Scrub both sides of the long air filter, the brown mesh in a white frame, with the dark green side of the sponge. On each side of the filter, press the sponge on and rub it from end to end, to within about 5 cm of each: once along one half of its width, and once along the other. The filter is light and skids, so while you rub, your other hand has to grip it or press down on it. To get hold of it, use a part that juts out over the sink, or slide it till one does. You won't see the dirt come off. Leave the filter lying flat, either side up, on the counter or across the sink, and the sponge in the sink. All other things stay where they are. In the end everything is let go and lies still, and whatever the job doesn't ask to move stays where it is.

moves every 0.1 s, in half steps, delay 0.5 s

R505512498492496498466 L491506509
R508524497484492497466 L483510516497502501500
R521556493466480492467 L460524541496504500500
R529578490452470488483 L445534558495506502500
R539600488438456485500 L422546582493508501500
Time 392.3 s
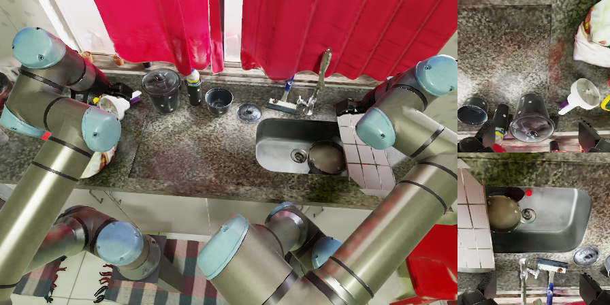C557 R594648382499588547400496505087 L415644395503587549401498510088

R539604488432450485500 L414550589492508503500
R542606487431446486500 L406554597490510502500
R542604487432444485500 L407554595492510503500
R542602487435442488500 L407554595490510502500
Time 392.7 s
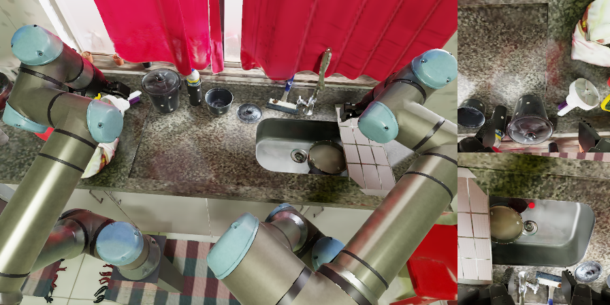C557 R598657381499595530400500495053 L409648401504588547401498512088

R539598488435440488500 L407554595490508502500
R539596488436440491500 L409554596490508502500
R538594490436438491500 L409554596492510503500
R538594490436438493500 L409554596493510501500
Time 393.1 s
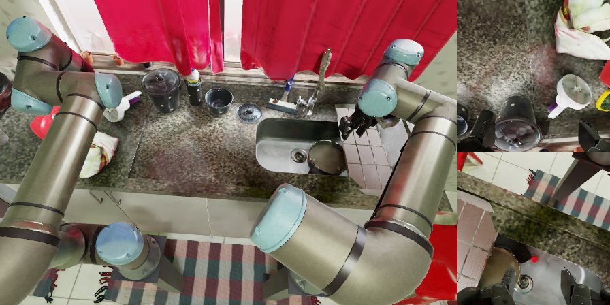C557 R605676379505599488407500463053 L393658418505591541402497518088

R538592490436438493500 L407554595491510500500
R539590492436438495500 L406556597490508502500
R538590496436438495500 L407556595490510502500
R535586506433442501500 L407556595492510503500
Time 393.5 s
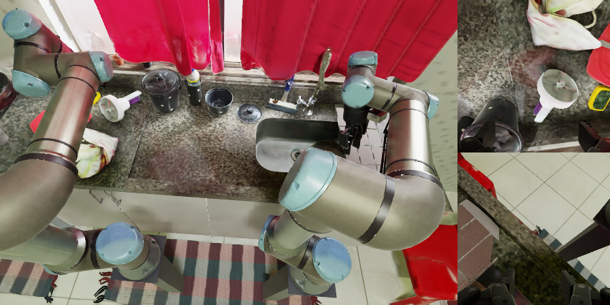C557 R612694376523586454427484434053 L377667435506593535403497524088

R535584515430446502500 L407556595490510502500
R533576532426454506500 L412566593490508502500
R529570545422458509500 L416576590490508502500
R525562563420466514500 L425592581492508503500
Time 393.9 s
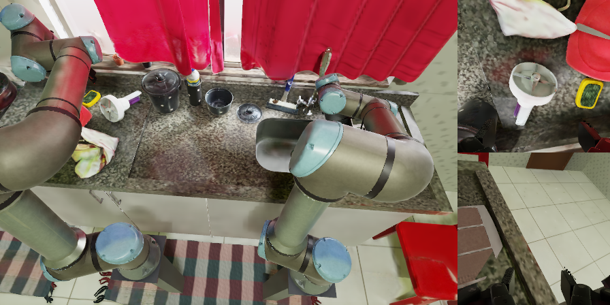C557 R619710375547562438455456422053 L360677452507595530404498529088

R523560571417470515500 L434600577492508503500
R522554578421476517500 L445614567493508501500
R521554575422476518500 L453620564493508501500
R516568559444484515500 L460614554493506501500
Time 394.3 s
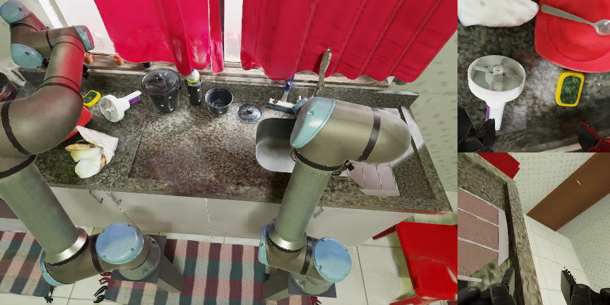C557 R625724380566534433479423440053 L344689469508597524406499535088

R511586541463488508500 L467602550495506502500
R504578520485496504500 L474572534
R501558512493498501500 L482550523
R500528504 L490520511
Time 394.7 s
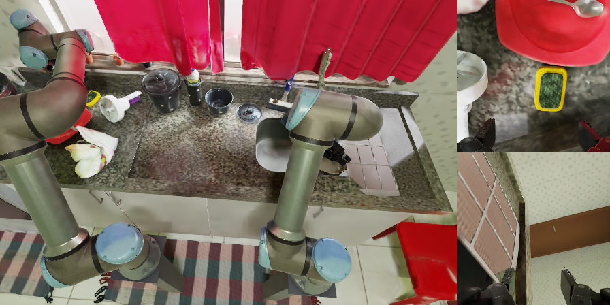C557 R629734392576507435496401484053 L333708482508598519408500540088

R499512502 L496510505
hold
hold
hold
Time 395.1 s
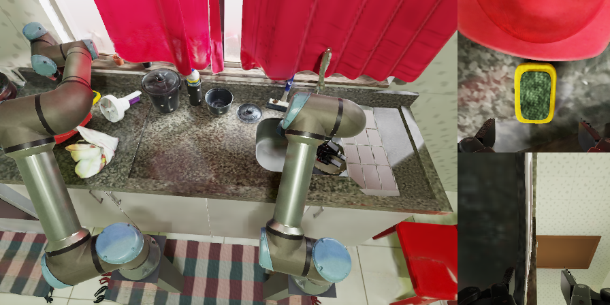C557 R631747398579500438500400500053 L329723489508598516409500542088

R507500499 L499516497
R516500499 L501528494
R532500498 L503562488
R541500498 L505584485
R548498497 L503588488497502501500
R548498497 L503574495
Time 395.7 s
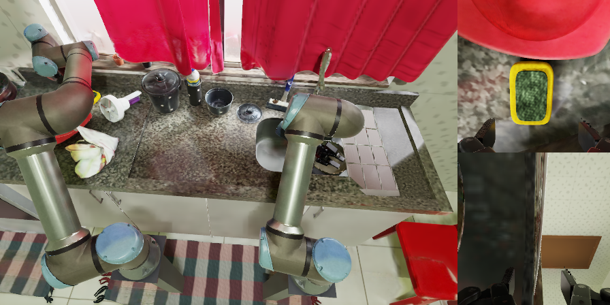C557 R631749398579500438500400500053 L328724490507598516409500542088

R539498497 L500554500
R530498499 L502544501
R516498499502500501460 L500524500500500500460
R509498500502500501460 L500512500500500500460
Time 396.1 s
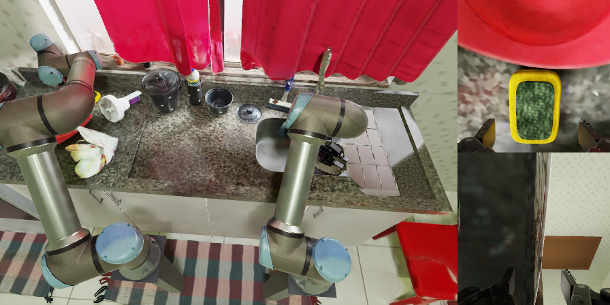C557 R637749398579500438500400500053 L329737487507598516409500542088

R502498501500500500460 L500502500500500500460
R502498501500500500465 L500502500500500500460
R502498501500500500481 L502500496500500500460
R501502498500500500488 L502496496500500500460
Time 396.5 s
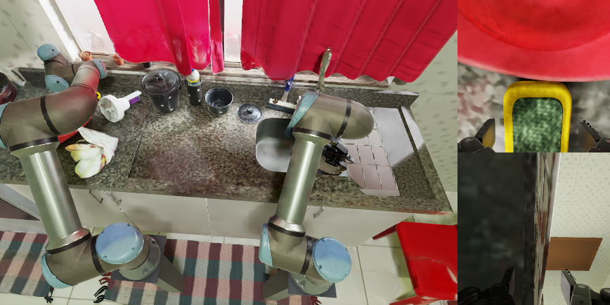C557 R643749397579500438500400500051 L329745487507599515410500543087

R500498500500500500495 L502496496500500500460
R500500500500500500495 L502496496498500499460
R500500500500500500495 L500496500
L500496500
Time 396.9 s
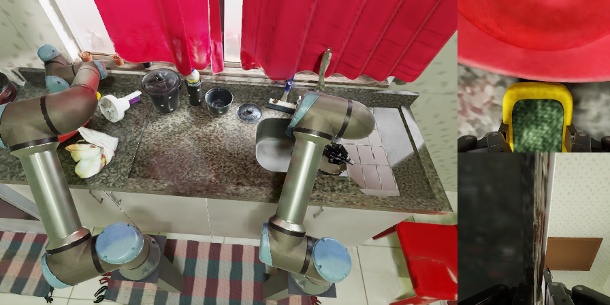C557 R643749397579500438500400500005 L329744487507599516410500543056

hold
hold
hold
hold
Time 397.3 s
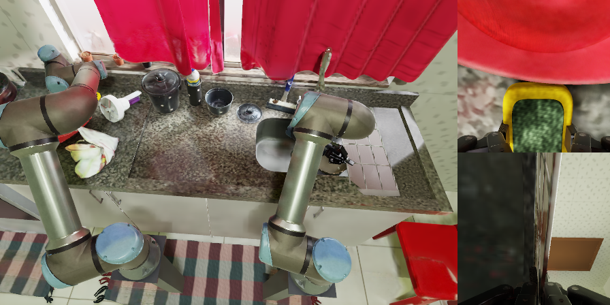C557 R643749397579500438500400500004 L329744487507599515410500543056

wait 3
R500490500 L500482500
R500480500 L500466500
R500456500 L499426502
R501442498 L499398502
R501444498 L499404502
R501460498 L499430502
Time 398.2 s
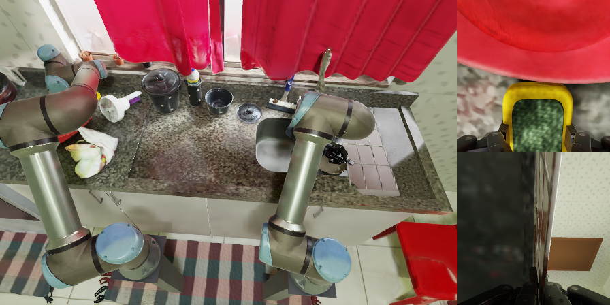C557 R643748397579500438500400500004 L329744487508599515410500543056

R500480500 L499466502
R500490500 L499482502
L500494500
L500496500
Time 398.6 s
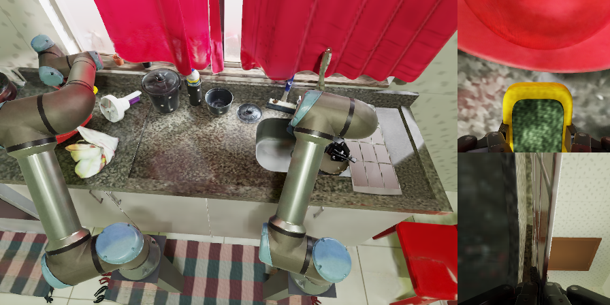C557 R643740397579500438500400500003 L329729487508599515410501543056

hold
hold
hold
hold
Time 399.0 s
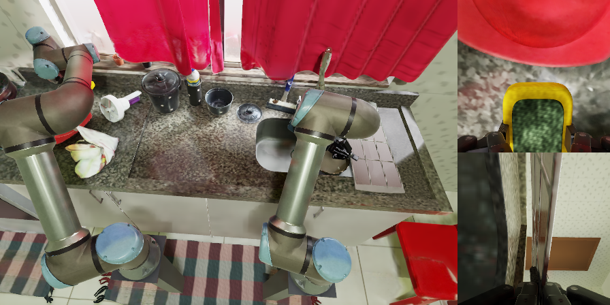C557 R643738397579500438500400500003 L329726487508599515410501543056

hold
R495494487501498503497 L503488495
R490486475501498507497 L505478489500502500490
R480468441501494516497 L515448474500506500490
R471454419500492522497 L523428462500510500490
R458438390501486530497 L533400447500512500490
R450434384499484533497 L537388442500514500490
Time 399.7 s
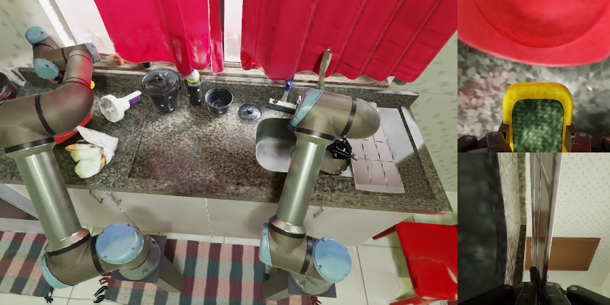C557 R643737396579500438500400500003 L329725487508599515410500543056

R426434392498476532497 L547384436500516500490
R405440407498468528497 L557390434500520500490
R377450438497456521497 L580412432500524500490
R366456455497450516497 L595426433500528500490
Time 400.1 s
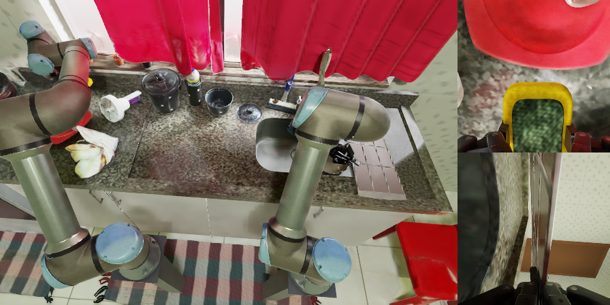C557 R639730383581511442513401500003 L332713481508599515412500547056

R356464476497446512497 L614456435500532500490
R354466480497446512497 L621472439500534500490
R350472493496444509497 L629492441500534500490
R349476500496444509497 L630494443500534500490
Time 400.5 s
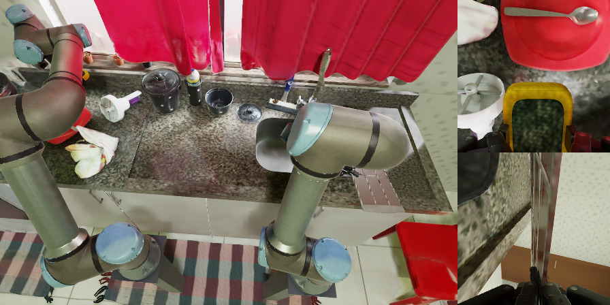C557 R623718365587525458530405505003 L342693469510599514418500557056

R347484517496444507497 L633502447500534500490
R349490527497444505497 L633504451500536500490
R349498544496446503497 L634512454500536500490
R352502552496446503497 L635514457500536500490
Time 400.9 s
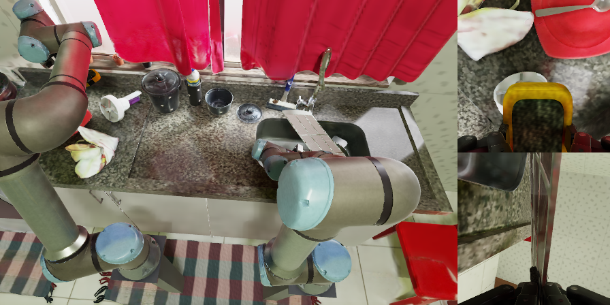C557 R596712361594531489533407519003 L363687457512599512431500573056

R353506564496448503497 L636522462500534500490
R357508566499448502497 L635526466500534500490
R364514578502452501497 L634534472500532500490
R369518585504454500497 L633538474500532500490
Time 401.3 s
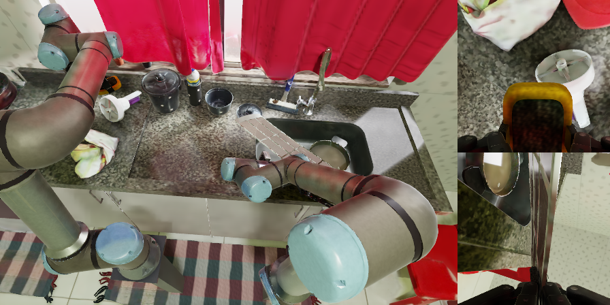C557 R569710365591534521527409531003 L387687448515599509449500586056

R384528601510460498497 L634542476500532500490
R391536609512464497497 L634542476498534499490
R408540611514472498497 L636542477498534499490
R413540605514474498497 L636542477500532500490
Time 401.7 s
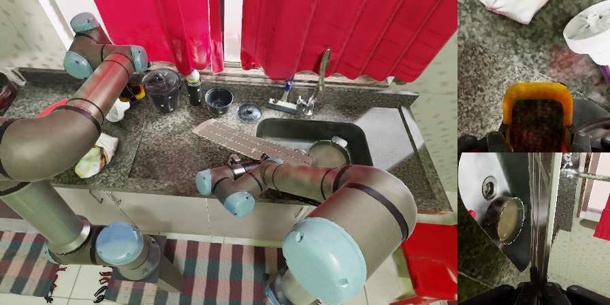C557 R543711377579536549517409539003 L412692441516599506469500595056

R437552583512482499497 L622540477500528500490
R453564564505488498497 L607536481500526500490
R474560539 L573526487500518500490
R483550525 L551520491500514500490
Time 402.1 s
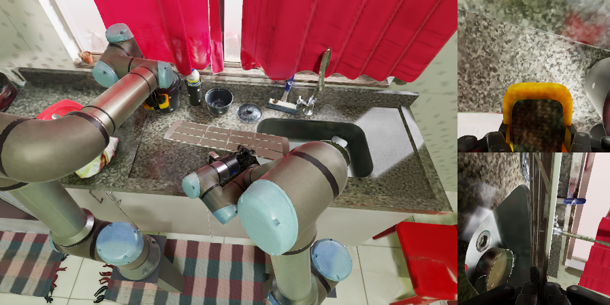C557 R523716397566531568507407535003 L436699437517598502489500599056

R495528511 L520510496
R497514505 L510506498
hold
hold
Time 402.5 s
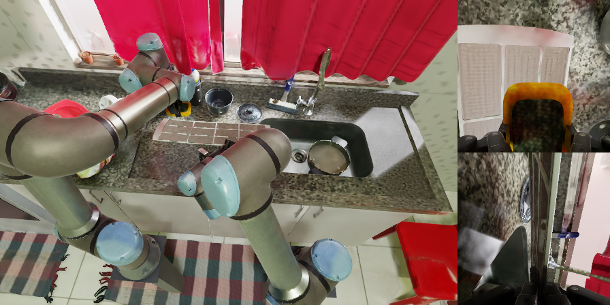C557 R513726409560527575504405531003 L456705433517598500505499600056

hold
hold
hold
hold
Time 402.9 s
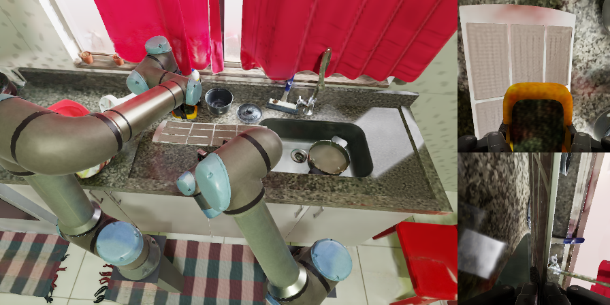C557 R513729411560527575504405531003 L459706433517598499508500600056

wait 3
R500508500
R500516500
R500522500
R500522500
R500514500500500500540
R501506498500500500540
R501500498498500499540
R501500498497500501540
R500502500491500500540
R500502500487500500540
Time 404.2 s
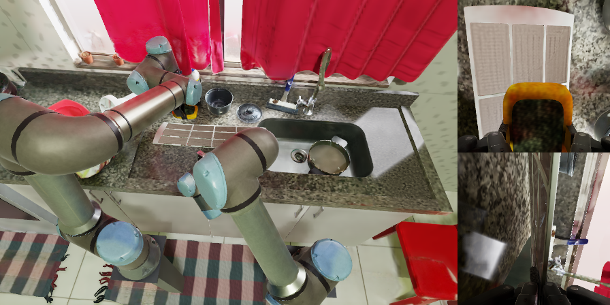C557 R513733411560527575504405531003 L459706433517598499508500600056

R500506500481500502532
R501508498479500501520
R500510496477502502507
R500510496475500501500
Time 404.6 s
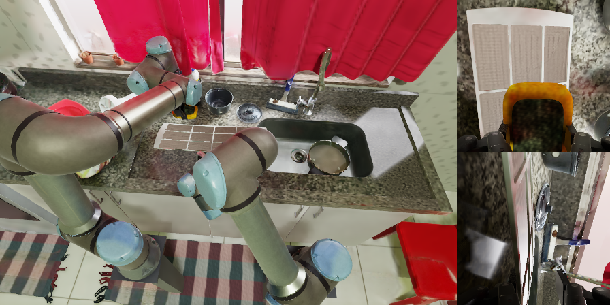C557 R513734411560529575504406533054 L459706433517598499508500600056

R500510491471500504500
R501510489468500502500
R499508479466502501500
R499506475468500502500
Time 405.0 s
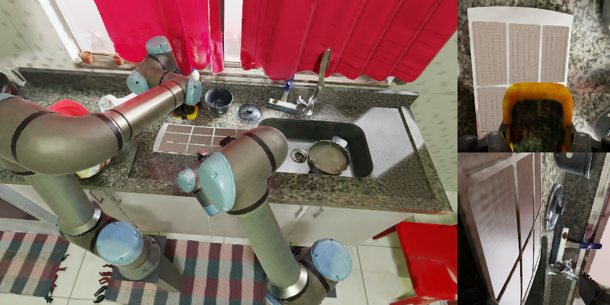C557 R513735411560538571504411545087 L459706433517598499508500600056

R500492464471500504500
R502480459476500504500
R509458460481500502500
R512446466487500500500
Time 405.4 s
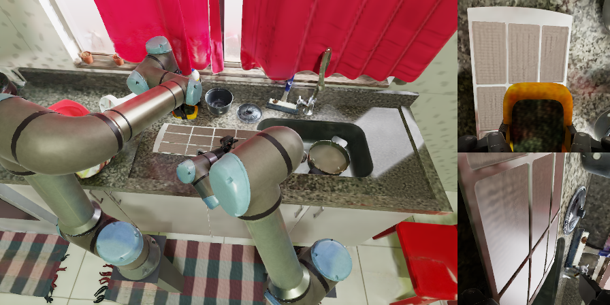C557 R513738409559552561506421561087 L459706433517598499508500600056

R511446478491500500500
R508458488493500501500
R504478495
R501490498
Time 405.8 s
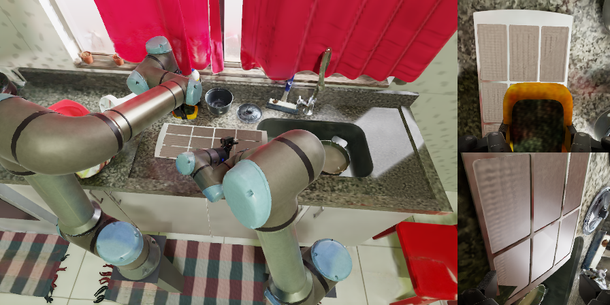C557 R513735402558562552508432573087 L459706433517598499508500600056

hold
hold
hold
R507498499496504507476
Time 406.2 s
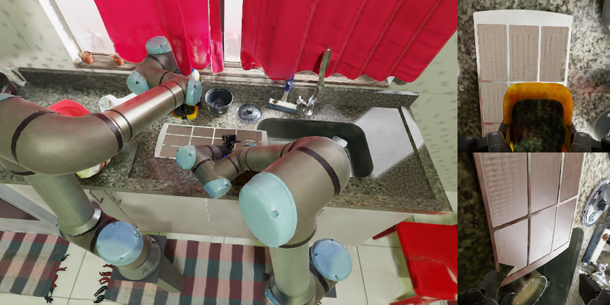C557 R514727399558565549508436576087 L459706433517598499508500600056

R513498500493508514476
R535496501482518536477
R550500502476524553494
R567496504468530571500 L510502498
R568498502468532575500 L520506496
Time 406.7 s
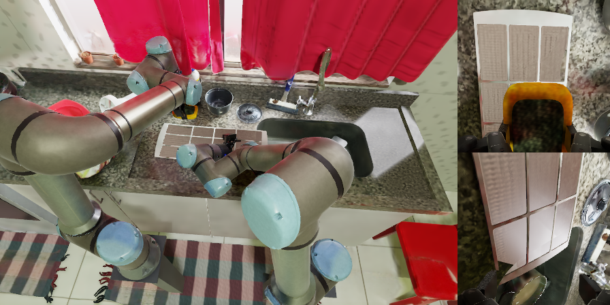C557 R514727399557566549508436577086 L459706433517598499508500600056

R570494503464534578500 L544512492
R567496504464536578500 L562518488
R563494508464536578500 L589526481
R558492513466536579500 L604530478
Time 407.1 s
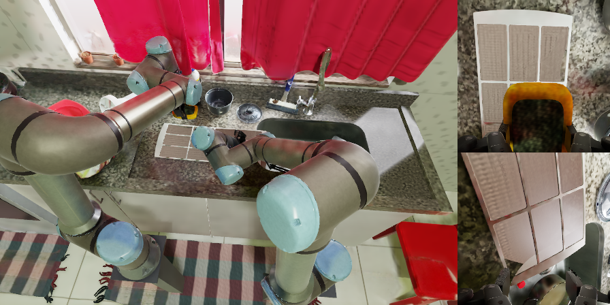C557 R522727400540586532536453581063 L459706433517598499508500600056

R549492517467536577500 L616534477
R546494520466534579500 L618532477
R537496525466534579500 L619532476
R533496527466534579500 L619530476
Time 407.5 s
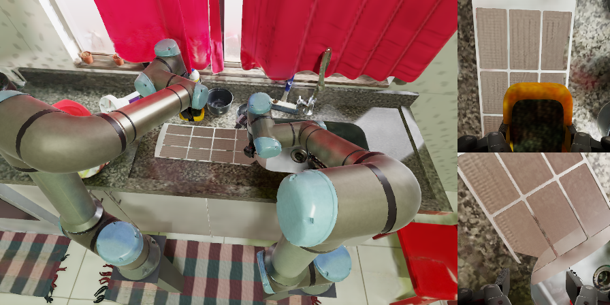C557 R534726401497600505566498575063 L469708431518598499508500600056

R524498534464536578500 L618532477
R520498536464536578500 L618532477
R518498540464536578500 L617532479
R519498538467536577500 L618530477
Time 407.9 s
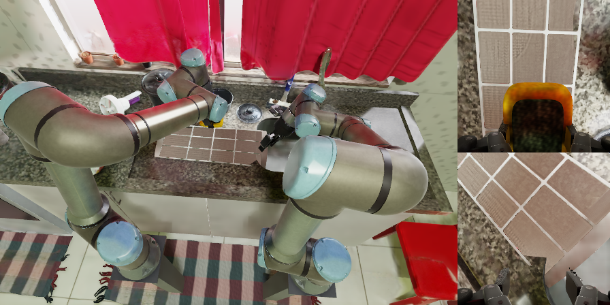C557 R543725404448585491569548555063 L491714426517598499508500600056

R517500537467532573500 L601526480
R516500535469530567500 L588522483
R514500527478522549500 L556516490
R509500518486516533500 L540510495
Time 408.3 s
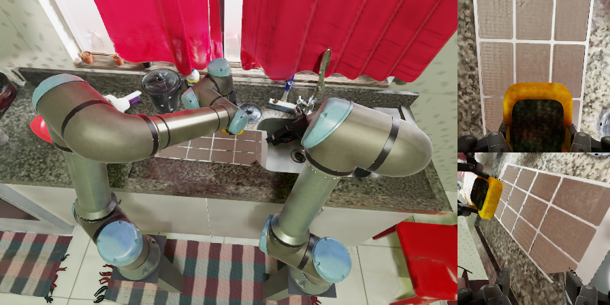C557 R546724410412547492544586526063 L512720422517598499508500600056

R504500506495506515500 L514504498
R503500504496502507500 L509502500
hold
hold
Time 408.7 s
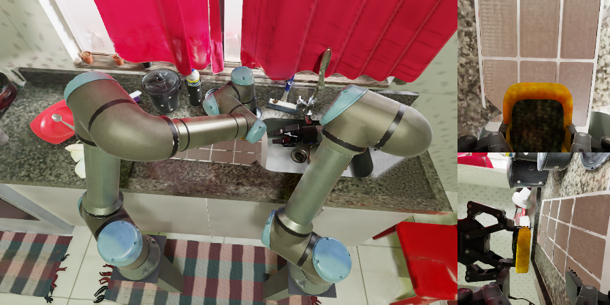C557 R549724416400506505506600502063 L529724419517598499508500600056

hold
hold
R489496499500500500491
R478492500500500500491
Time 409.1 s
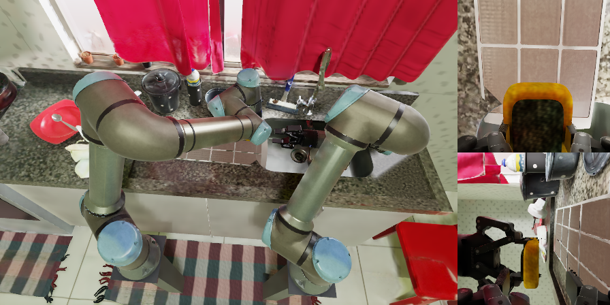C557 R550723417400500507500600500063 L531725419517598499508500600056

R454488502500500500492
R438488503
R429490503
R429494503
R443498503
R456500503
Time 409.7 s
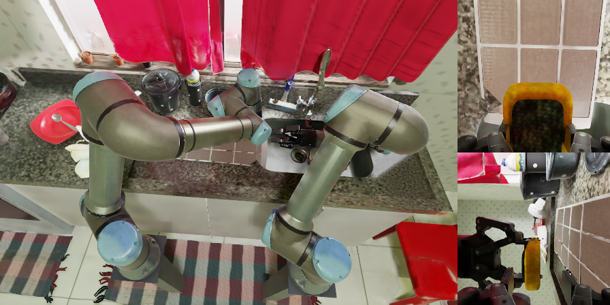C557 R547723418400500507500600500054 L531725419517598499508500600056

R479498503501500498460
R489498499501500498460
R498498499500500500460
R498498499500500500463
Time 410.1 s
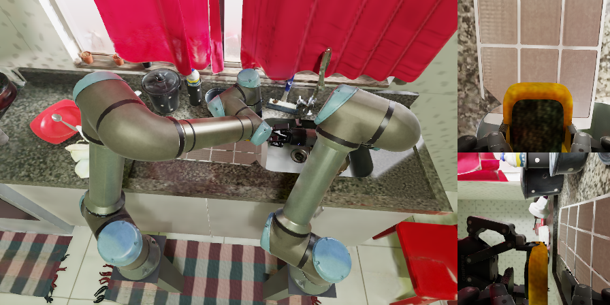C557 R535722418400500507499600499054 L531725419517598499508500600056

R497498501500500500478
R498500499500500500481
R498500499502500501481
R500500500500500500481
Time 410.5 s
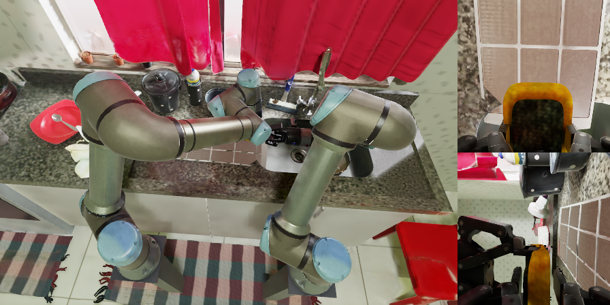C557 R532722418400500507500600500021 L531725419517599499508500600056

hold
hold
hold
hold
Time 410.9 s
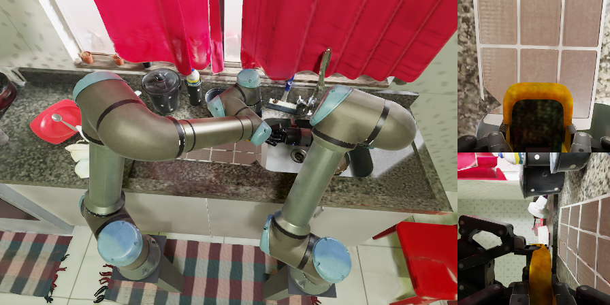C557 R532722419400500507500600500018 L531725419517599499508500600056

hold
hold
hold
hold
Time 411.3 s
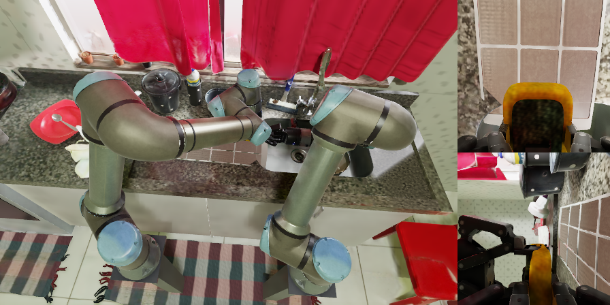C557 R532722418400500507500600499018 L531725419517599499508500600056

L500498500500500500533
L500498500500500500533
L500496500500500500533
L499496502500500500524
L497496501500500500512
hold
R498498499493500501490 L497484501500500504500
R498498499484500501490 L498470499500500509500
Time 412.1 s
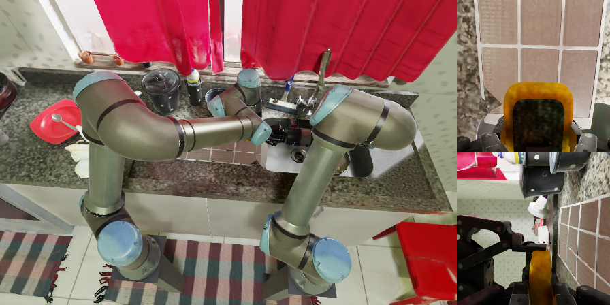C557 R532722419400500507500600500018 L531725419517599499508500600076

R500500500458500504490 L500436500502500519500
R500500500442500505490 L500414500503498526500
R500500500414500507490 L502418501502498523500
R500502500401500507490 L500442500500500518500
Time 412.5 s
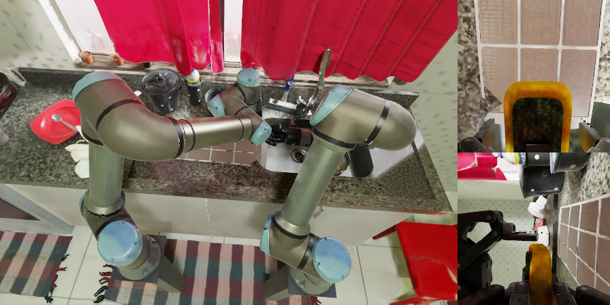C557 R532722419400500507500600499018 L531724418517599499508500600088

R500502500386500509490 L498474499500500509500
R500502500386500509490 L499490502
R500500500385500508490 L499504502
R500502500385500508490
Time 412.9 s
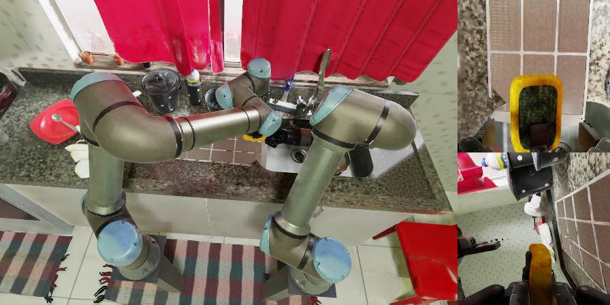C557 R532721419400500507497594467018 L531711418503600500508500600088

R500502500385500508490
R500500500385500508490
R501500498385500508490
R503500499385500508490
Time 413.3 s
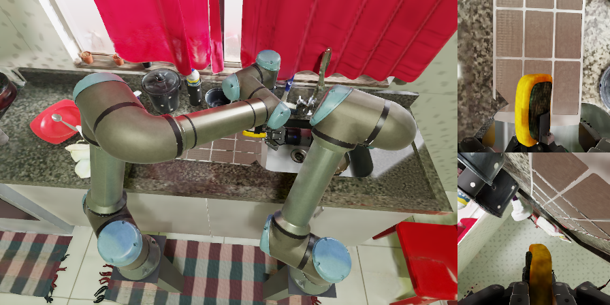C557 R532722419400500507493548413018 L531707418500600500508500600088

R502502501385500508490
R502500501385500508490
R500500500386500509490
R500500500389500508490
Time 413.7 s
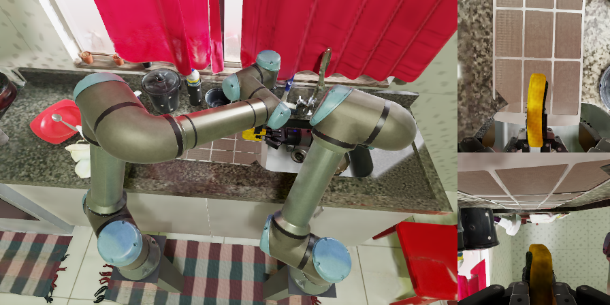C557 R532722418400500507493477403018 L531708419500600500508500600088

R499500497403500506490
R500502500417500506490
R499500497446500505490
R500500500462500504490
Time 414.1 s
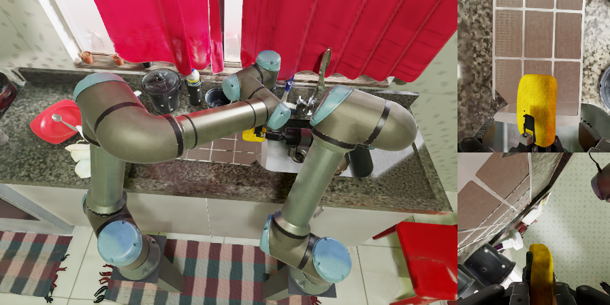C557 R532722419400500508496418443018 L531708419499600500508500600088

R500502500486500502490
R500502500493500501490
hold
hold
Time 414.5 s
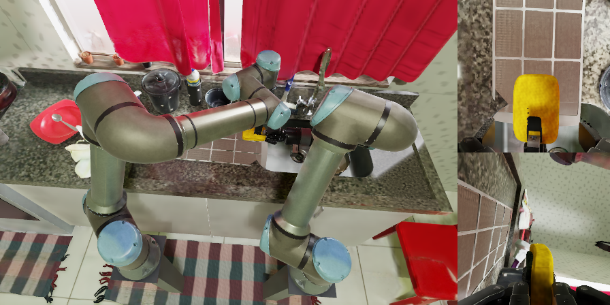C557 R532721418400500508500400494018 L531708419499600500508500600088

hold
L498516499
L497532501501500498500
L495560502500500496500
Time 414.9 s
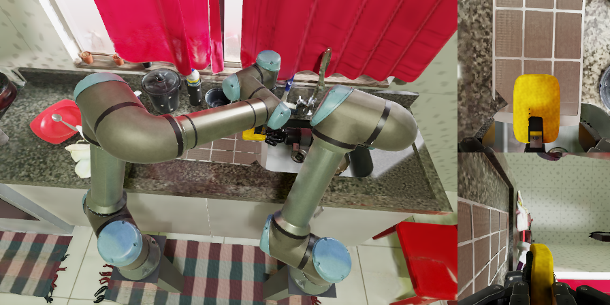C557 R532721418400500508500400500018 L531708419499600500508500600088

L494574504
L493570501
L495554502499500497500
L496528500499500497460
L498514499498500499460
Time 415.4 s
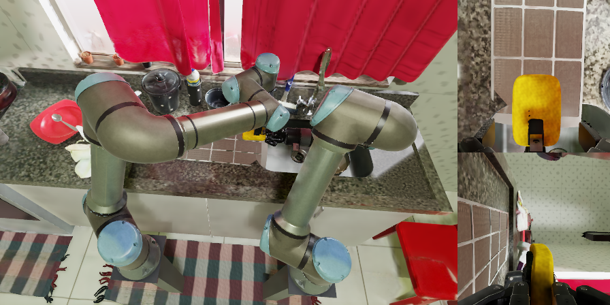C557 R532722418400500508500400500018 L531712419501600500507499600088

L499502497500502500460
L499502497500502500460
L500500500500500500460
L500500500500500500460
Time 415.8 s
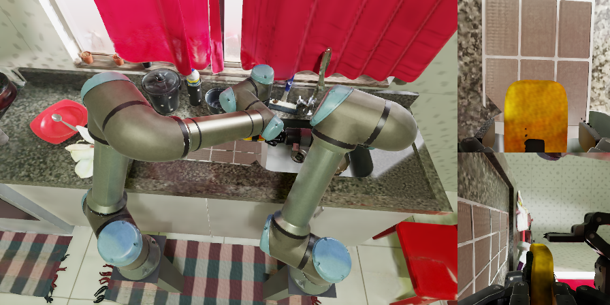C557 R532722418400500508500400500018 L530723419503600500507500600087

L500500500500500500460
L500500500500500500460
hold
hold
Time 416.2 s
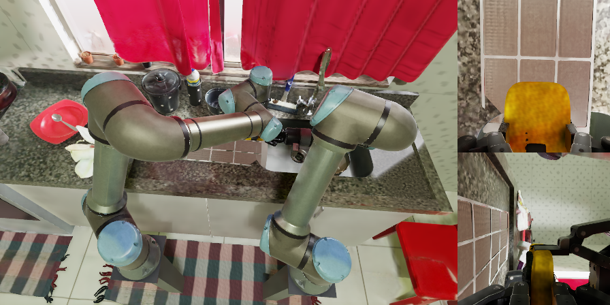C557 R532722419400500508500400500018 L530723419503600500508500600056

hold
hold
hold
hold
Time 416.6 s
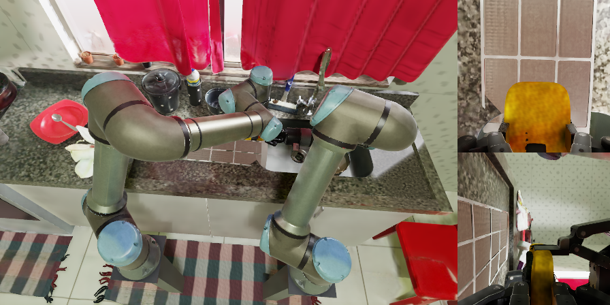C557 R532722419400500508500400500018 L530723419502600500507500600056

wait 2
R501500498500500500531
R501500498500500500531
R503500499500500500531
R504500502500500500522
R516500499500500500509
R527500500
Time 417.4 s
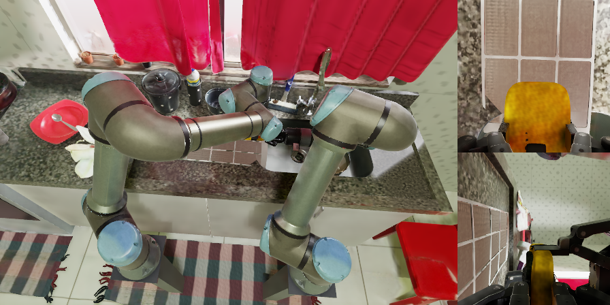C557 R532722419400500508500400500018 L530723419502600500507500600056

R560500496
R582500496
R594518495 L501504503500492500490
R587538496 L504508506500484500490
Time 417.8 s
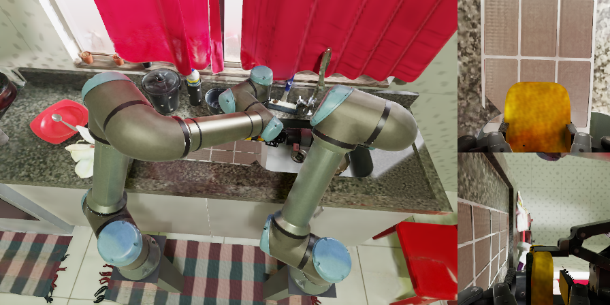C557 R532722418400500507500400500049 L530723419502600500507500600056

R560572500500502500500 L511516514500460500490
R537592502501504498500 L516522521500442500490
R513606504 L521530530499418502490
R512604503500504500500 L521536535499408502490
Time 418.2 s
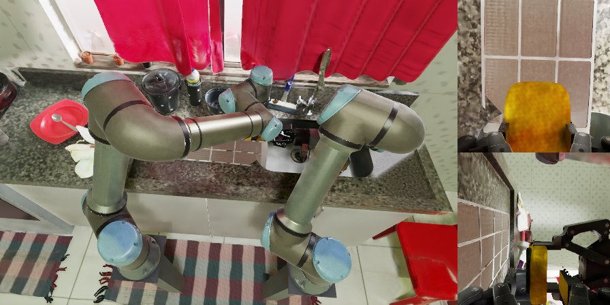C557 R545722417400500508500400500049 L530723419502600500507500600056

R507580504 L525538536499400502490
R505554503 L523538536500402500490
R503524504 L525538536500402500490
R501510503 L525538536499402502490
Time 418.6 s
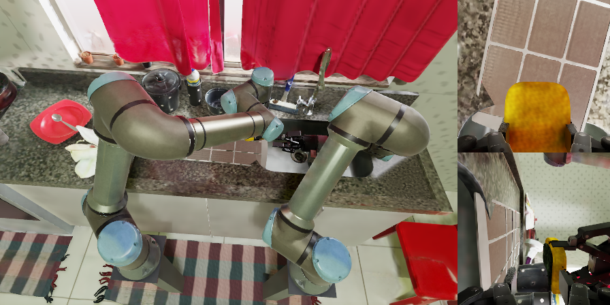C557 R553737417400500509500400500049 L532727422502600500474501597056

R503502504 L522534533499410502490
L519528529499422502490
L513520520500446500490
L511514514500464500490
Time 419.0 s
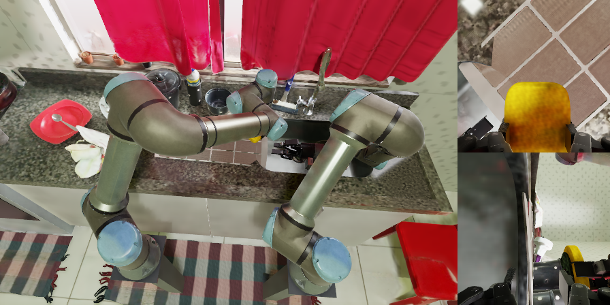C557 R554748417400500510500400500049 L536734429501600500422501563056

L505506504500486500490
L503502504
hold
hold
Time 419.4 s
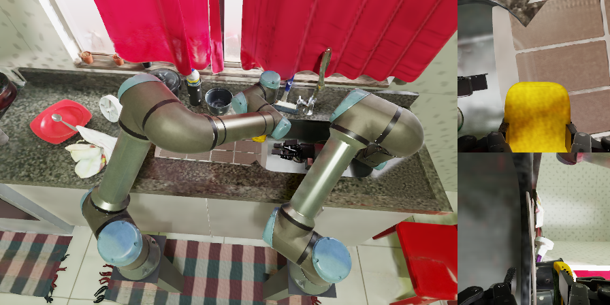C557 R554748418400500510500400500049 L540740434500600500401500517056

R482500500
R465498503
R440498504
R432496507
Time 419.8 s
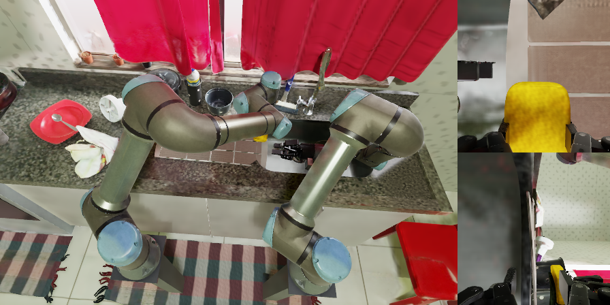C557 R554748418400500510500400500049 L540741435500600500401500511056

R436496504
R446496505
R470496501500502500460
R485498499500502500460
R498498499500500500460
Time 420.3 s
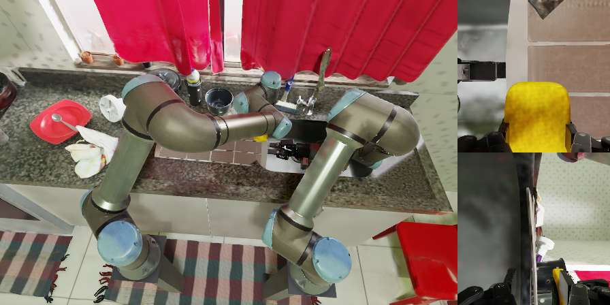C557 R546748419401500510500400500049 L540741435500600500401500511056

R500498500500500500468
R500498500500500500484
R497498496500500500491
hold
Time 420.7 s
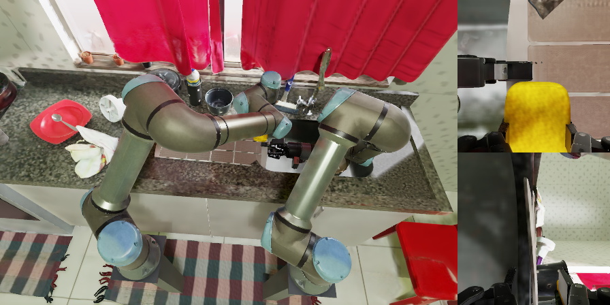C557 R539748419401500511500400500032 L540741435500600500401500511056

hold
hold
hold
hold
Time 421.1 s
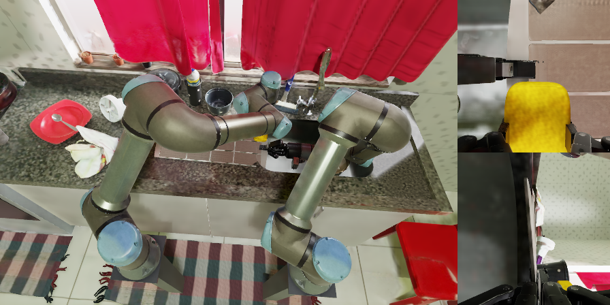C557 R539748419401500511500400501003 L540741435500600500401500511056

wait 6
R500502500 L497514496
R500504500 L495528491
R500504500 L495536491
L498530495
L485516499
L469508500
L444502501
L431502504
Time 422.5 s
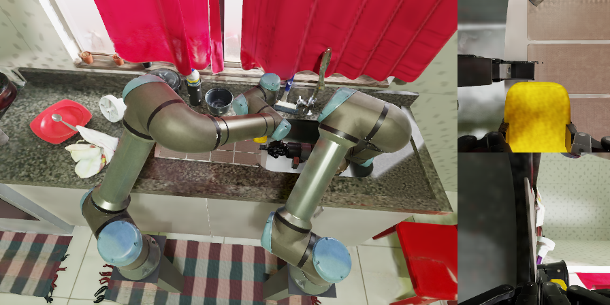C557 R539748419401500511500400500003 L540744434500600500401500511056

L422502504
L422502504
L423500503
L423500503
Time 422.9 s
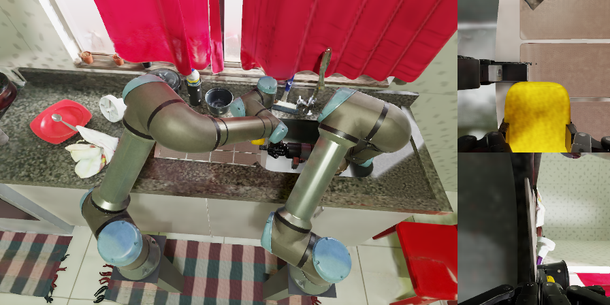C557 R539748419401500511500400500003 L535746435500600500401500511056

L425500503
L424502505
L422502504
L423502503
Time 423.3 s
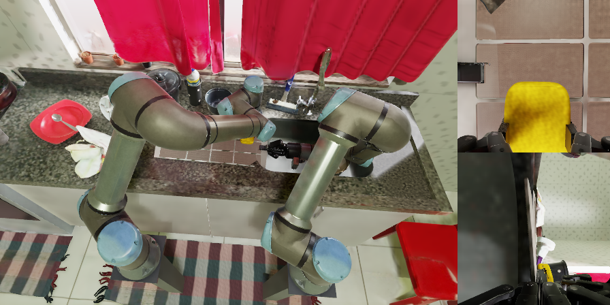C557 R539748419401500511500400500003 L524746435500600500401500511056

L423500503
L423502503
L422502504
L423502503
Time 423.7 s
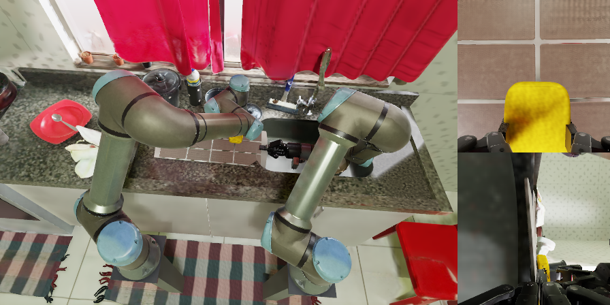C557 R539748419401500511500400500003 L509747437500600500401500511056

L423502503
L423502503
L423502503
L423502503
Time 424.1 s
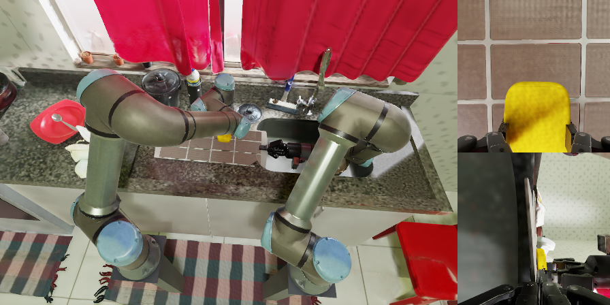C557 R539748419401500511500400500003 L495747438500600500401500511056

L423502503
L423502503
L423502503
L422502500
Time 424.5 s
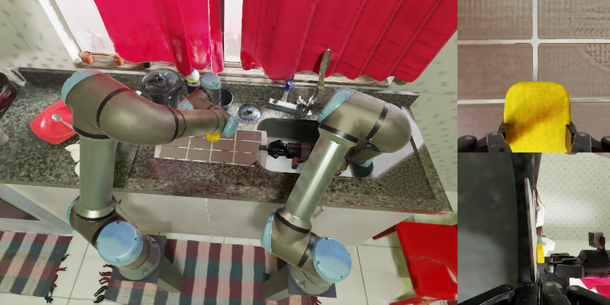C557 R539748419401500511500400500003 L482747439500600500401500511056

L421502502
L422502500
L423502503
L424502501
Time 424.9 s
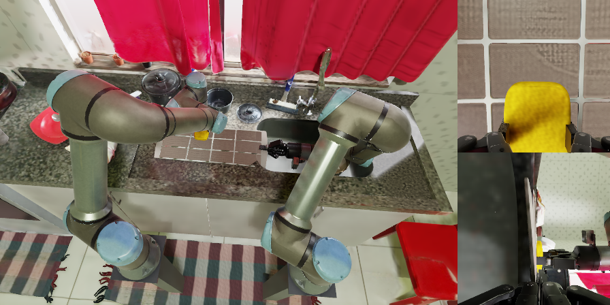C557 R539748419401500511500400500003 L468747440500600500401500511056

L423502503
L423504503
L423504503
L424504501
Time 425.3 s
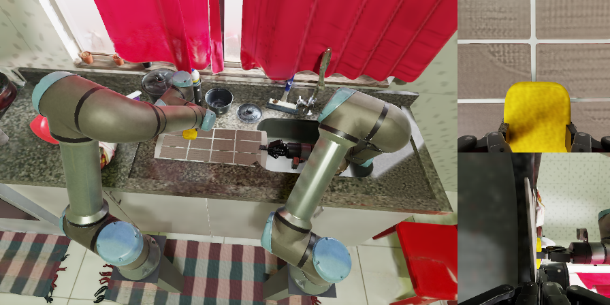C557 R539748419401500511500400500003 L455747441500600500401500511056

L434502499
L445502500
L470494499
L486486497
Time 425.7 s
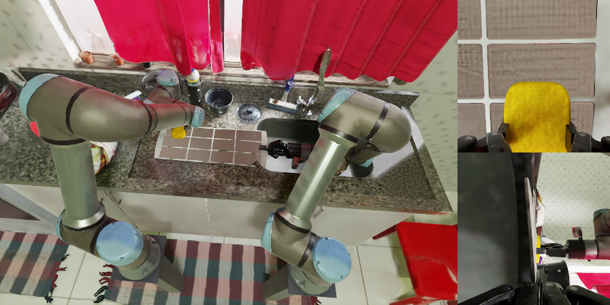C557 R539748419401500511500400500003 L442747442500600500401500511056

L499478497
L500474500
L500482500
L500492500
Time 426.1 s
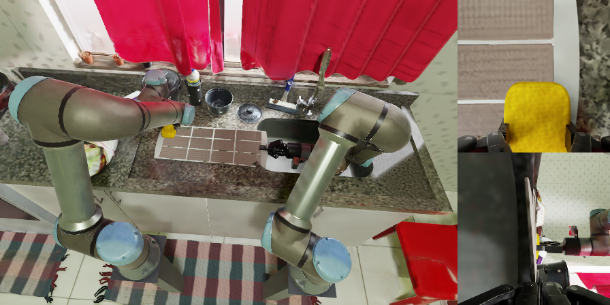C557 R539748419401500511500400500003 L432747443500600500401500511056

hold
hold
L500498487
L497498474
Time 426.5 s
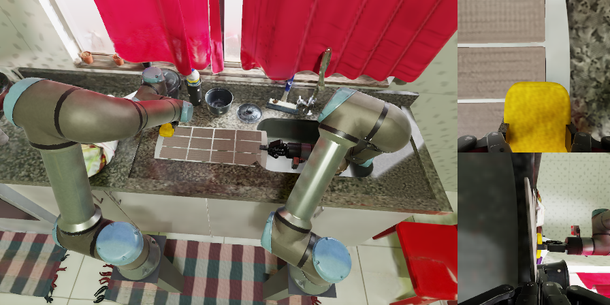C557 R539748419401500511500400500003 L431743443500600500401500511056

L496498440
L492498416500498500490
L491496391
L490496388500496500490
L492498407
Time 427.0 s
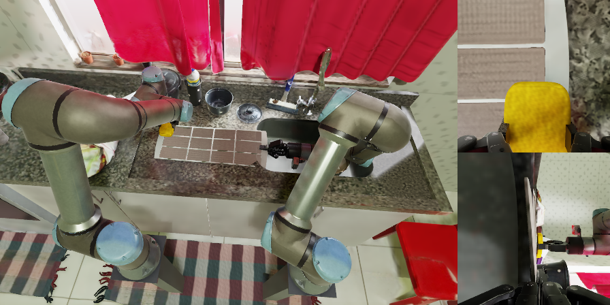C557 R539748419401500511500400500003 L431743441500600500401500511056

L494500430
L497510465
L500522482
L501526498
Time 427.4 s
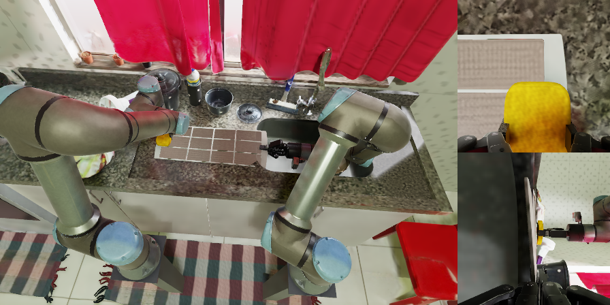C557 R539748419401500511500400500003 L429743423500600500400500510056

L502522496
L501512498
L501506498
L499504497
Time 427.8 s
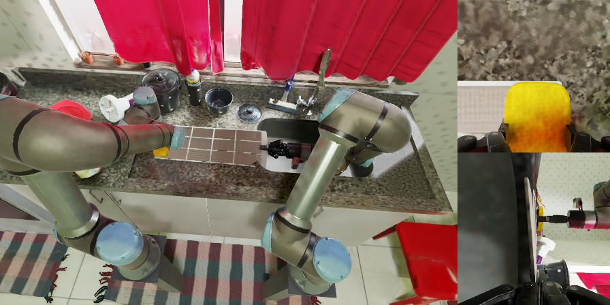C557 R539748419401500511500400500003 L429744415500600500400500509056

L500502496
hold
hold
hold
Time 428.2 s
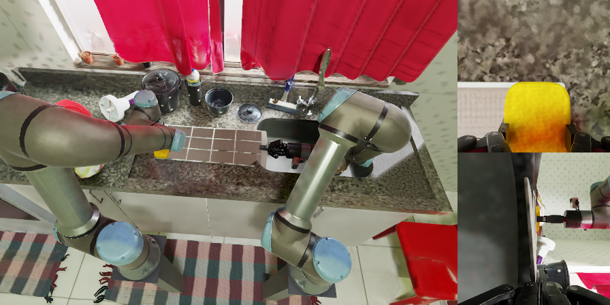C557 R539748419401500511500400500003 L429747415500600500400500509056

hold
L501504498
L501506498
L501506498
L501504498
L501504498
L501504498
L499504497
L499504497
L499504497
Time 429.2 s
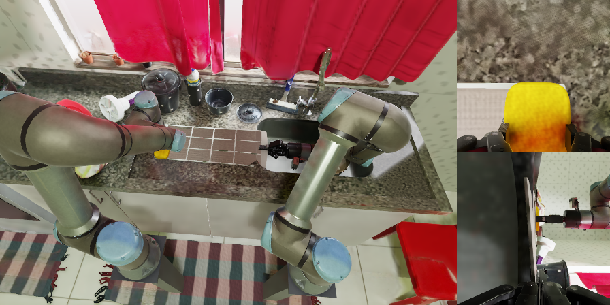C557 R539748419401500511500400500003 L429747415500600500400500509056

L502504496
L500504496
L500504496
L500502496
L500502496
L500502496
L516504494
L532504493
L556504490
L569504487
L578504487
L579506488
L577504489
L577504489
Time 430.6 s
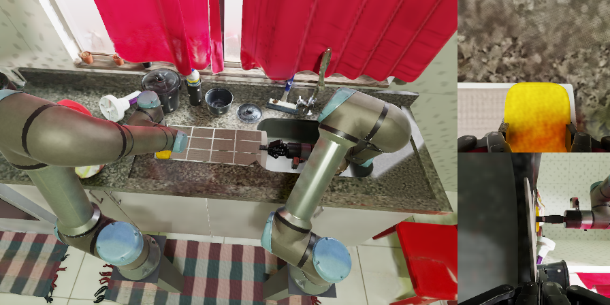C557 R539748419401500511500400500003 L433747415500600500400500509056

L500500500
L500500500
L449492504
L475496497
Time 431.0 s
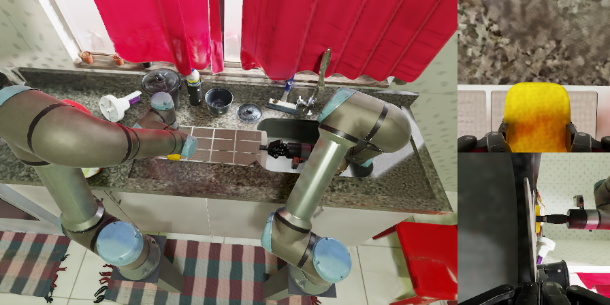C557 R539748419401500511500400500003 L446747413500600500400500509056

L481500502
L491500500
hold
hold
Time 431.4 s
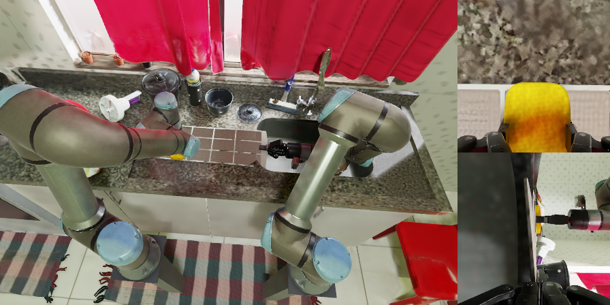C557 R539748419401500511500400500003 L446746413500600500400500509056

hold
L487490505
L474482507
L448484510
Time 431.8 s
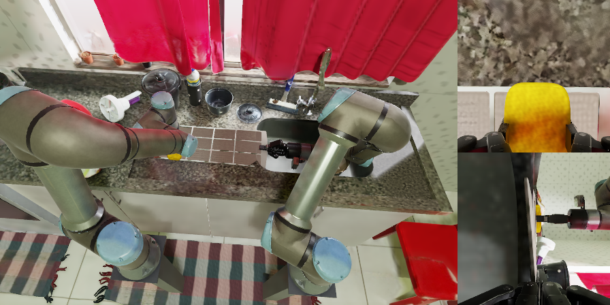C557 R539748419401500511500400500003 L443746413500600500400500509056

L434492512
L432502511
L442504510
L467514504
L486518502
L500514500
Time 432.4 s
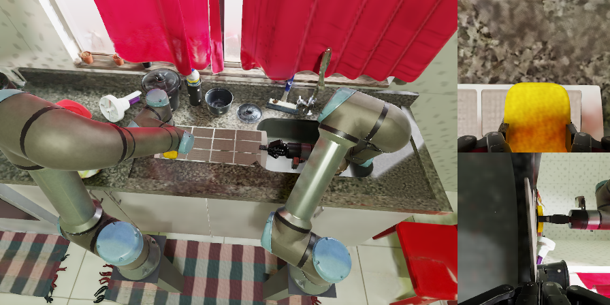C557 R539748419401500511500400500003 L436744414500600500400500509056

L500506500
hold
hold
L501504498
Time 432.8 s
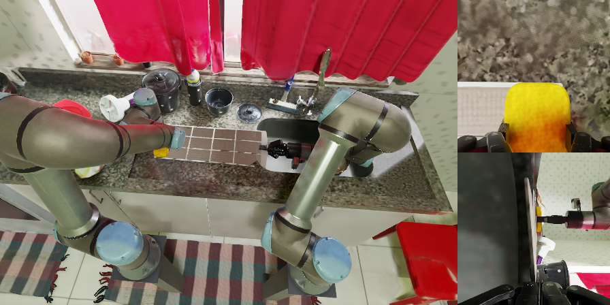C557 R539748419401500511500400500003 L428746415500600500400500509056

L501506498
L517504497
L531502495
L554502493
L567500490
L576500490
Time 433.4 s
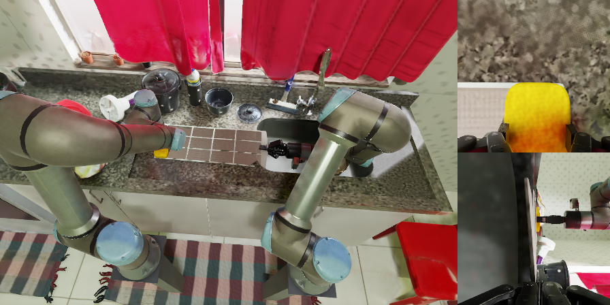C557 R539748419401500511500400500003 L428747415500600500400500509056

L577500489
L574500489
L576500490
L576502490
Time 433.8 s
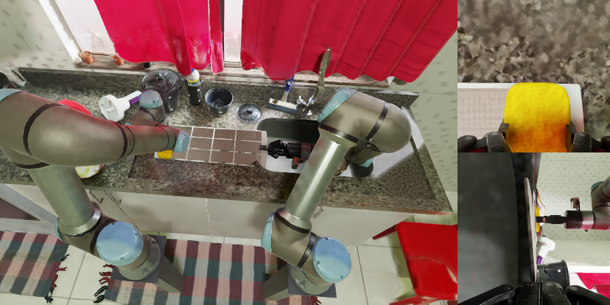C557 R539748419401500511500400500003 L436747415500600500400500509056

L576502490
L576500490
L576500490
L576500490
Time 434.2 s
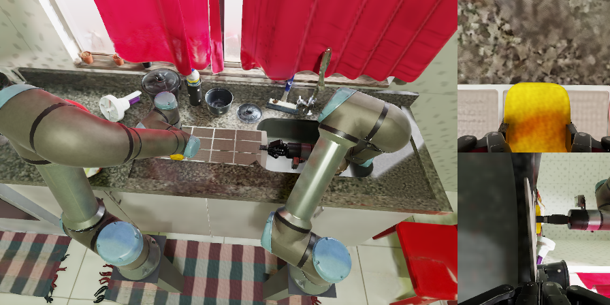C557 R539748419401500511500400500003 L449747413500600500400500509056

L576502490
L576500490
L576500490
L574500489
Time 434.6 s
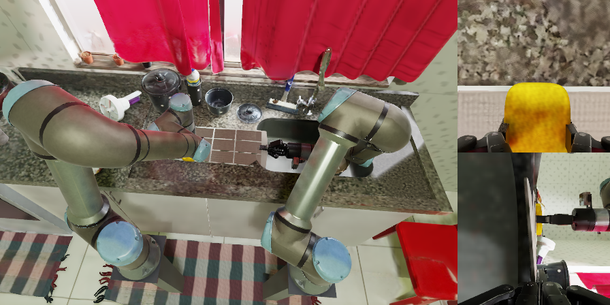C557 R539748419401500511500400500003 L463747411500600500400500509056

L574500489
L574500489
L576500490
L576502490
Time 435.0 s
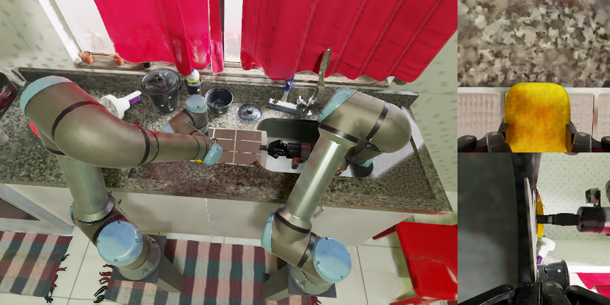C557 R539748419401500511500400500003 L476747410500600500400500509056

L576502490
L576500490
L576500490
L576500490
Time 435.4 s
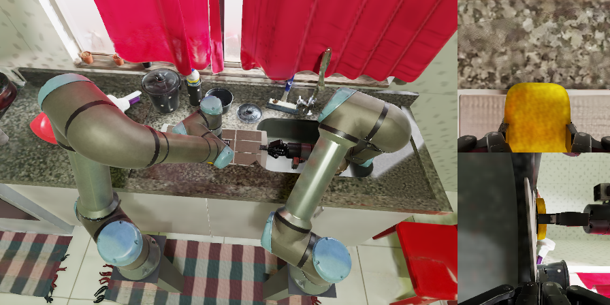C557 R539748419401500511500400500003 L490747408500600500400500509056

L574500489
L574500489
L574500489
L575500492
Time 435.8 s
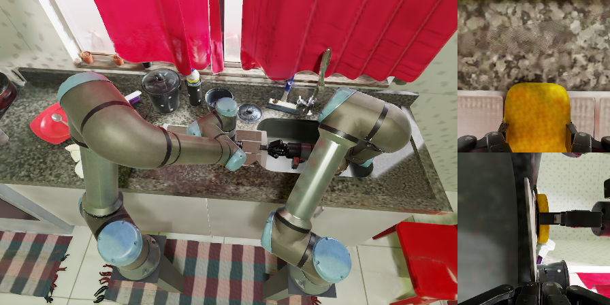C557 R539748419401500511500400500003 L503746406500600500400500509056

L575500492
L575500492
L574500489
L564500491
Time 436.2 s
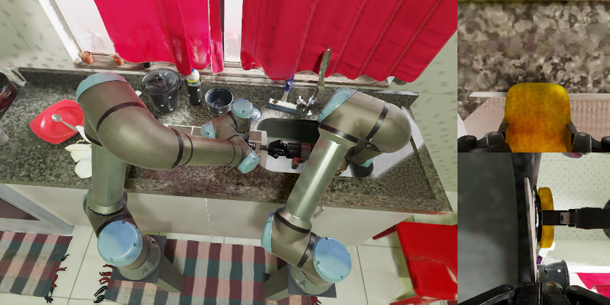C557 R539748419401500511500400500003 L517746405500600500400500509056

L553500492
L529502496
L512502497
hold
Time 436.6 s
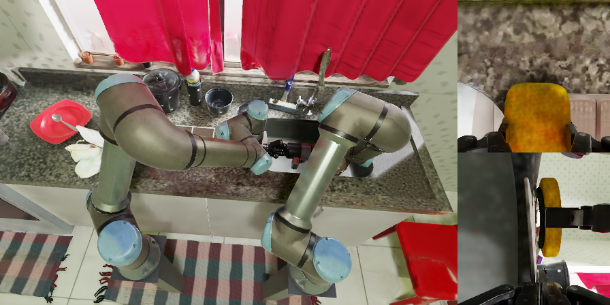C557 R539748419401500511500400500003 L530746403500600500400500509056

hold
hold
L500496500
L500490500
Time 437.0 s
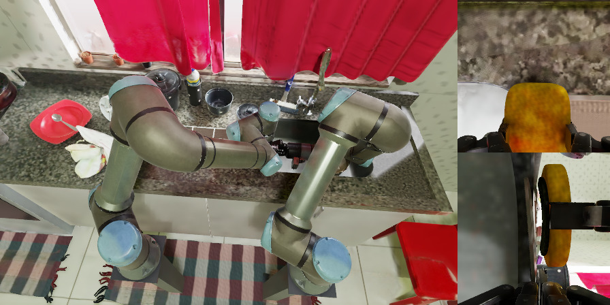C557 R539748419401500511500400500003 L537746402500600500400500509056

L500490500
L502492501
L502496501
L502496501
L502496501
L502496501
L502496501
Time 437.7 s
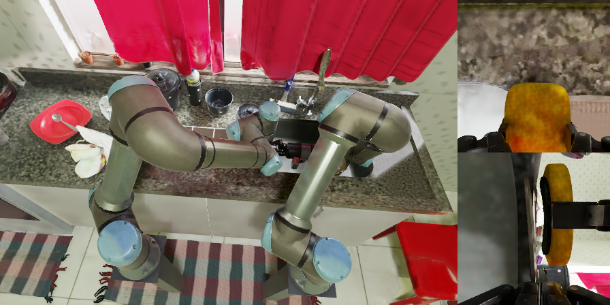C557 R539748419401500511500400500003 L536746402499600500400499509056

hold
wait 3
L500504500
L500508500
L500510500
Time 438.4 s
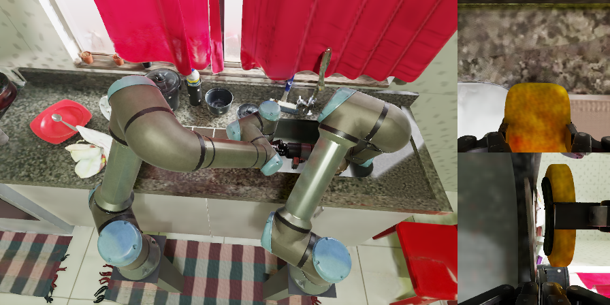C557 R539748419401500511500400500003 L537745402500600500400500509056

L498514499
L498510499
L498508499
L498506499
L498506499
L498506499
L498504499
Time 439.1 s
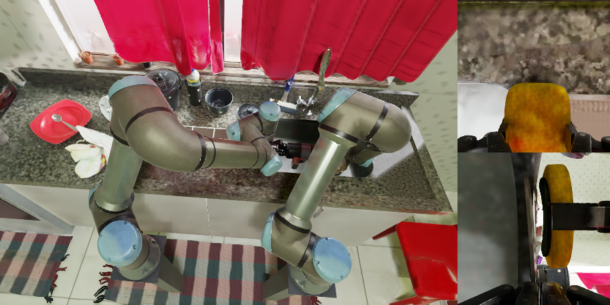C557 R539748419401500511500400500003 L537746402500600500400500509056

hold
hold
hold
L491500500
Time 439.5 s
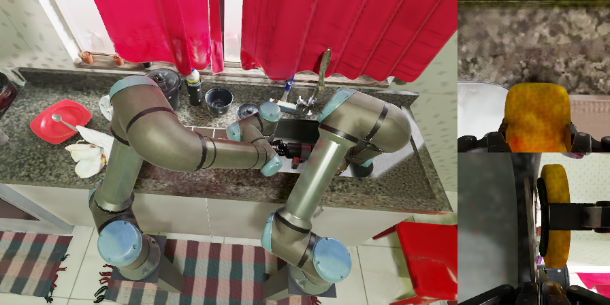C557 R539748419401500511500400500003 L537747402500600500400500509056

L483500503
L462498506
L447498508
L434498508
L431498509
L429498510
L429500508
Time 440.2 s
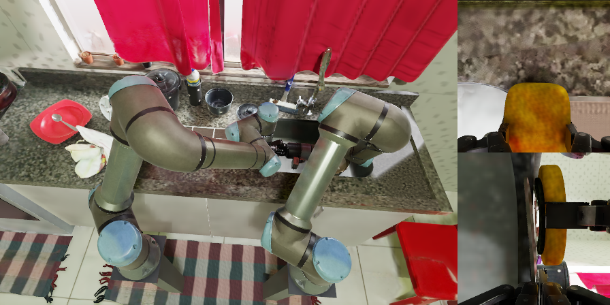C557 R539748419401500511500400500003 L534747402500600500400500509056

L429500508
L429500508
L429498510
L429500508
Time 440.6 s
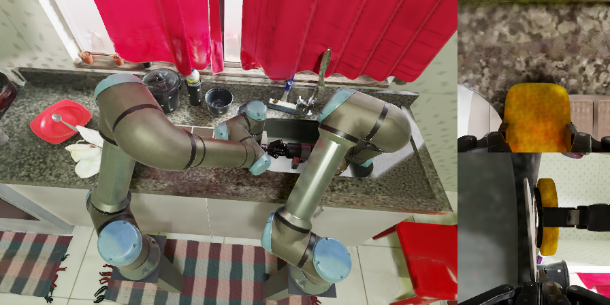C557 R539748419401500511500400500003 L522747404500600500400500509056

L429500508
L429500508
L429498510
L429498510
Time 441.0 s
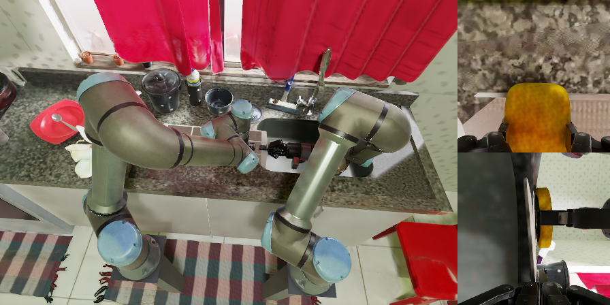C557 R539748419401500511500400500003 L510747405500600500400500509056

L429500508
L429500508
L429500508
L429500508
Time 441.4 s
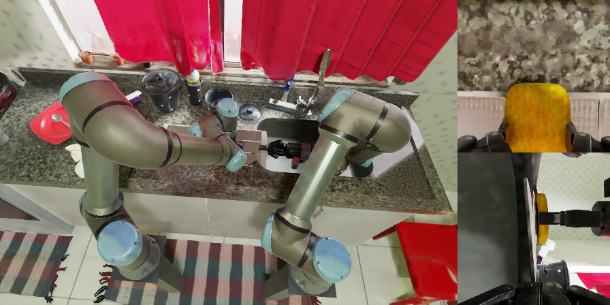C557 R539748419401500511500400500003 L498747407500600500400500509056

L429500508
L429500508
L429500510
L429500510
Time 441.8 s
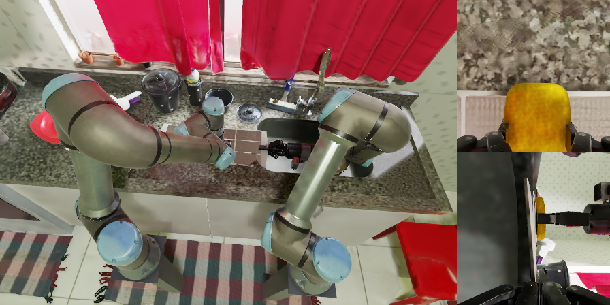C557 R539748419401500511500400500003 L485747408500600500400500509056

L429500510
L428500507
L428500507
L428500507
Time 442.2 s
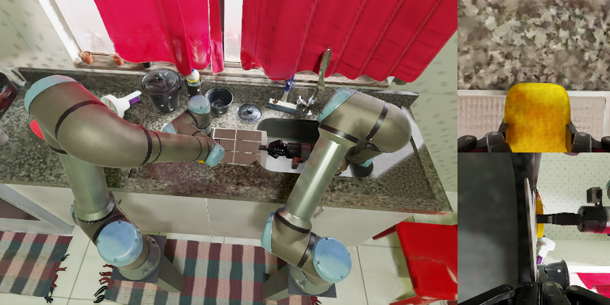C557 R539748419401500511500400500003 L473747410500600500400500509056

L429500508
L429500508
L429500508
L429500508
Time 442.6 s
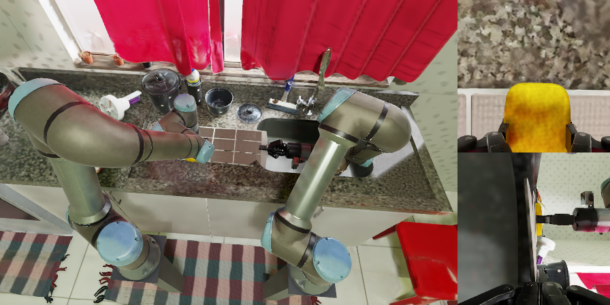C557 R539748419401500511500400500003 L460747411500600500400500509056

L429500508
L428500507
L429500508
L432500507
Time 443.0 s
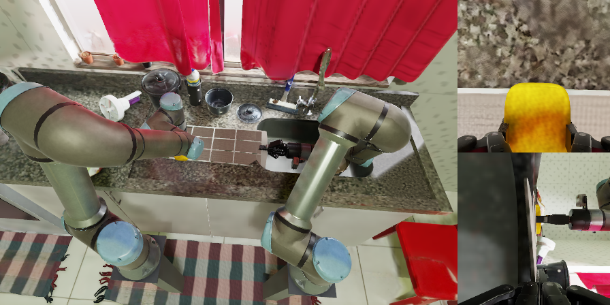C557 R539748419401500511500400500003 L450747413500600500400500509056

L451500505
L465500503
L485500504
L492498503
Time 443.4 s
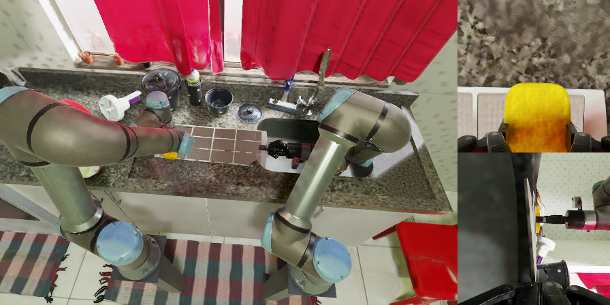C557 R539748419401500511500400500003 L437747414500600500400500509056

hold
hold
hold
L497486501
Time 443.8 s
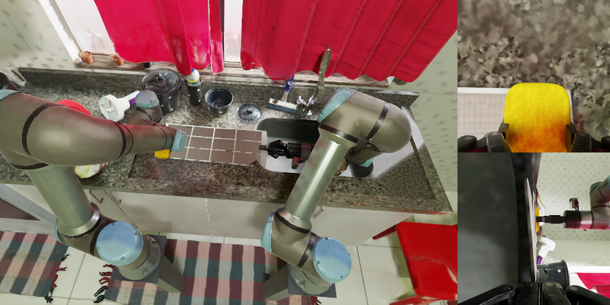C557 R539748419401500511500400500003 L429747415500600500400500509056

L499472502
L502472523
L507480546
L508492588
L511496614500502500490
L511498619
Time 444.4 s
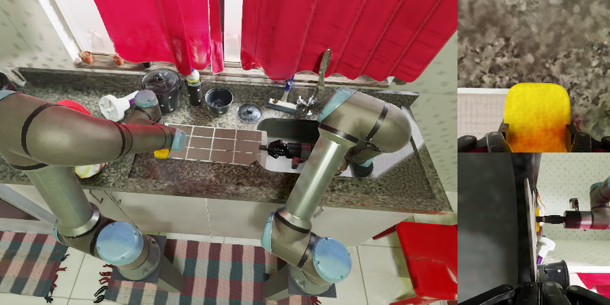C557 R539748419401500511500400500003 L428746415500600499400500509056

L510498603
L507510563
L504522538
L500528509
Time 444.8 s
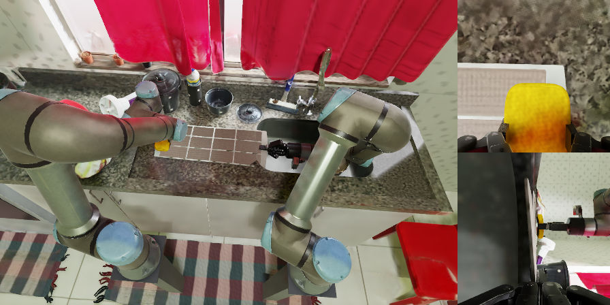C557 R539748419401500511500400500003 L430743428500600500400500509056

L501522507
L501512503
L500506500
hold
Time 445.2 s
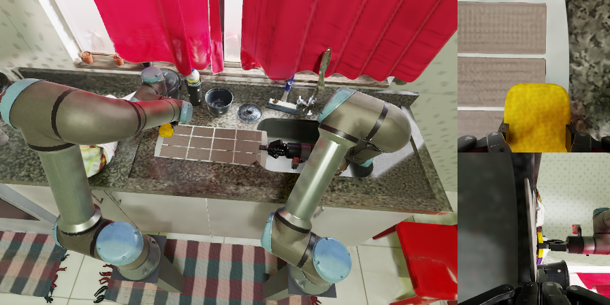C557 R539748419401500511500400500003 L431744442500600500400500510056

hold
L508502497
L517502497
L538502496
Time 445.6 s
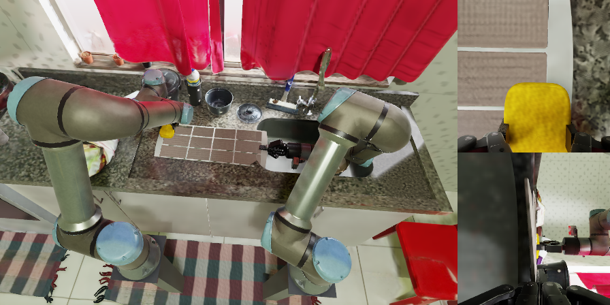C557 R539748419401500511500400500003 L431747443500600500400500510056

L554500495
L567500495
L572500495
L573500496
L572502495
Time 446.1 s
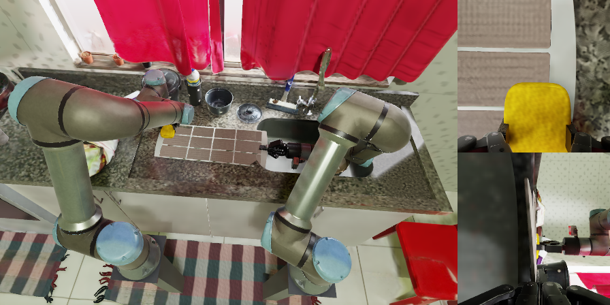C557 R539748419401500511500400500003 L433747443500600500400500510056

L572502495
L572502495
L572500495
L572500495
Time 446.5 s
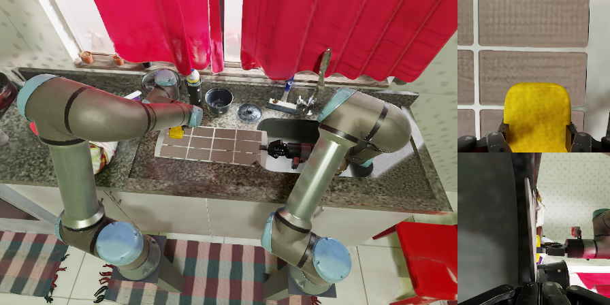C557 R539748419401500511500400500003 L445747442500600500400500510056

L572500495
L572502495
L572502495
L572500495
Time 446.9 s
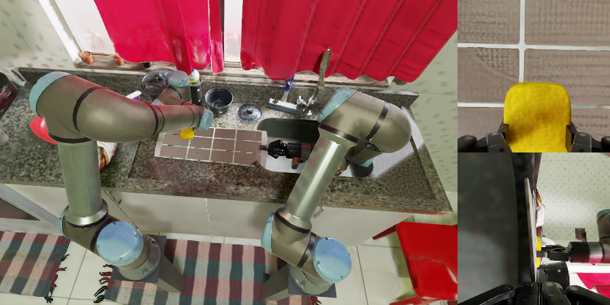C557 R539748419401500511500400500003 L458747441500600500400500510056

L572500495
L572500495
L572502495
L572500495
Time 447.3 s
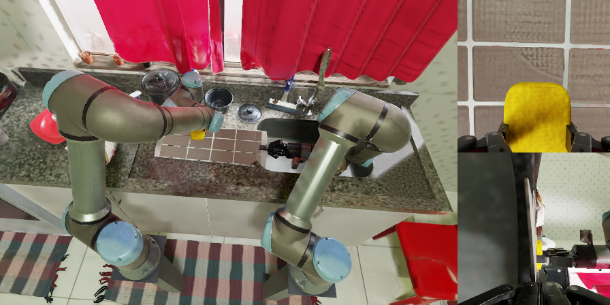C557 R539748419401500511500400500003 L470747440500600500400500510056

L572500495
L572500495
L572502495
L572500495
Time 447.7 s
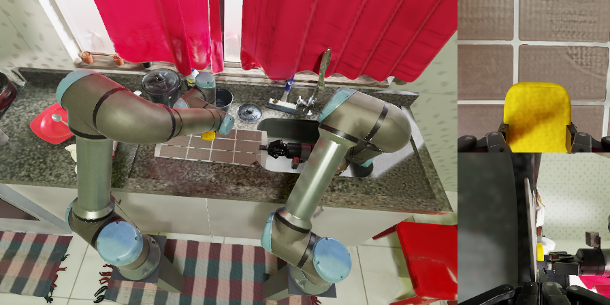C557 R539748419401500511500400500003 L481747439500600500400500510056

L572500495
L572500495
L572500495
L572500495
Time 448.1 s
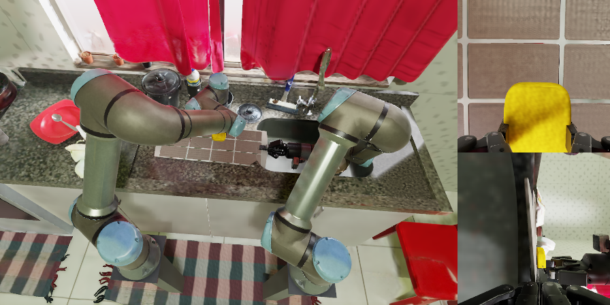C557 R539748419401500511500400500003 L495747438500600500400500510056

L572500495
L572500495
L572500495
L572500495
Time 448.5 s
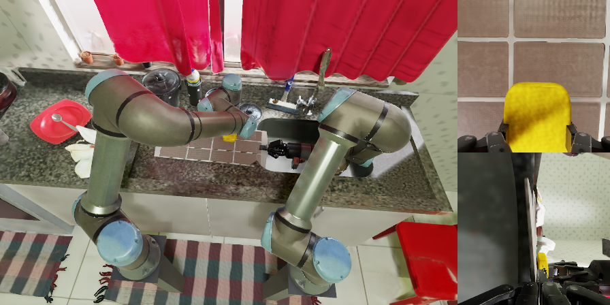C557 R539748419401500511500400500003 L508747438500600500400500510056

L572500495
L572500495
L567500495
L564502496
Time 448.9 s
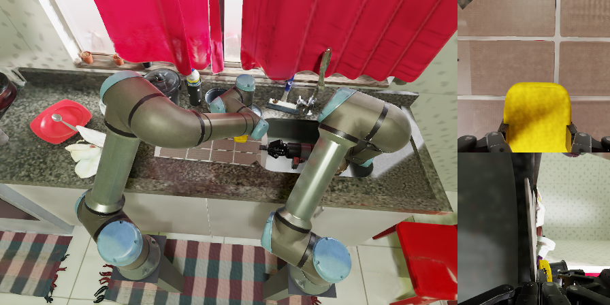C557 R539748419401500511500400500003 L520747437500600500400500510056

L548502497
L535500497
L517500497
L510500498
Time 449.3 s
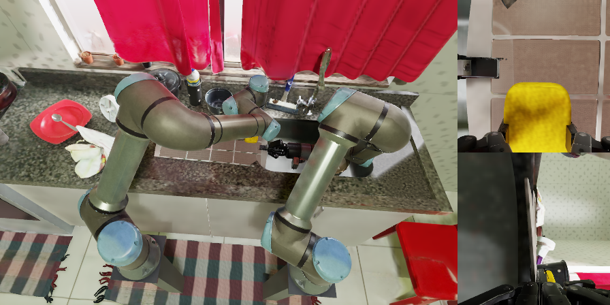C557 R539748419401500511500400500003 L533747436500600500400500510056

hold
hold
hold
L502486501
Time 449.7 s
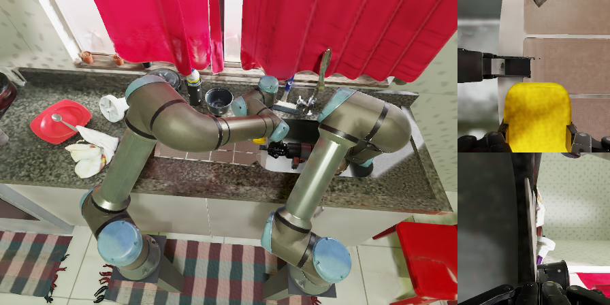C557 R539748419401500511500400500003 L539747436500600500400500510056

L502472501
L500436500
L500406500
R500486500 L495374496
R500470500 L490360488
R500450500477500502497 L482352482501502498490
R500442500454500504497 L479352479
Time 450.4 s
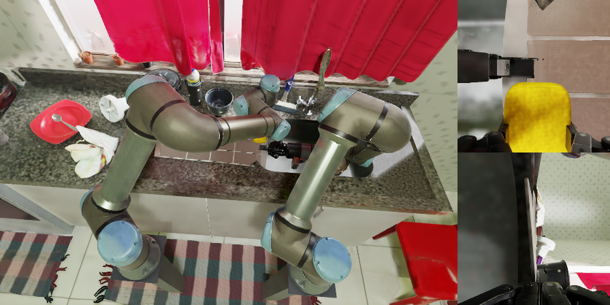C557 R539748419401500511500400500003 L540743436499600499400499510056

R500436500429500508497 L477354478
R500434500425500508497 L478354476
R500436500421500511497 L479368479
R500438500422500509497 L481380480
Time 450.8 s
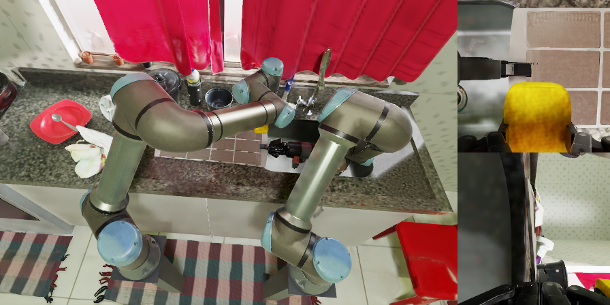C557 R539744419401500511500400503003 L538720434499600499401499510056

R498446499422500509497 L486416487
R500448500422500509497 L491442491
R498458499421500511497 L497474496
R500462500421500511497 L499486497
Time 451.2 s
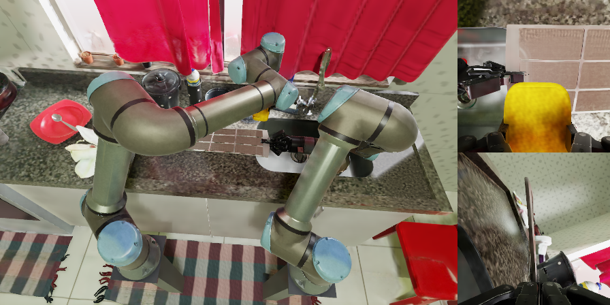C557 R539733419401500511505412547003 L534694430500600500401500511056

R501472503422500509497 L500494500
R501476503422500509497 L498496499
R502488501422500509497 L498496499
R500494500422500509497
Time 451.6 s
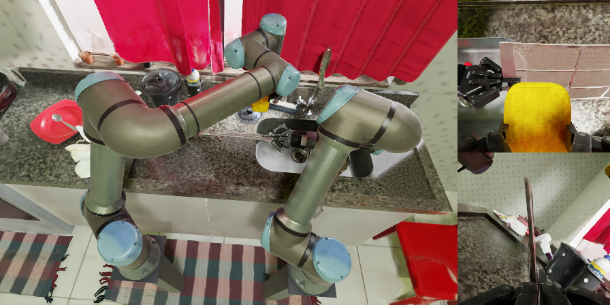C557 R539724419401499511509440580003 L532683428500600500401500511056

R500506500422500509497
R500512500420500508497
R500524500420500508497
R500530500420500510497
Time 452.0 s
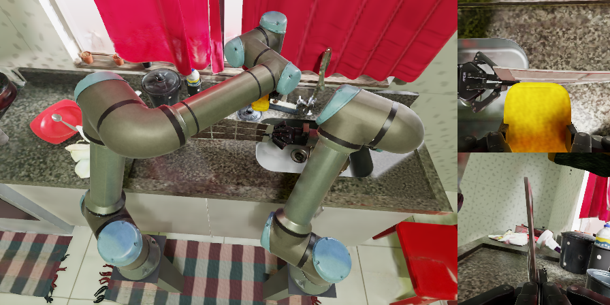C557 R539719419401499512512493599003 L532682428500600500401500511056

R500540500421500511497
R502546501421500511497
R501554503422500509497 L503516504
R502556501422500509497 L505532504
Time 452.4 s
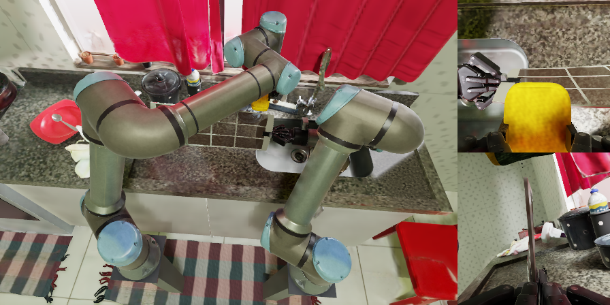C557 R539721419401500512511542590003 L532682428500600500401500511056

R502562501422500509497 L510574512
R500564500420500508497 L513608515
R500566500429500508497 L516640521
R500564500441500507497 L518650522
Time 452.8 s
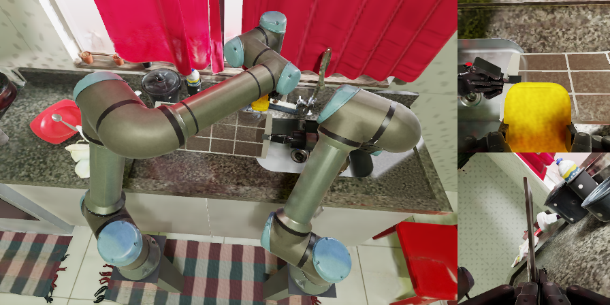C557 R539729419401499512506580559003 L532682428500600500401500511056

R500554500467500504497 L518658522
R501544503486500502497 L518660522
R502524501 L516648521
R500512500 L517638520
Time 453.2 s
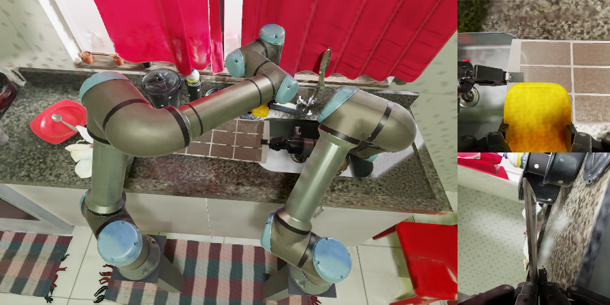C557 R539740419401500512502599514003 L534699430500600500401500511056

L512598512
L507570508
L501530503
L499518502
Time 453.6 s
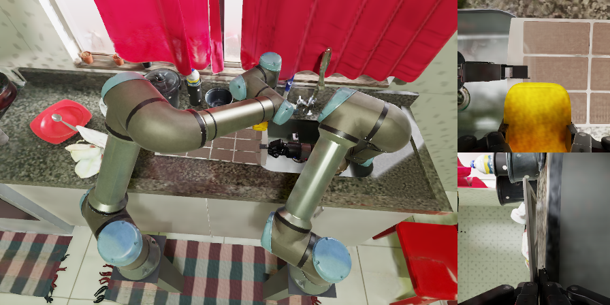C557 R539748419401500512500600500003 L537723434500600500401500511056

L498506499
hold
hold
hold
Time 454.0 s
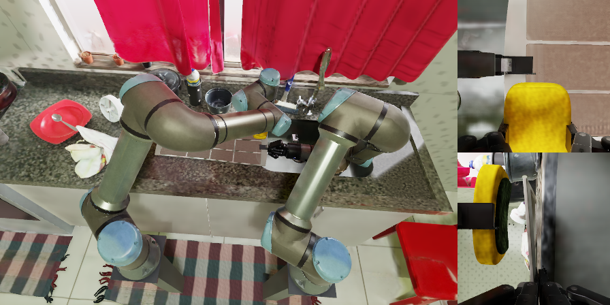C557 R539749419401500512500600500003 L539740437500600500401500511056

hold
hold
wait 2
L501508498
L502518496
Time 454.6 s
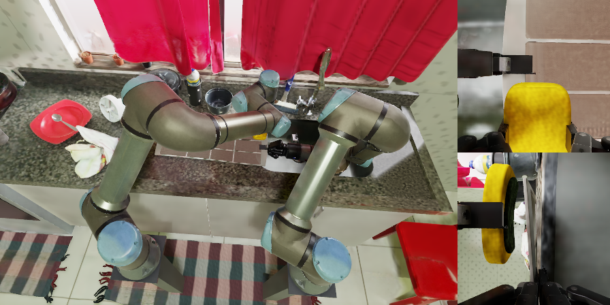C557 R539749419401500512500600500003 L539741437500600500401500511056

L502528496
L504532495
L504526497
L501520498
L500510500
L498506499
hold
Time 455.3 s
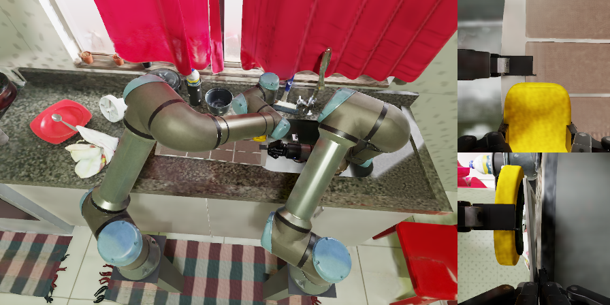C557 R539749419401500512500600500003 L539745436500600500401500511056

hold
hold
hold
L491500500
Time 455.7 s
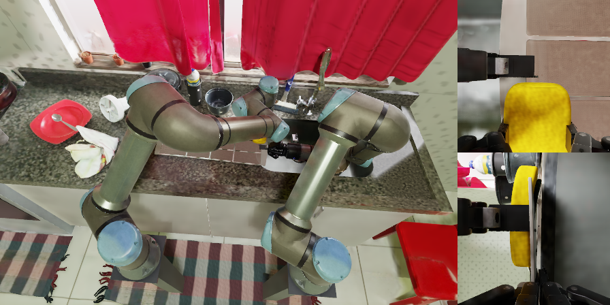C557 R539749419401500512500600500003 L540747436500600500401500511056

L484500501
L463500502
L448498506
L435498506
L432498507
L430498506
L428500507
L428500507
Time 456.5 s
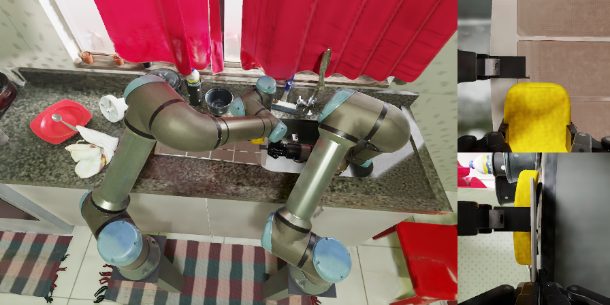C557 R539749419401500512500600500003 L534748436500600500401500511056

L428500507
L428500505
L428500505
L428500505
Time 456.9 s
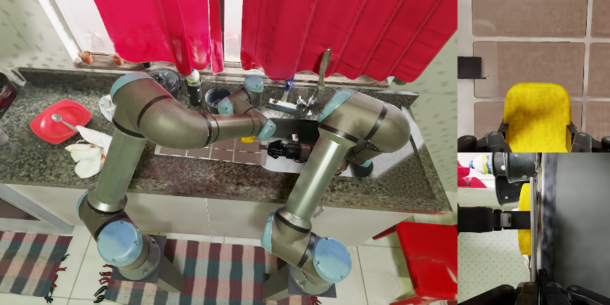C557 R539749419401500512500600500003 L522748437500600500401500511056

L428500507
L428500507
L428500507
L428500505
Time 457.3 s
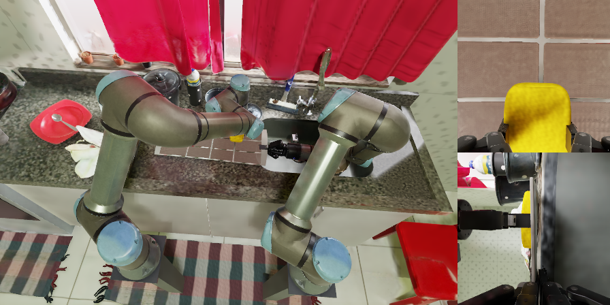C557 R539749419401500512500600500003 L510748438500600500401500511056

L428500505
L428500505
L428500505
L428500505
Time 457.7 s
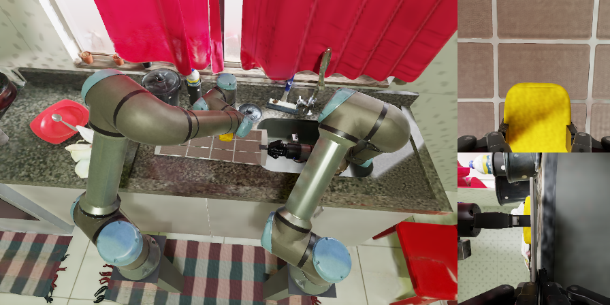C557 R539749419401500512500600500003 L497748440500600500401500511056

L428500505
L428502507
L428502507
L428500505
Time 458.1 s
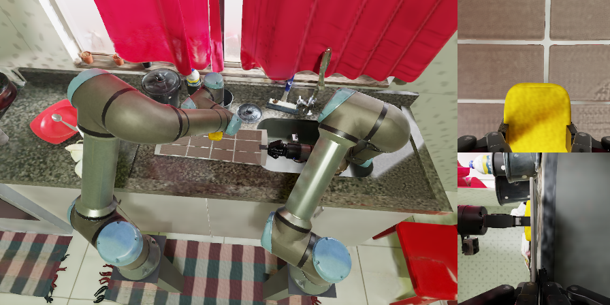C557 R539749419401500512500600500003 L487748440500600500401500511056

L428500505
L428500505
L428500505
L427500504
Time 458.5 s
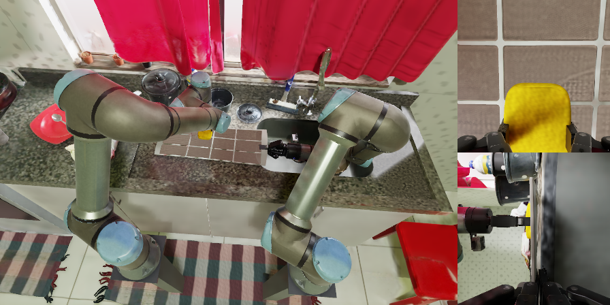C557 R539749419401500512500600500003 L473748442500600500401500511056

L427500504
L427502504
L428502505
L428500505
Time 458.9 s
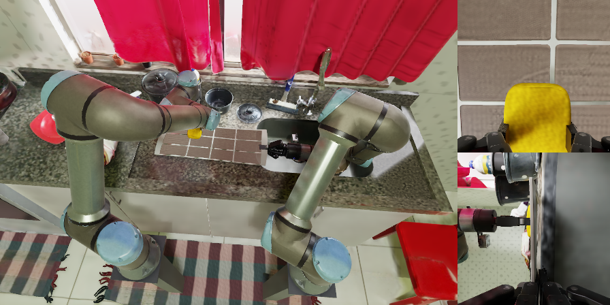C557 R539749419401500512500600500003 L460748443500600500401500511056

L428500505
L431500504
L434500503
L450500502
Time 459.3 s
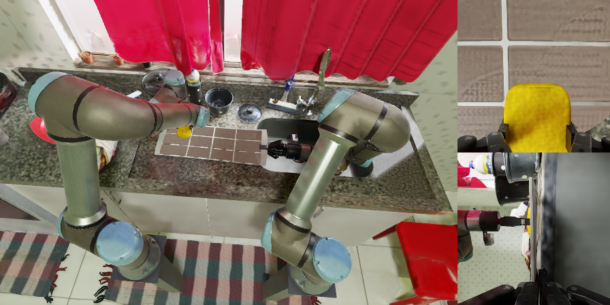C557 R539749419401500512500600500003 L448748444500600500401500511056

L463500502
L482500500
L491500500
hold
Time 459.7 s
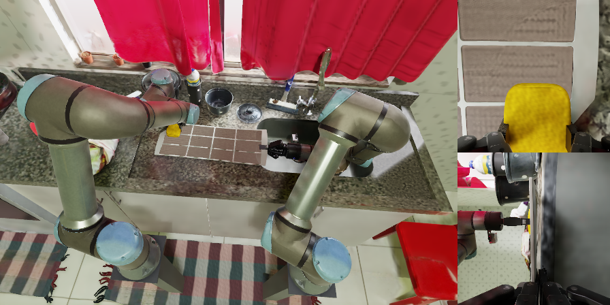C557 R539749419401500512500600500003 L436748445500600500401500511056

hold
L497486501
L497472501
L498462490
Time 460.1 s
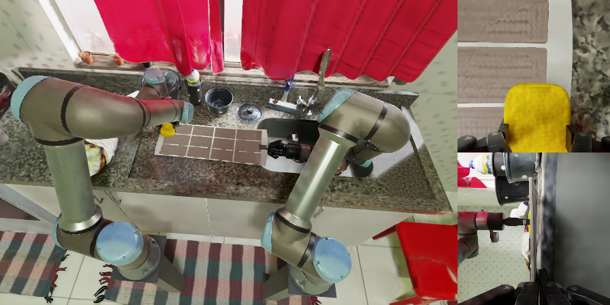C557 R539749419401500512500600500003 L431748445500600500401500511056

L498460481
L497474447
L494486421
L491496395
L490496388502498501490
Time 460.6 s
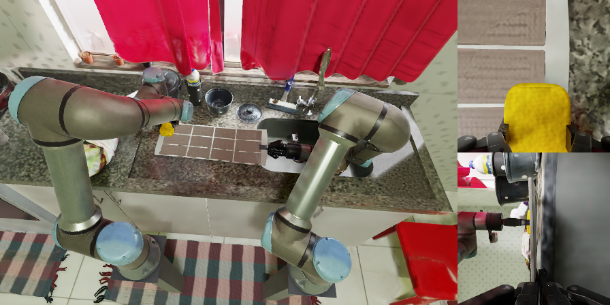C557 R539749419401500512500600500003 L431745444500600499401500511056

L492500407
L495504433
L499520470
L502532487
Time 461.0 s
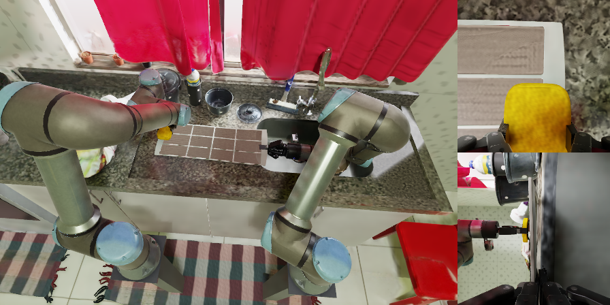C557 R539749419401500512500600500003 L430742432500600499401500511056

L502532501
L502524501
L501510503
L501504503
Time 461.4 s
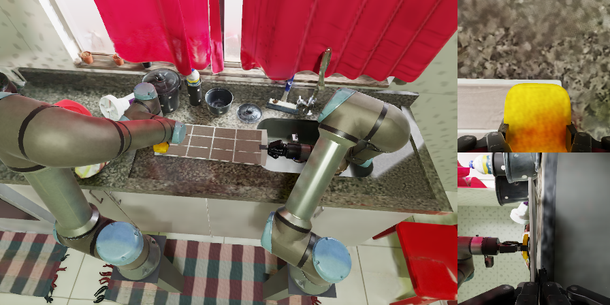C557 R539749419401500512500600500003 L428743417499600500401500510056

L500500500
hold
L509500500
L516500499
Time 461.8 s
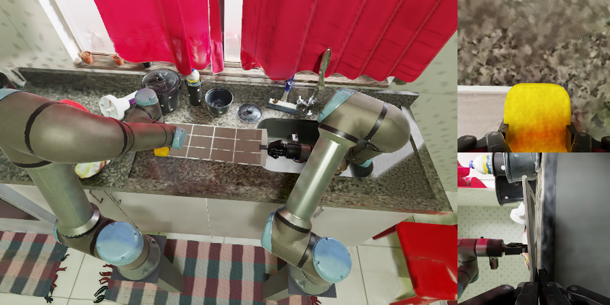C557 R539749419401500512500600500003 L428748418500600500401500510056

L538500496
L553500492
L567500490
L569500487
L571500488
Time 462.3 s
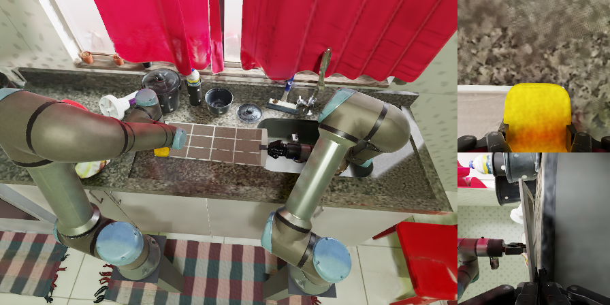C557 R539749419401500512500600500003 L429748418499600500400499510056

L571500488
L570500489
L571500490
L571500490
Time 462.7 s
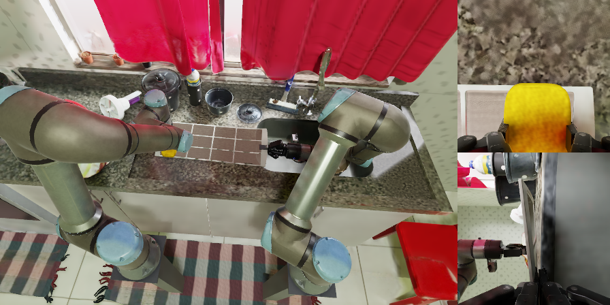C557 R539749419401500512500600500003 L439748416499600500400499510056

L571500490
L570502489
L570502489
L571500488
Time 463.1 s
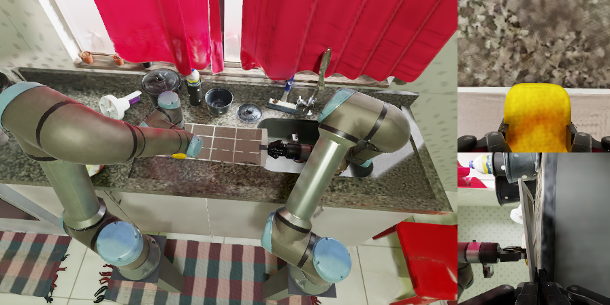C557 R539749419401500512500600500003 L452748415499600500400499510056

L571500488
L570500489
L571500490
L571500490
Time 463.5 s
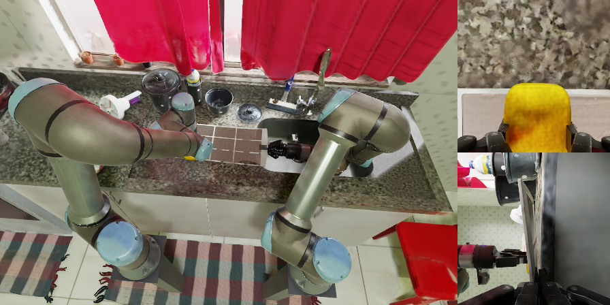C557 R539749419401500512500600500003 L464748413500600500400499510056

L571500490
L569500491
L571500490
L570500489
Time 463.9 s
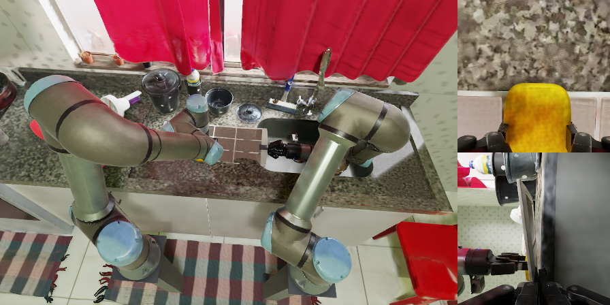C557 R539749419401500512500600500003 L476748411499600500400499510056

L571500490
L570500489
L571500490
L570500489
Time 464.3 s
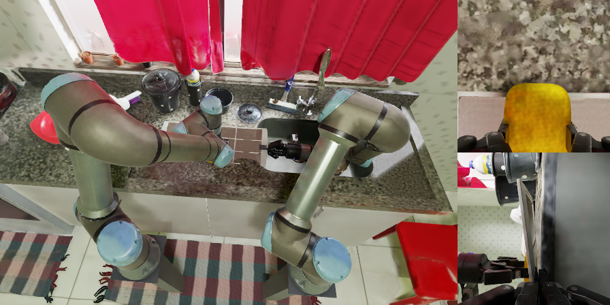C557 R539749419401500512500600500003 L489748409499600500400499510056

L570500489
L570500489
L570500489
L570500489
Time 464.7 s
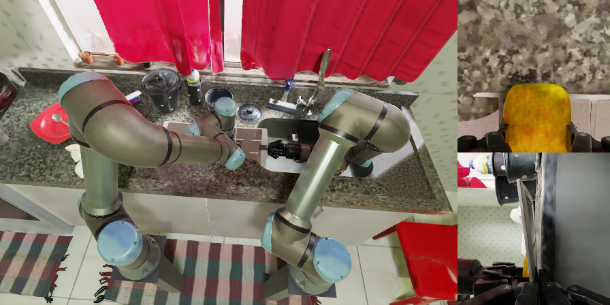C557 R539749419401500512500600500003 L501748408500600500400499510056

L570500489
L571498490
L571498490
L567500490
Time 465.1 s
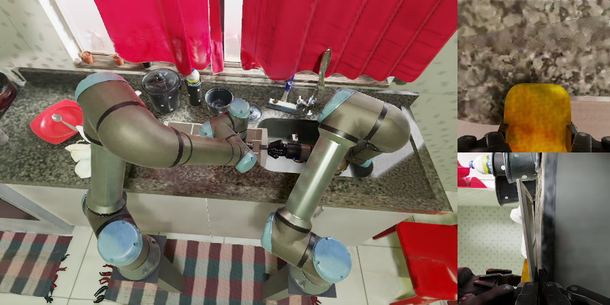C557 R539749419401500512500600500003 L514748406499600500400499510056

L563500490
L547500494
L536500495
L517500497
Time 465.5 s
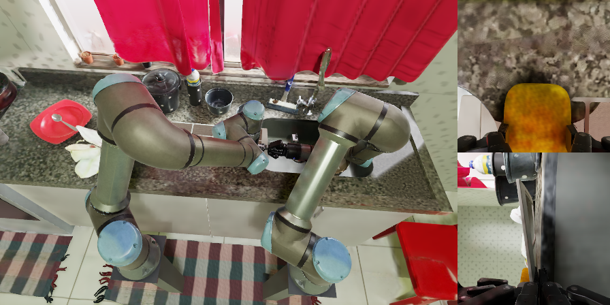C557 R539749419401500512500600500003 L526747404499600500400499510056

L508500497
hold
hold
L500494500
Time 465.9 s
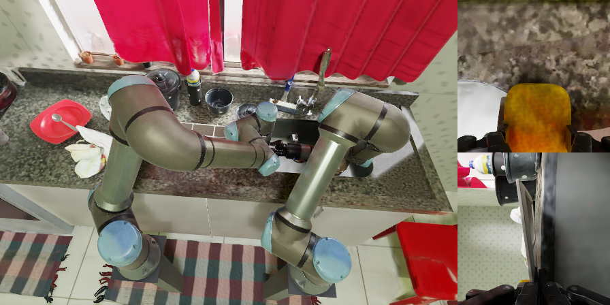C557 R539749419401500512500600500003 L535748403499600500400499510056

L500490500
R502500501500500500540 L500478500
R502500501500500500540 L502466501
R502500501500500500540 L504452502
R503500499500500500533 L504446502
R503500499500500500521 L504448502
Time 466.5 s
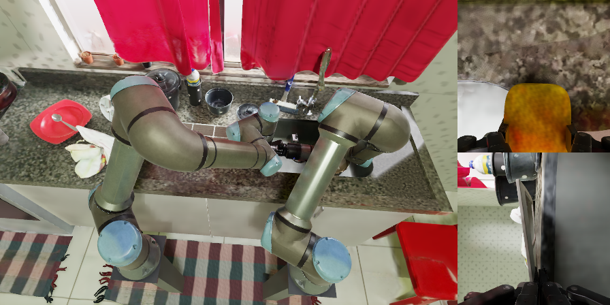C557 R539749419401500512500600500003 L536747403499600500401499510056

R503500499500500500508 L502454501
R517500497 L502468501
R533500496 L502476501
R568496489 L502488501
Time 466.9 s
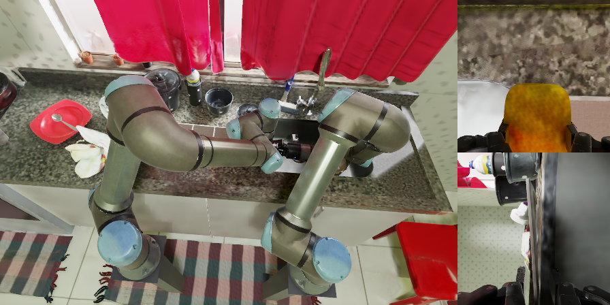C557 R539749419401500512500600500041 L536741403499600500401499510056

R590492484 L502492501
R596468462 L502496501
R584444447 L502496501
R576414426500500500537 L502496501
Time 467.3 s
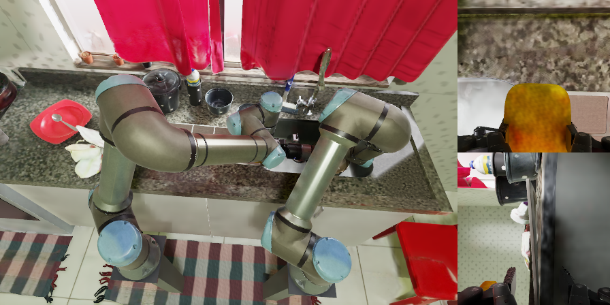C557 R542749419401500512500600500049 L536735403499600500401499510056

R580404419500500500537
R583396412500500500536 L514498507
R581398411500500500523 L524500514
R576404417500500500510 L560500532
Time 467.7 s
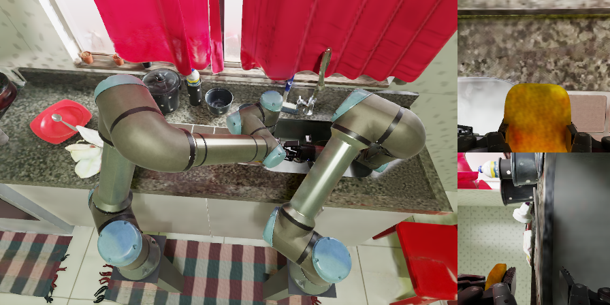C557 R558744413401500512500600500049 L536734403499600500401499510056

R568412424 L585504546
R549436446 L617504561
R534456463 L623510567
R514482485 L619542562
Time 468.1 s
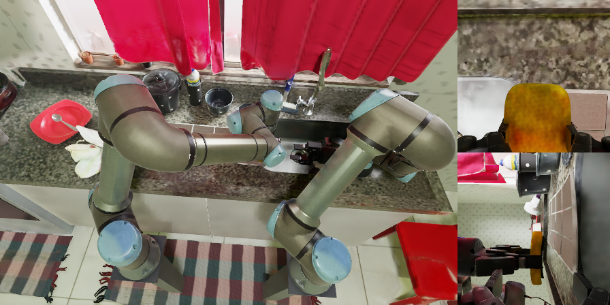C557 R572726398401500512500600500087 L539733404500600500400500510056

R505492494 L605576554
L566618530
L539638517
L511654501
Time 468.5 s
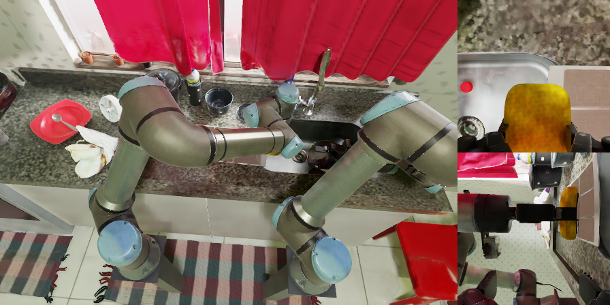C557 R582713387401500512500600500087 L557733414500600500400500510056

L507658499
L504650497
L504644497
L501610498
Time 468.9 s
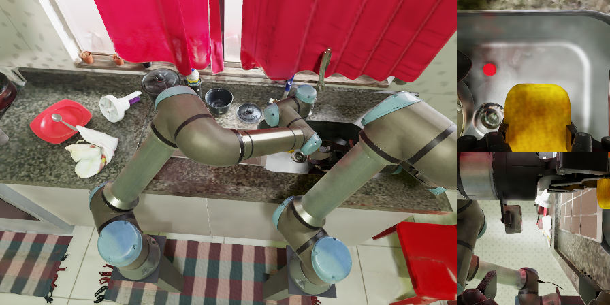C557 R583712386401500512500600500087 L571750421500600500400500510056

L501582498
L500552500
L498542499
L498522499
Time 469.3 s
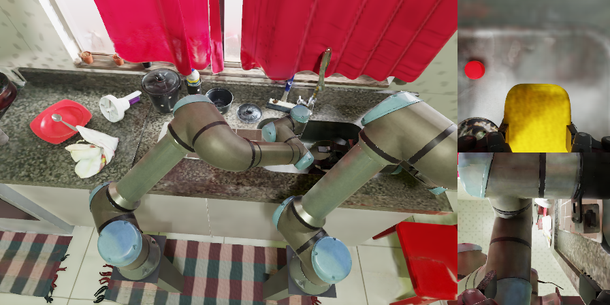C557 R583712386401500512500600500087 L573777422500600500400500510056

L498512499
L499506497
L499506497
L496506498
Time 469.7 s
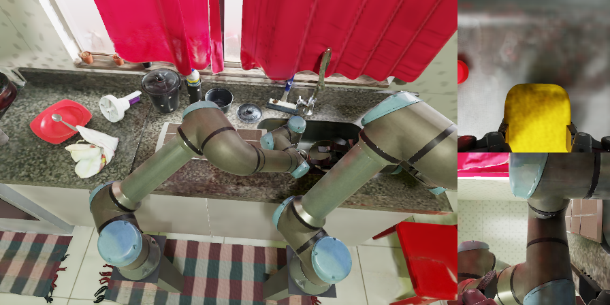C557 R583712386401500512500600500087 L573788422500600500400500510056

L496506498
L498504499
hold
hold
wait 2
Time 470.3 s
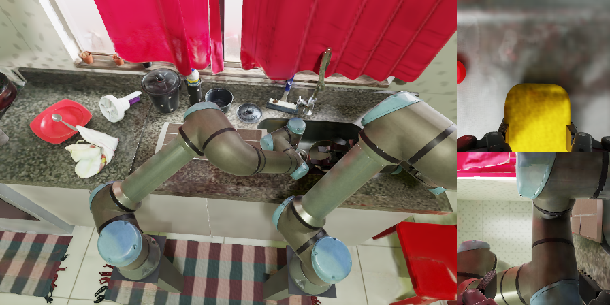C557 R583712386401500512500600500087 L573789421500600500400500510056

L500500500500500500532
L500498500500500500532
L500498500500500500532
L500498500500500500524
L500496500500500500512
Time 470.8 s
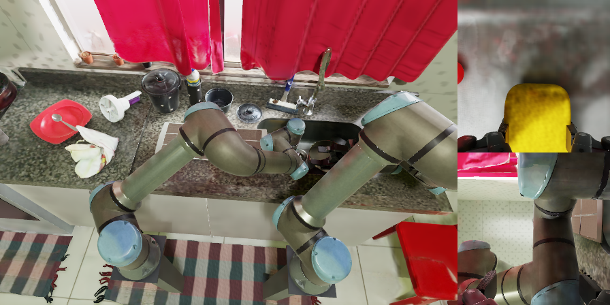C557 R583712386401500512500600500087 L573790421499600500400499510056

L500496500
L500480500
L500466500
L497426501
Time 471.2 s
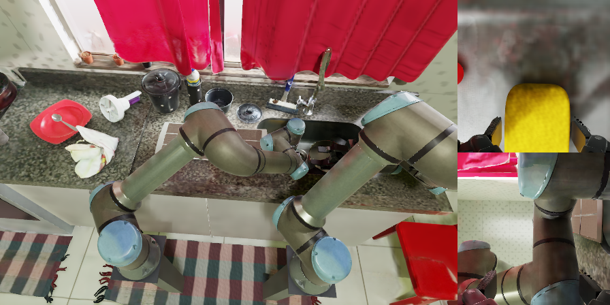C557 R583712386401500512500600500087 L573790421499600500400499510088

L496398500
L493362501
L493352501
L491344500
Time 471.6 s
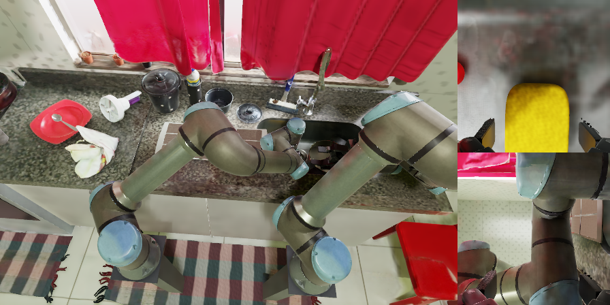C557 R583712386401500512500600500087 L573787421499600500400499510088

L491344500
L471346495
L455352491
L436372485
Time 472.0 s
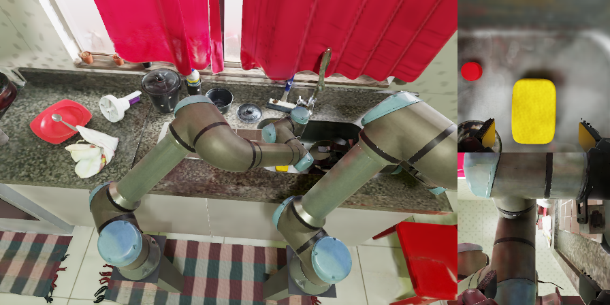C557 R583712386401500512500600500087 L572766421499600500400499510088

L433388483
L445422484
L462446491
L482478496
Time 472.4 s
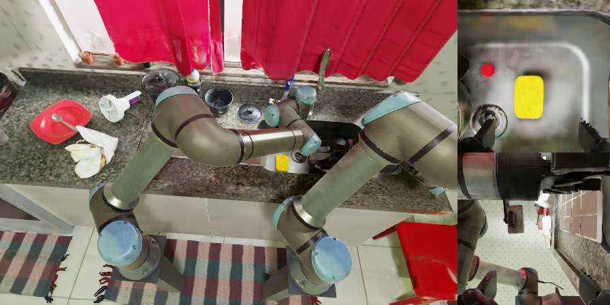C557 R583712386401500512500600500087 L567738420499600500400499510088

L490492497
L498500499
hold
hold
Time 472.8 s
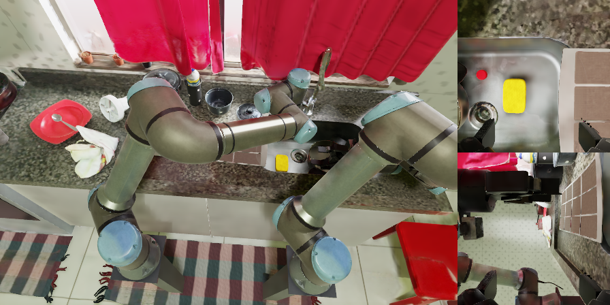C557 R583712386401500512500600500087 L558722418499600500400499510088

hold
hold
hold
hold
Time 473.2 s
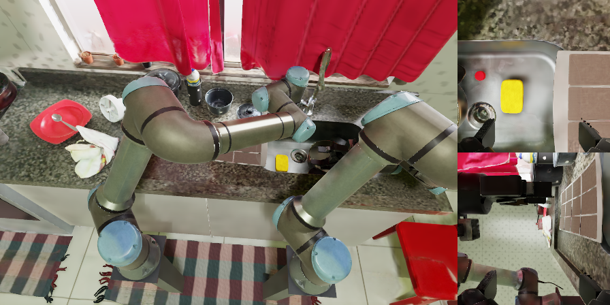C557 R583712386401500512500600500087 L557721417499600500400499510088

hold
hold
hold
hold
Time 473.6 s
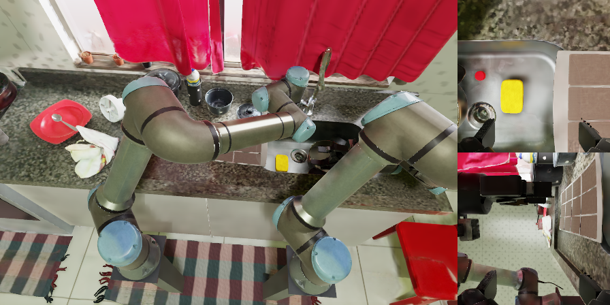C557 R583712386401500512500600500087 L557721417499600500400499510088

hold
hold
hold
hold
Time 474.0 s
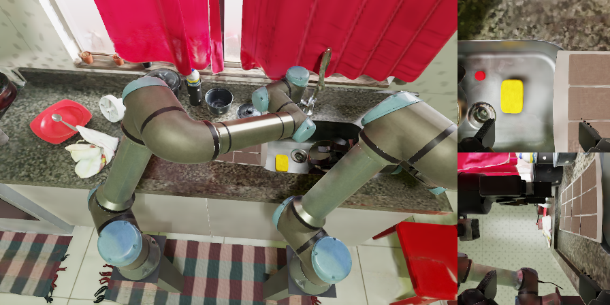C557 R583712386401500512500600500087 L557721417499600500400499510088

done
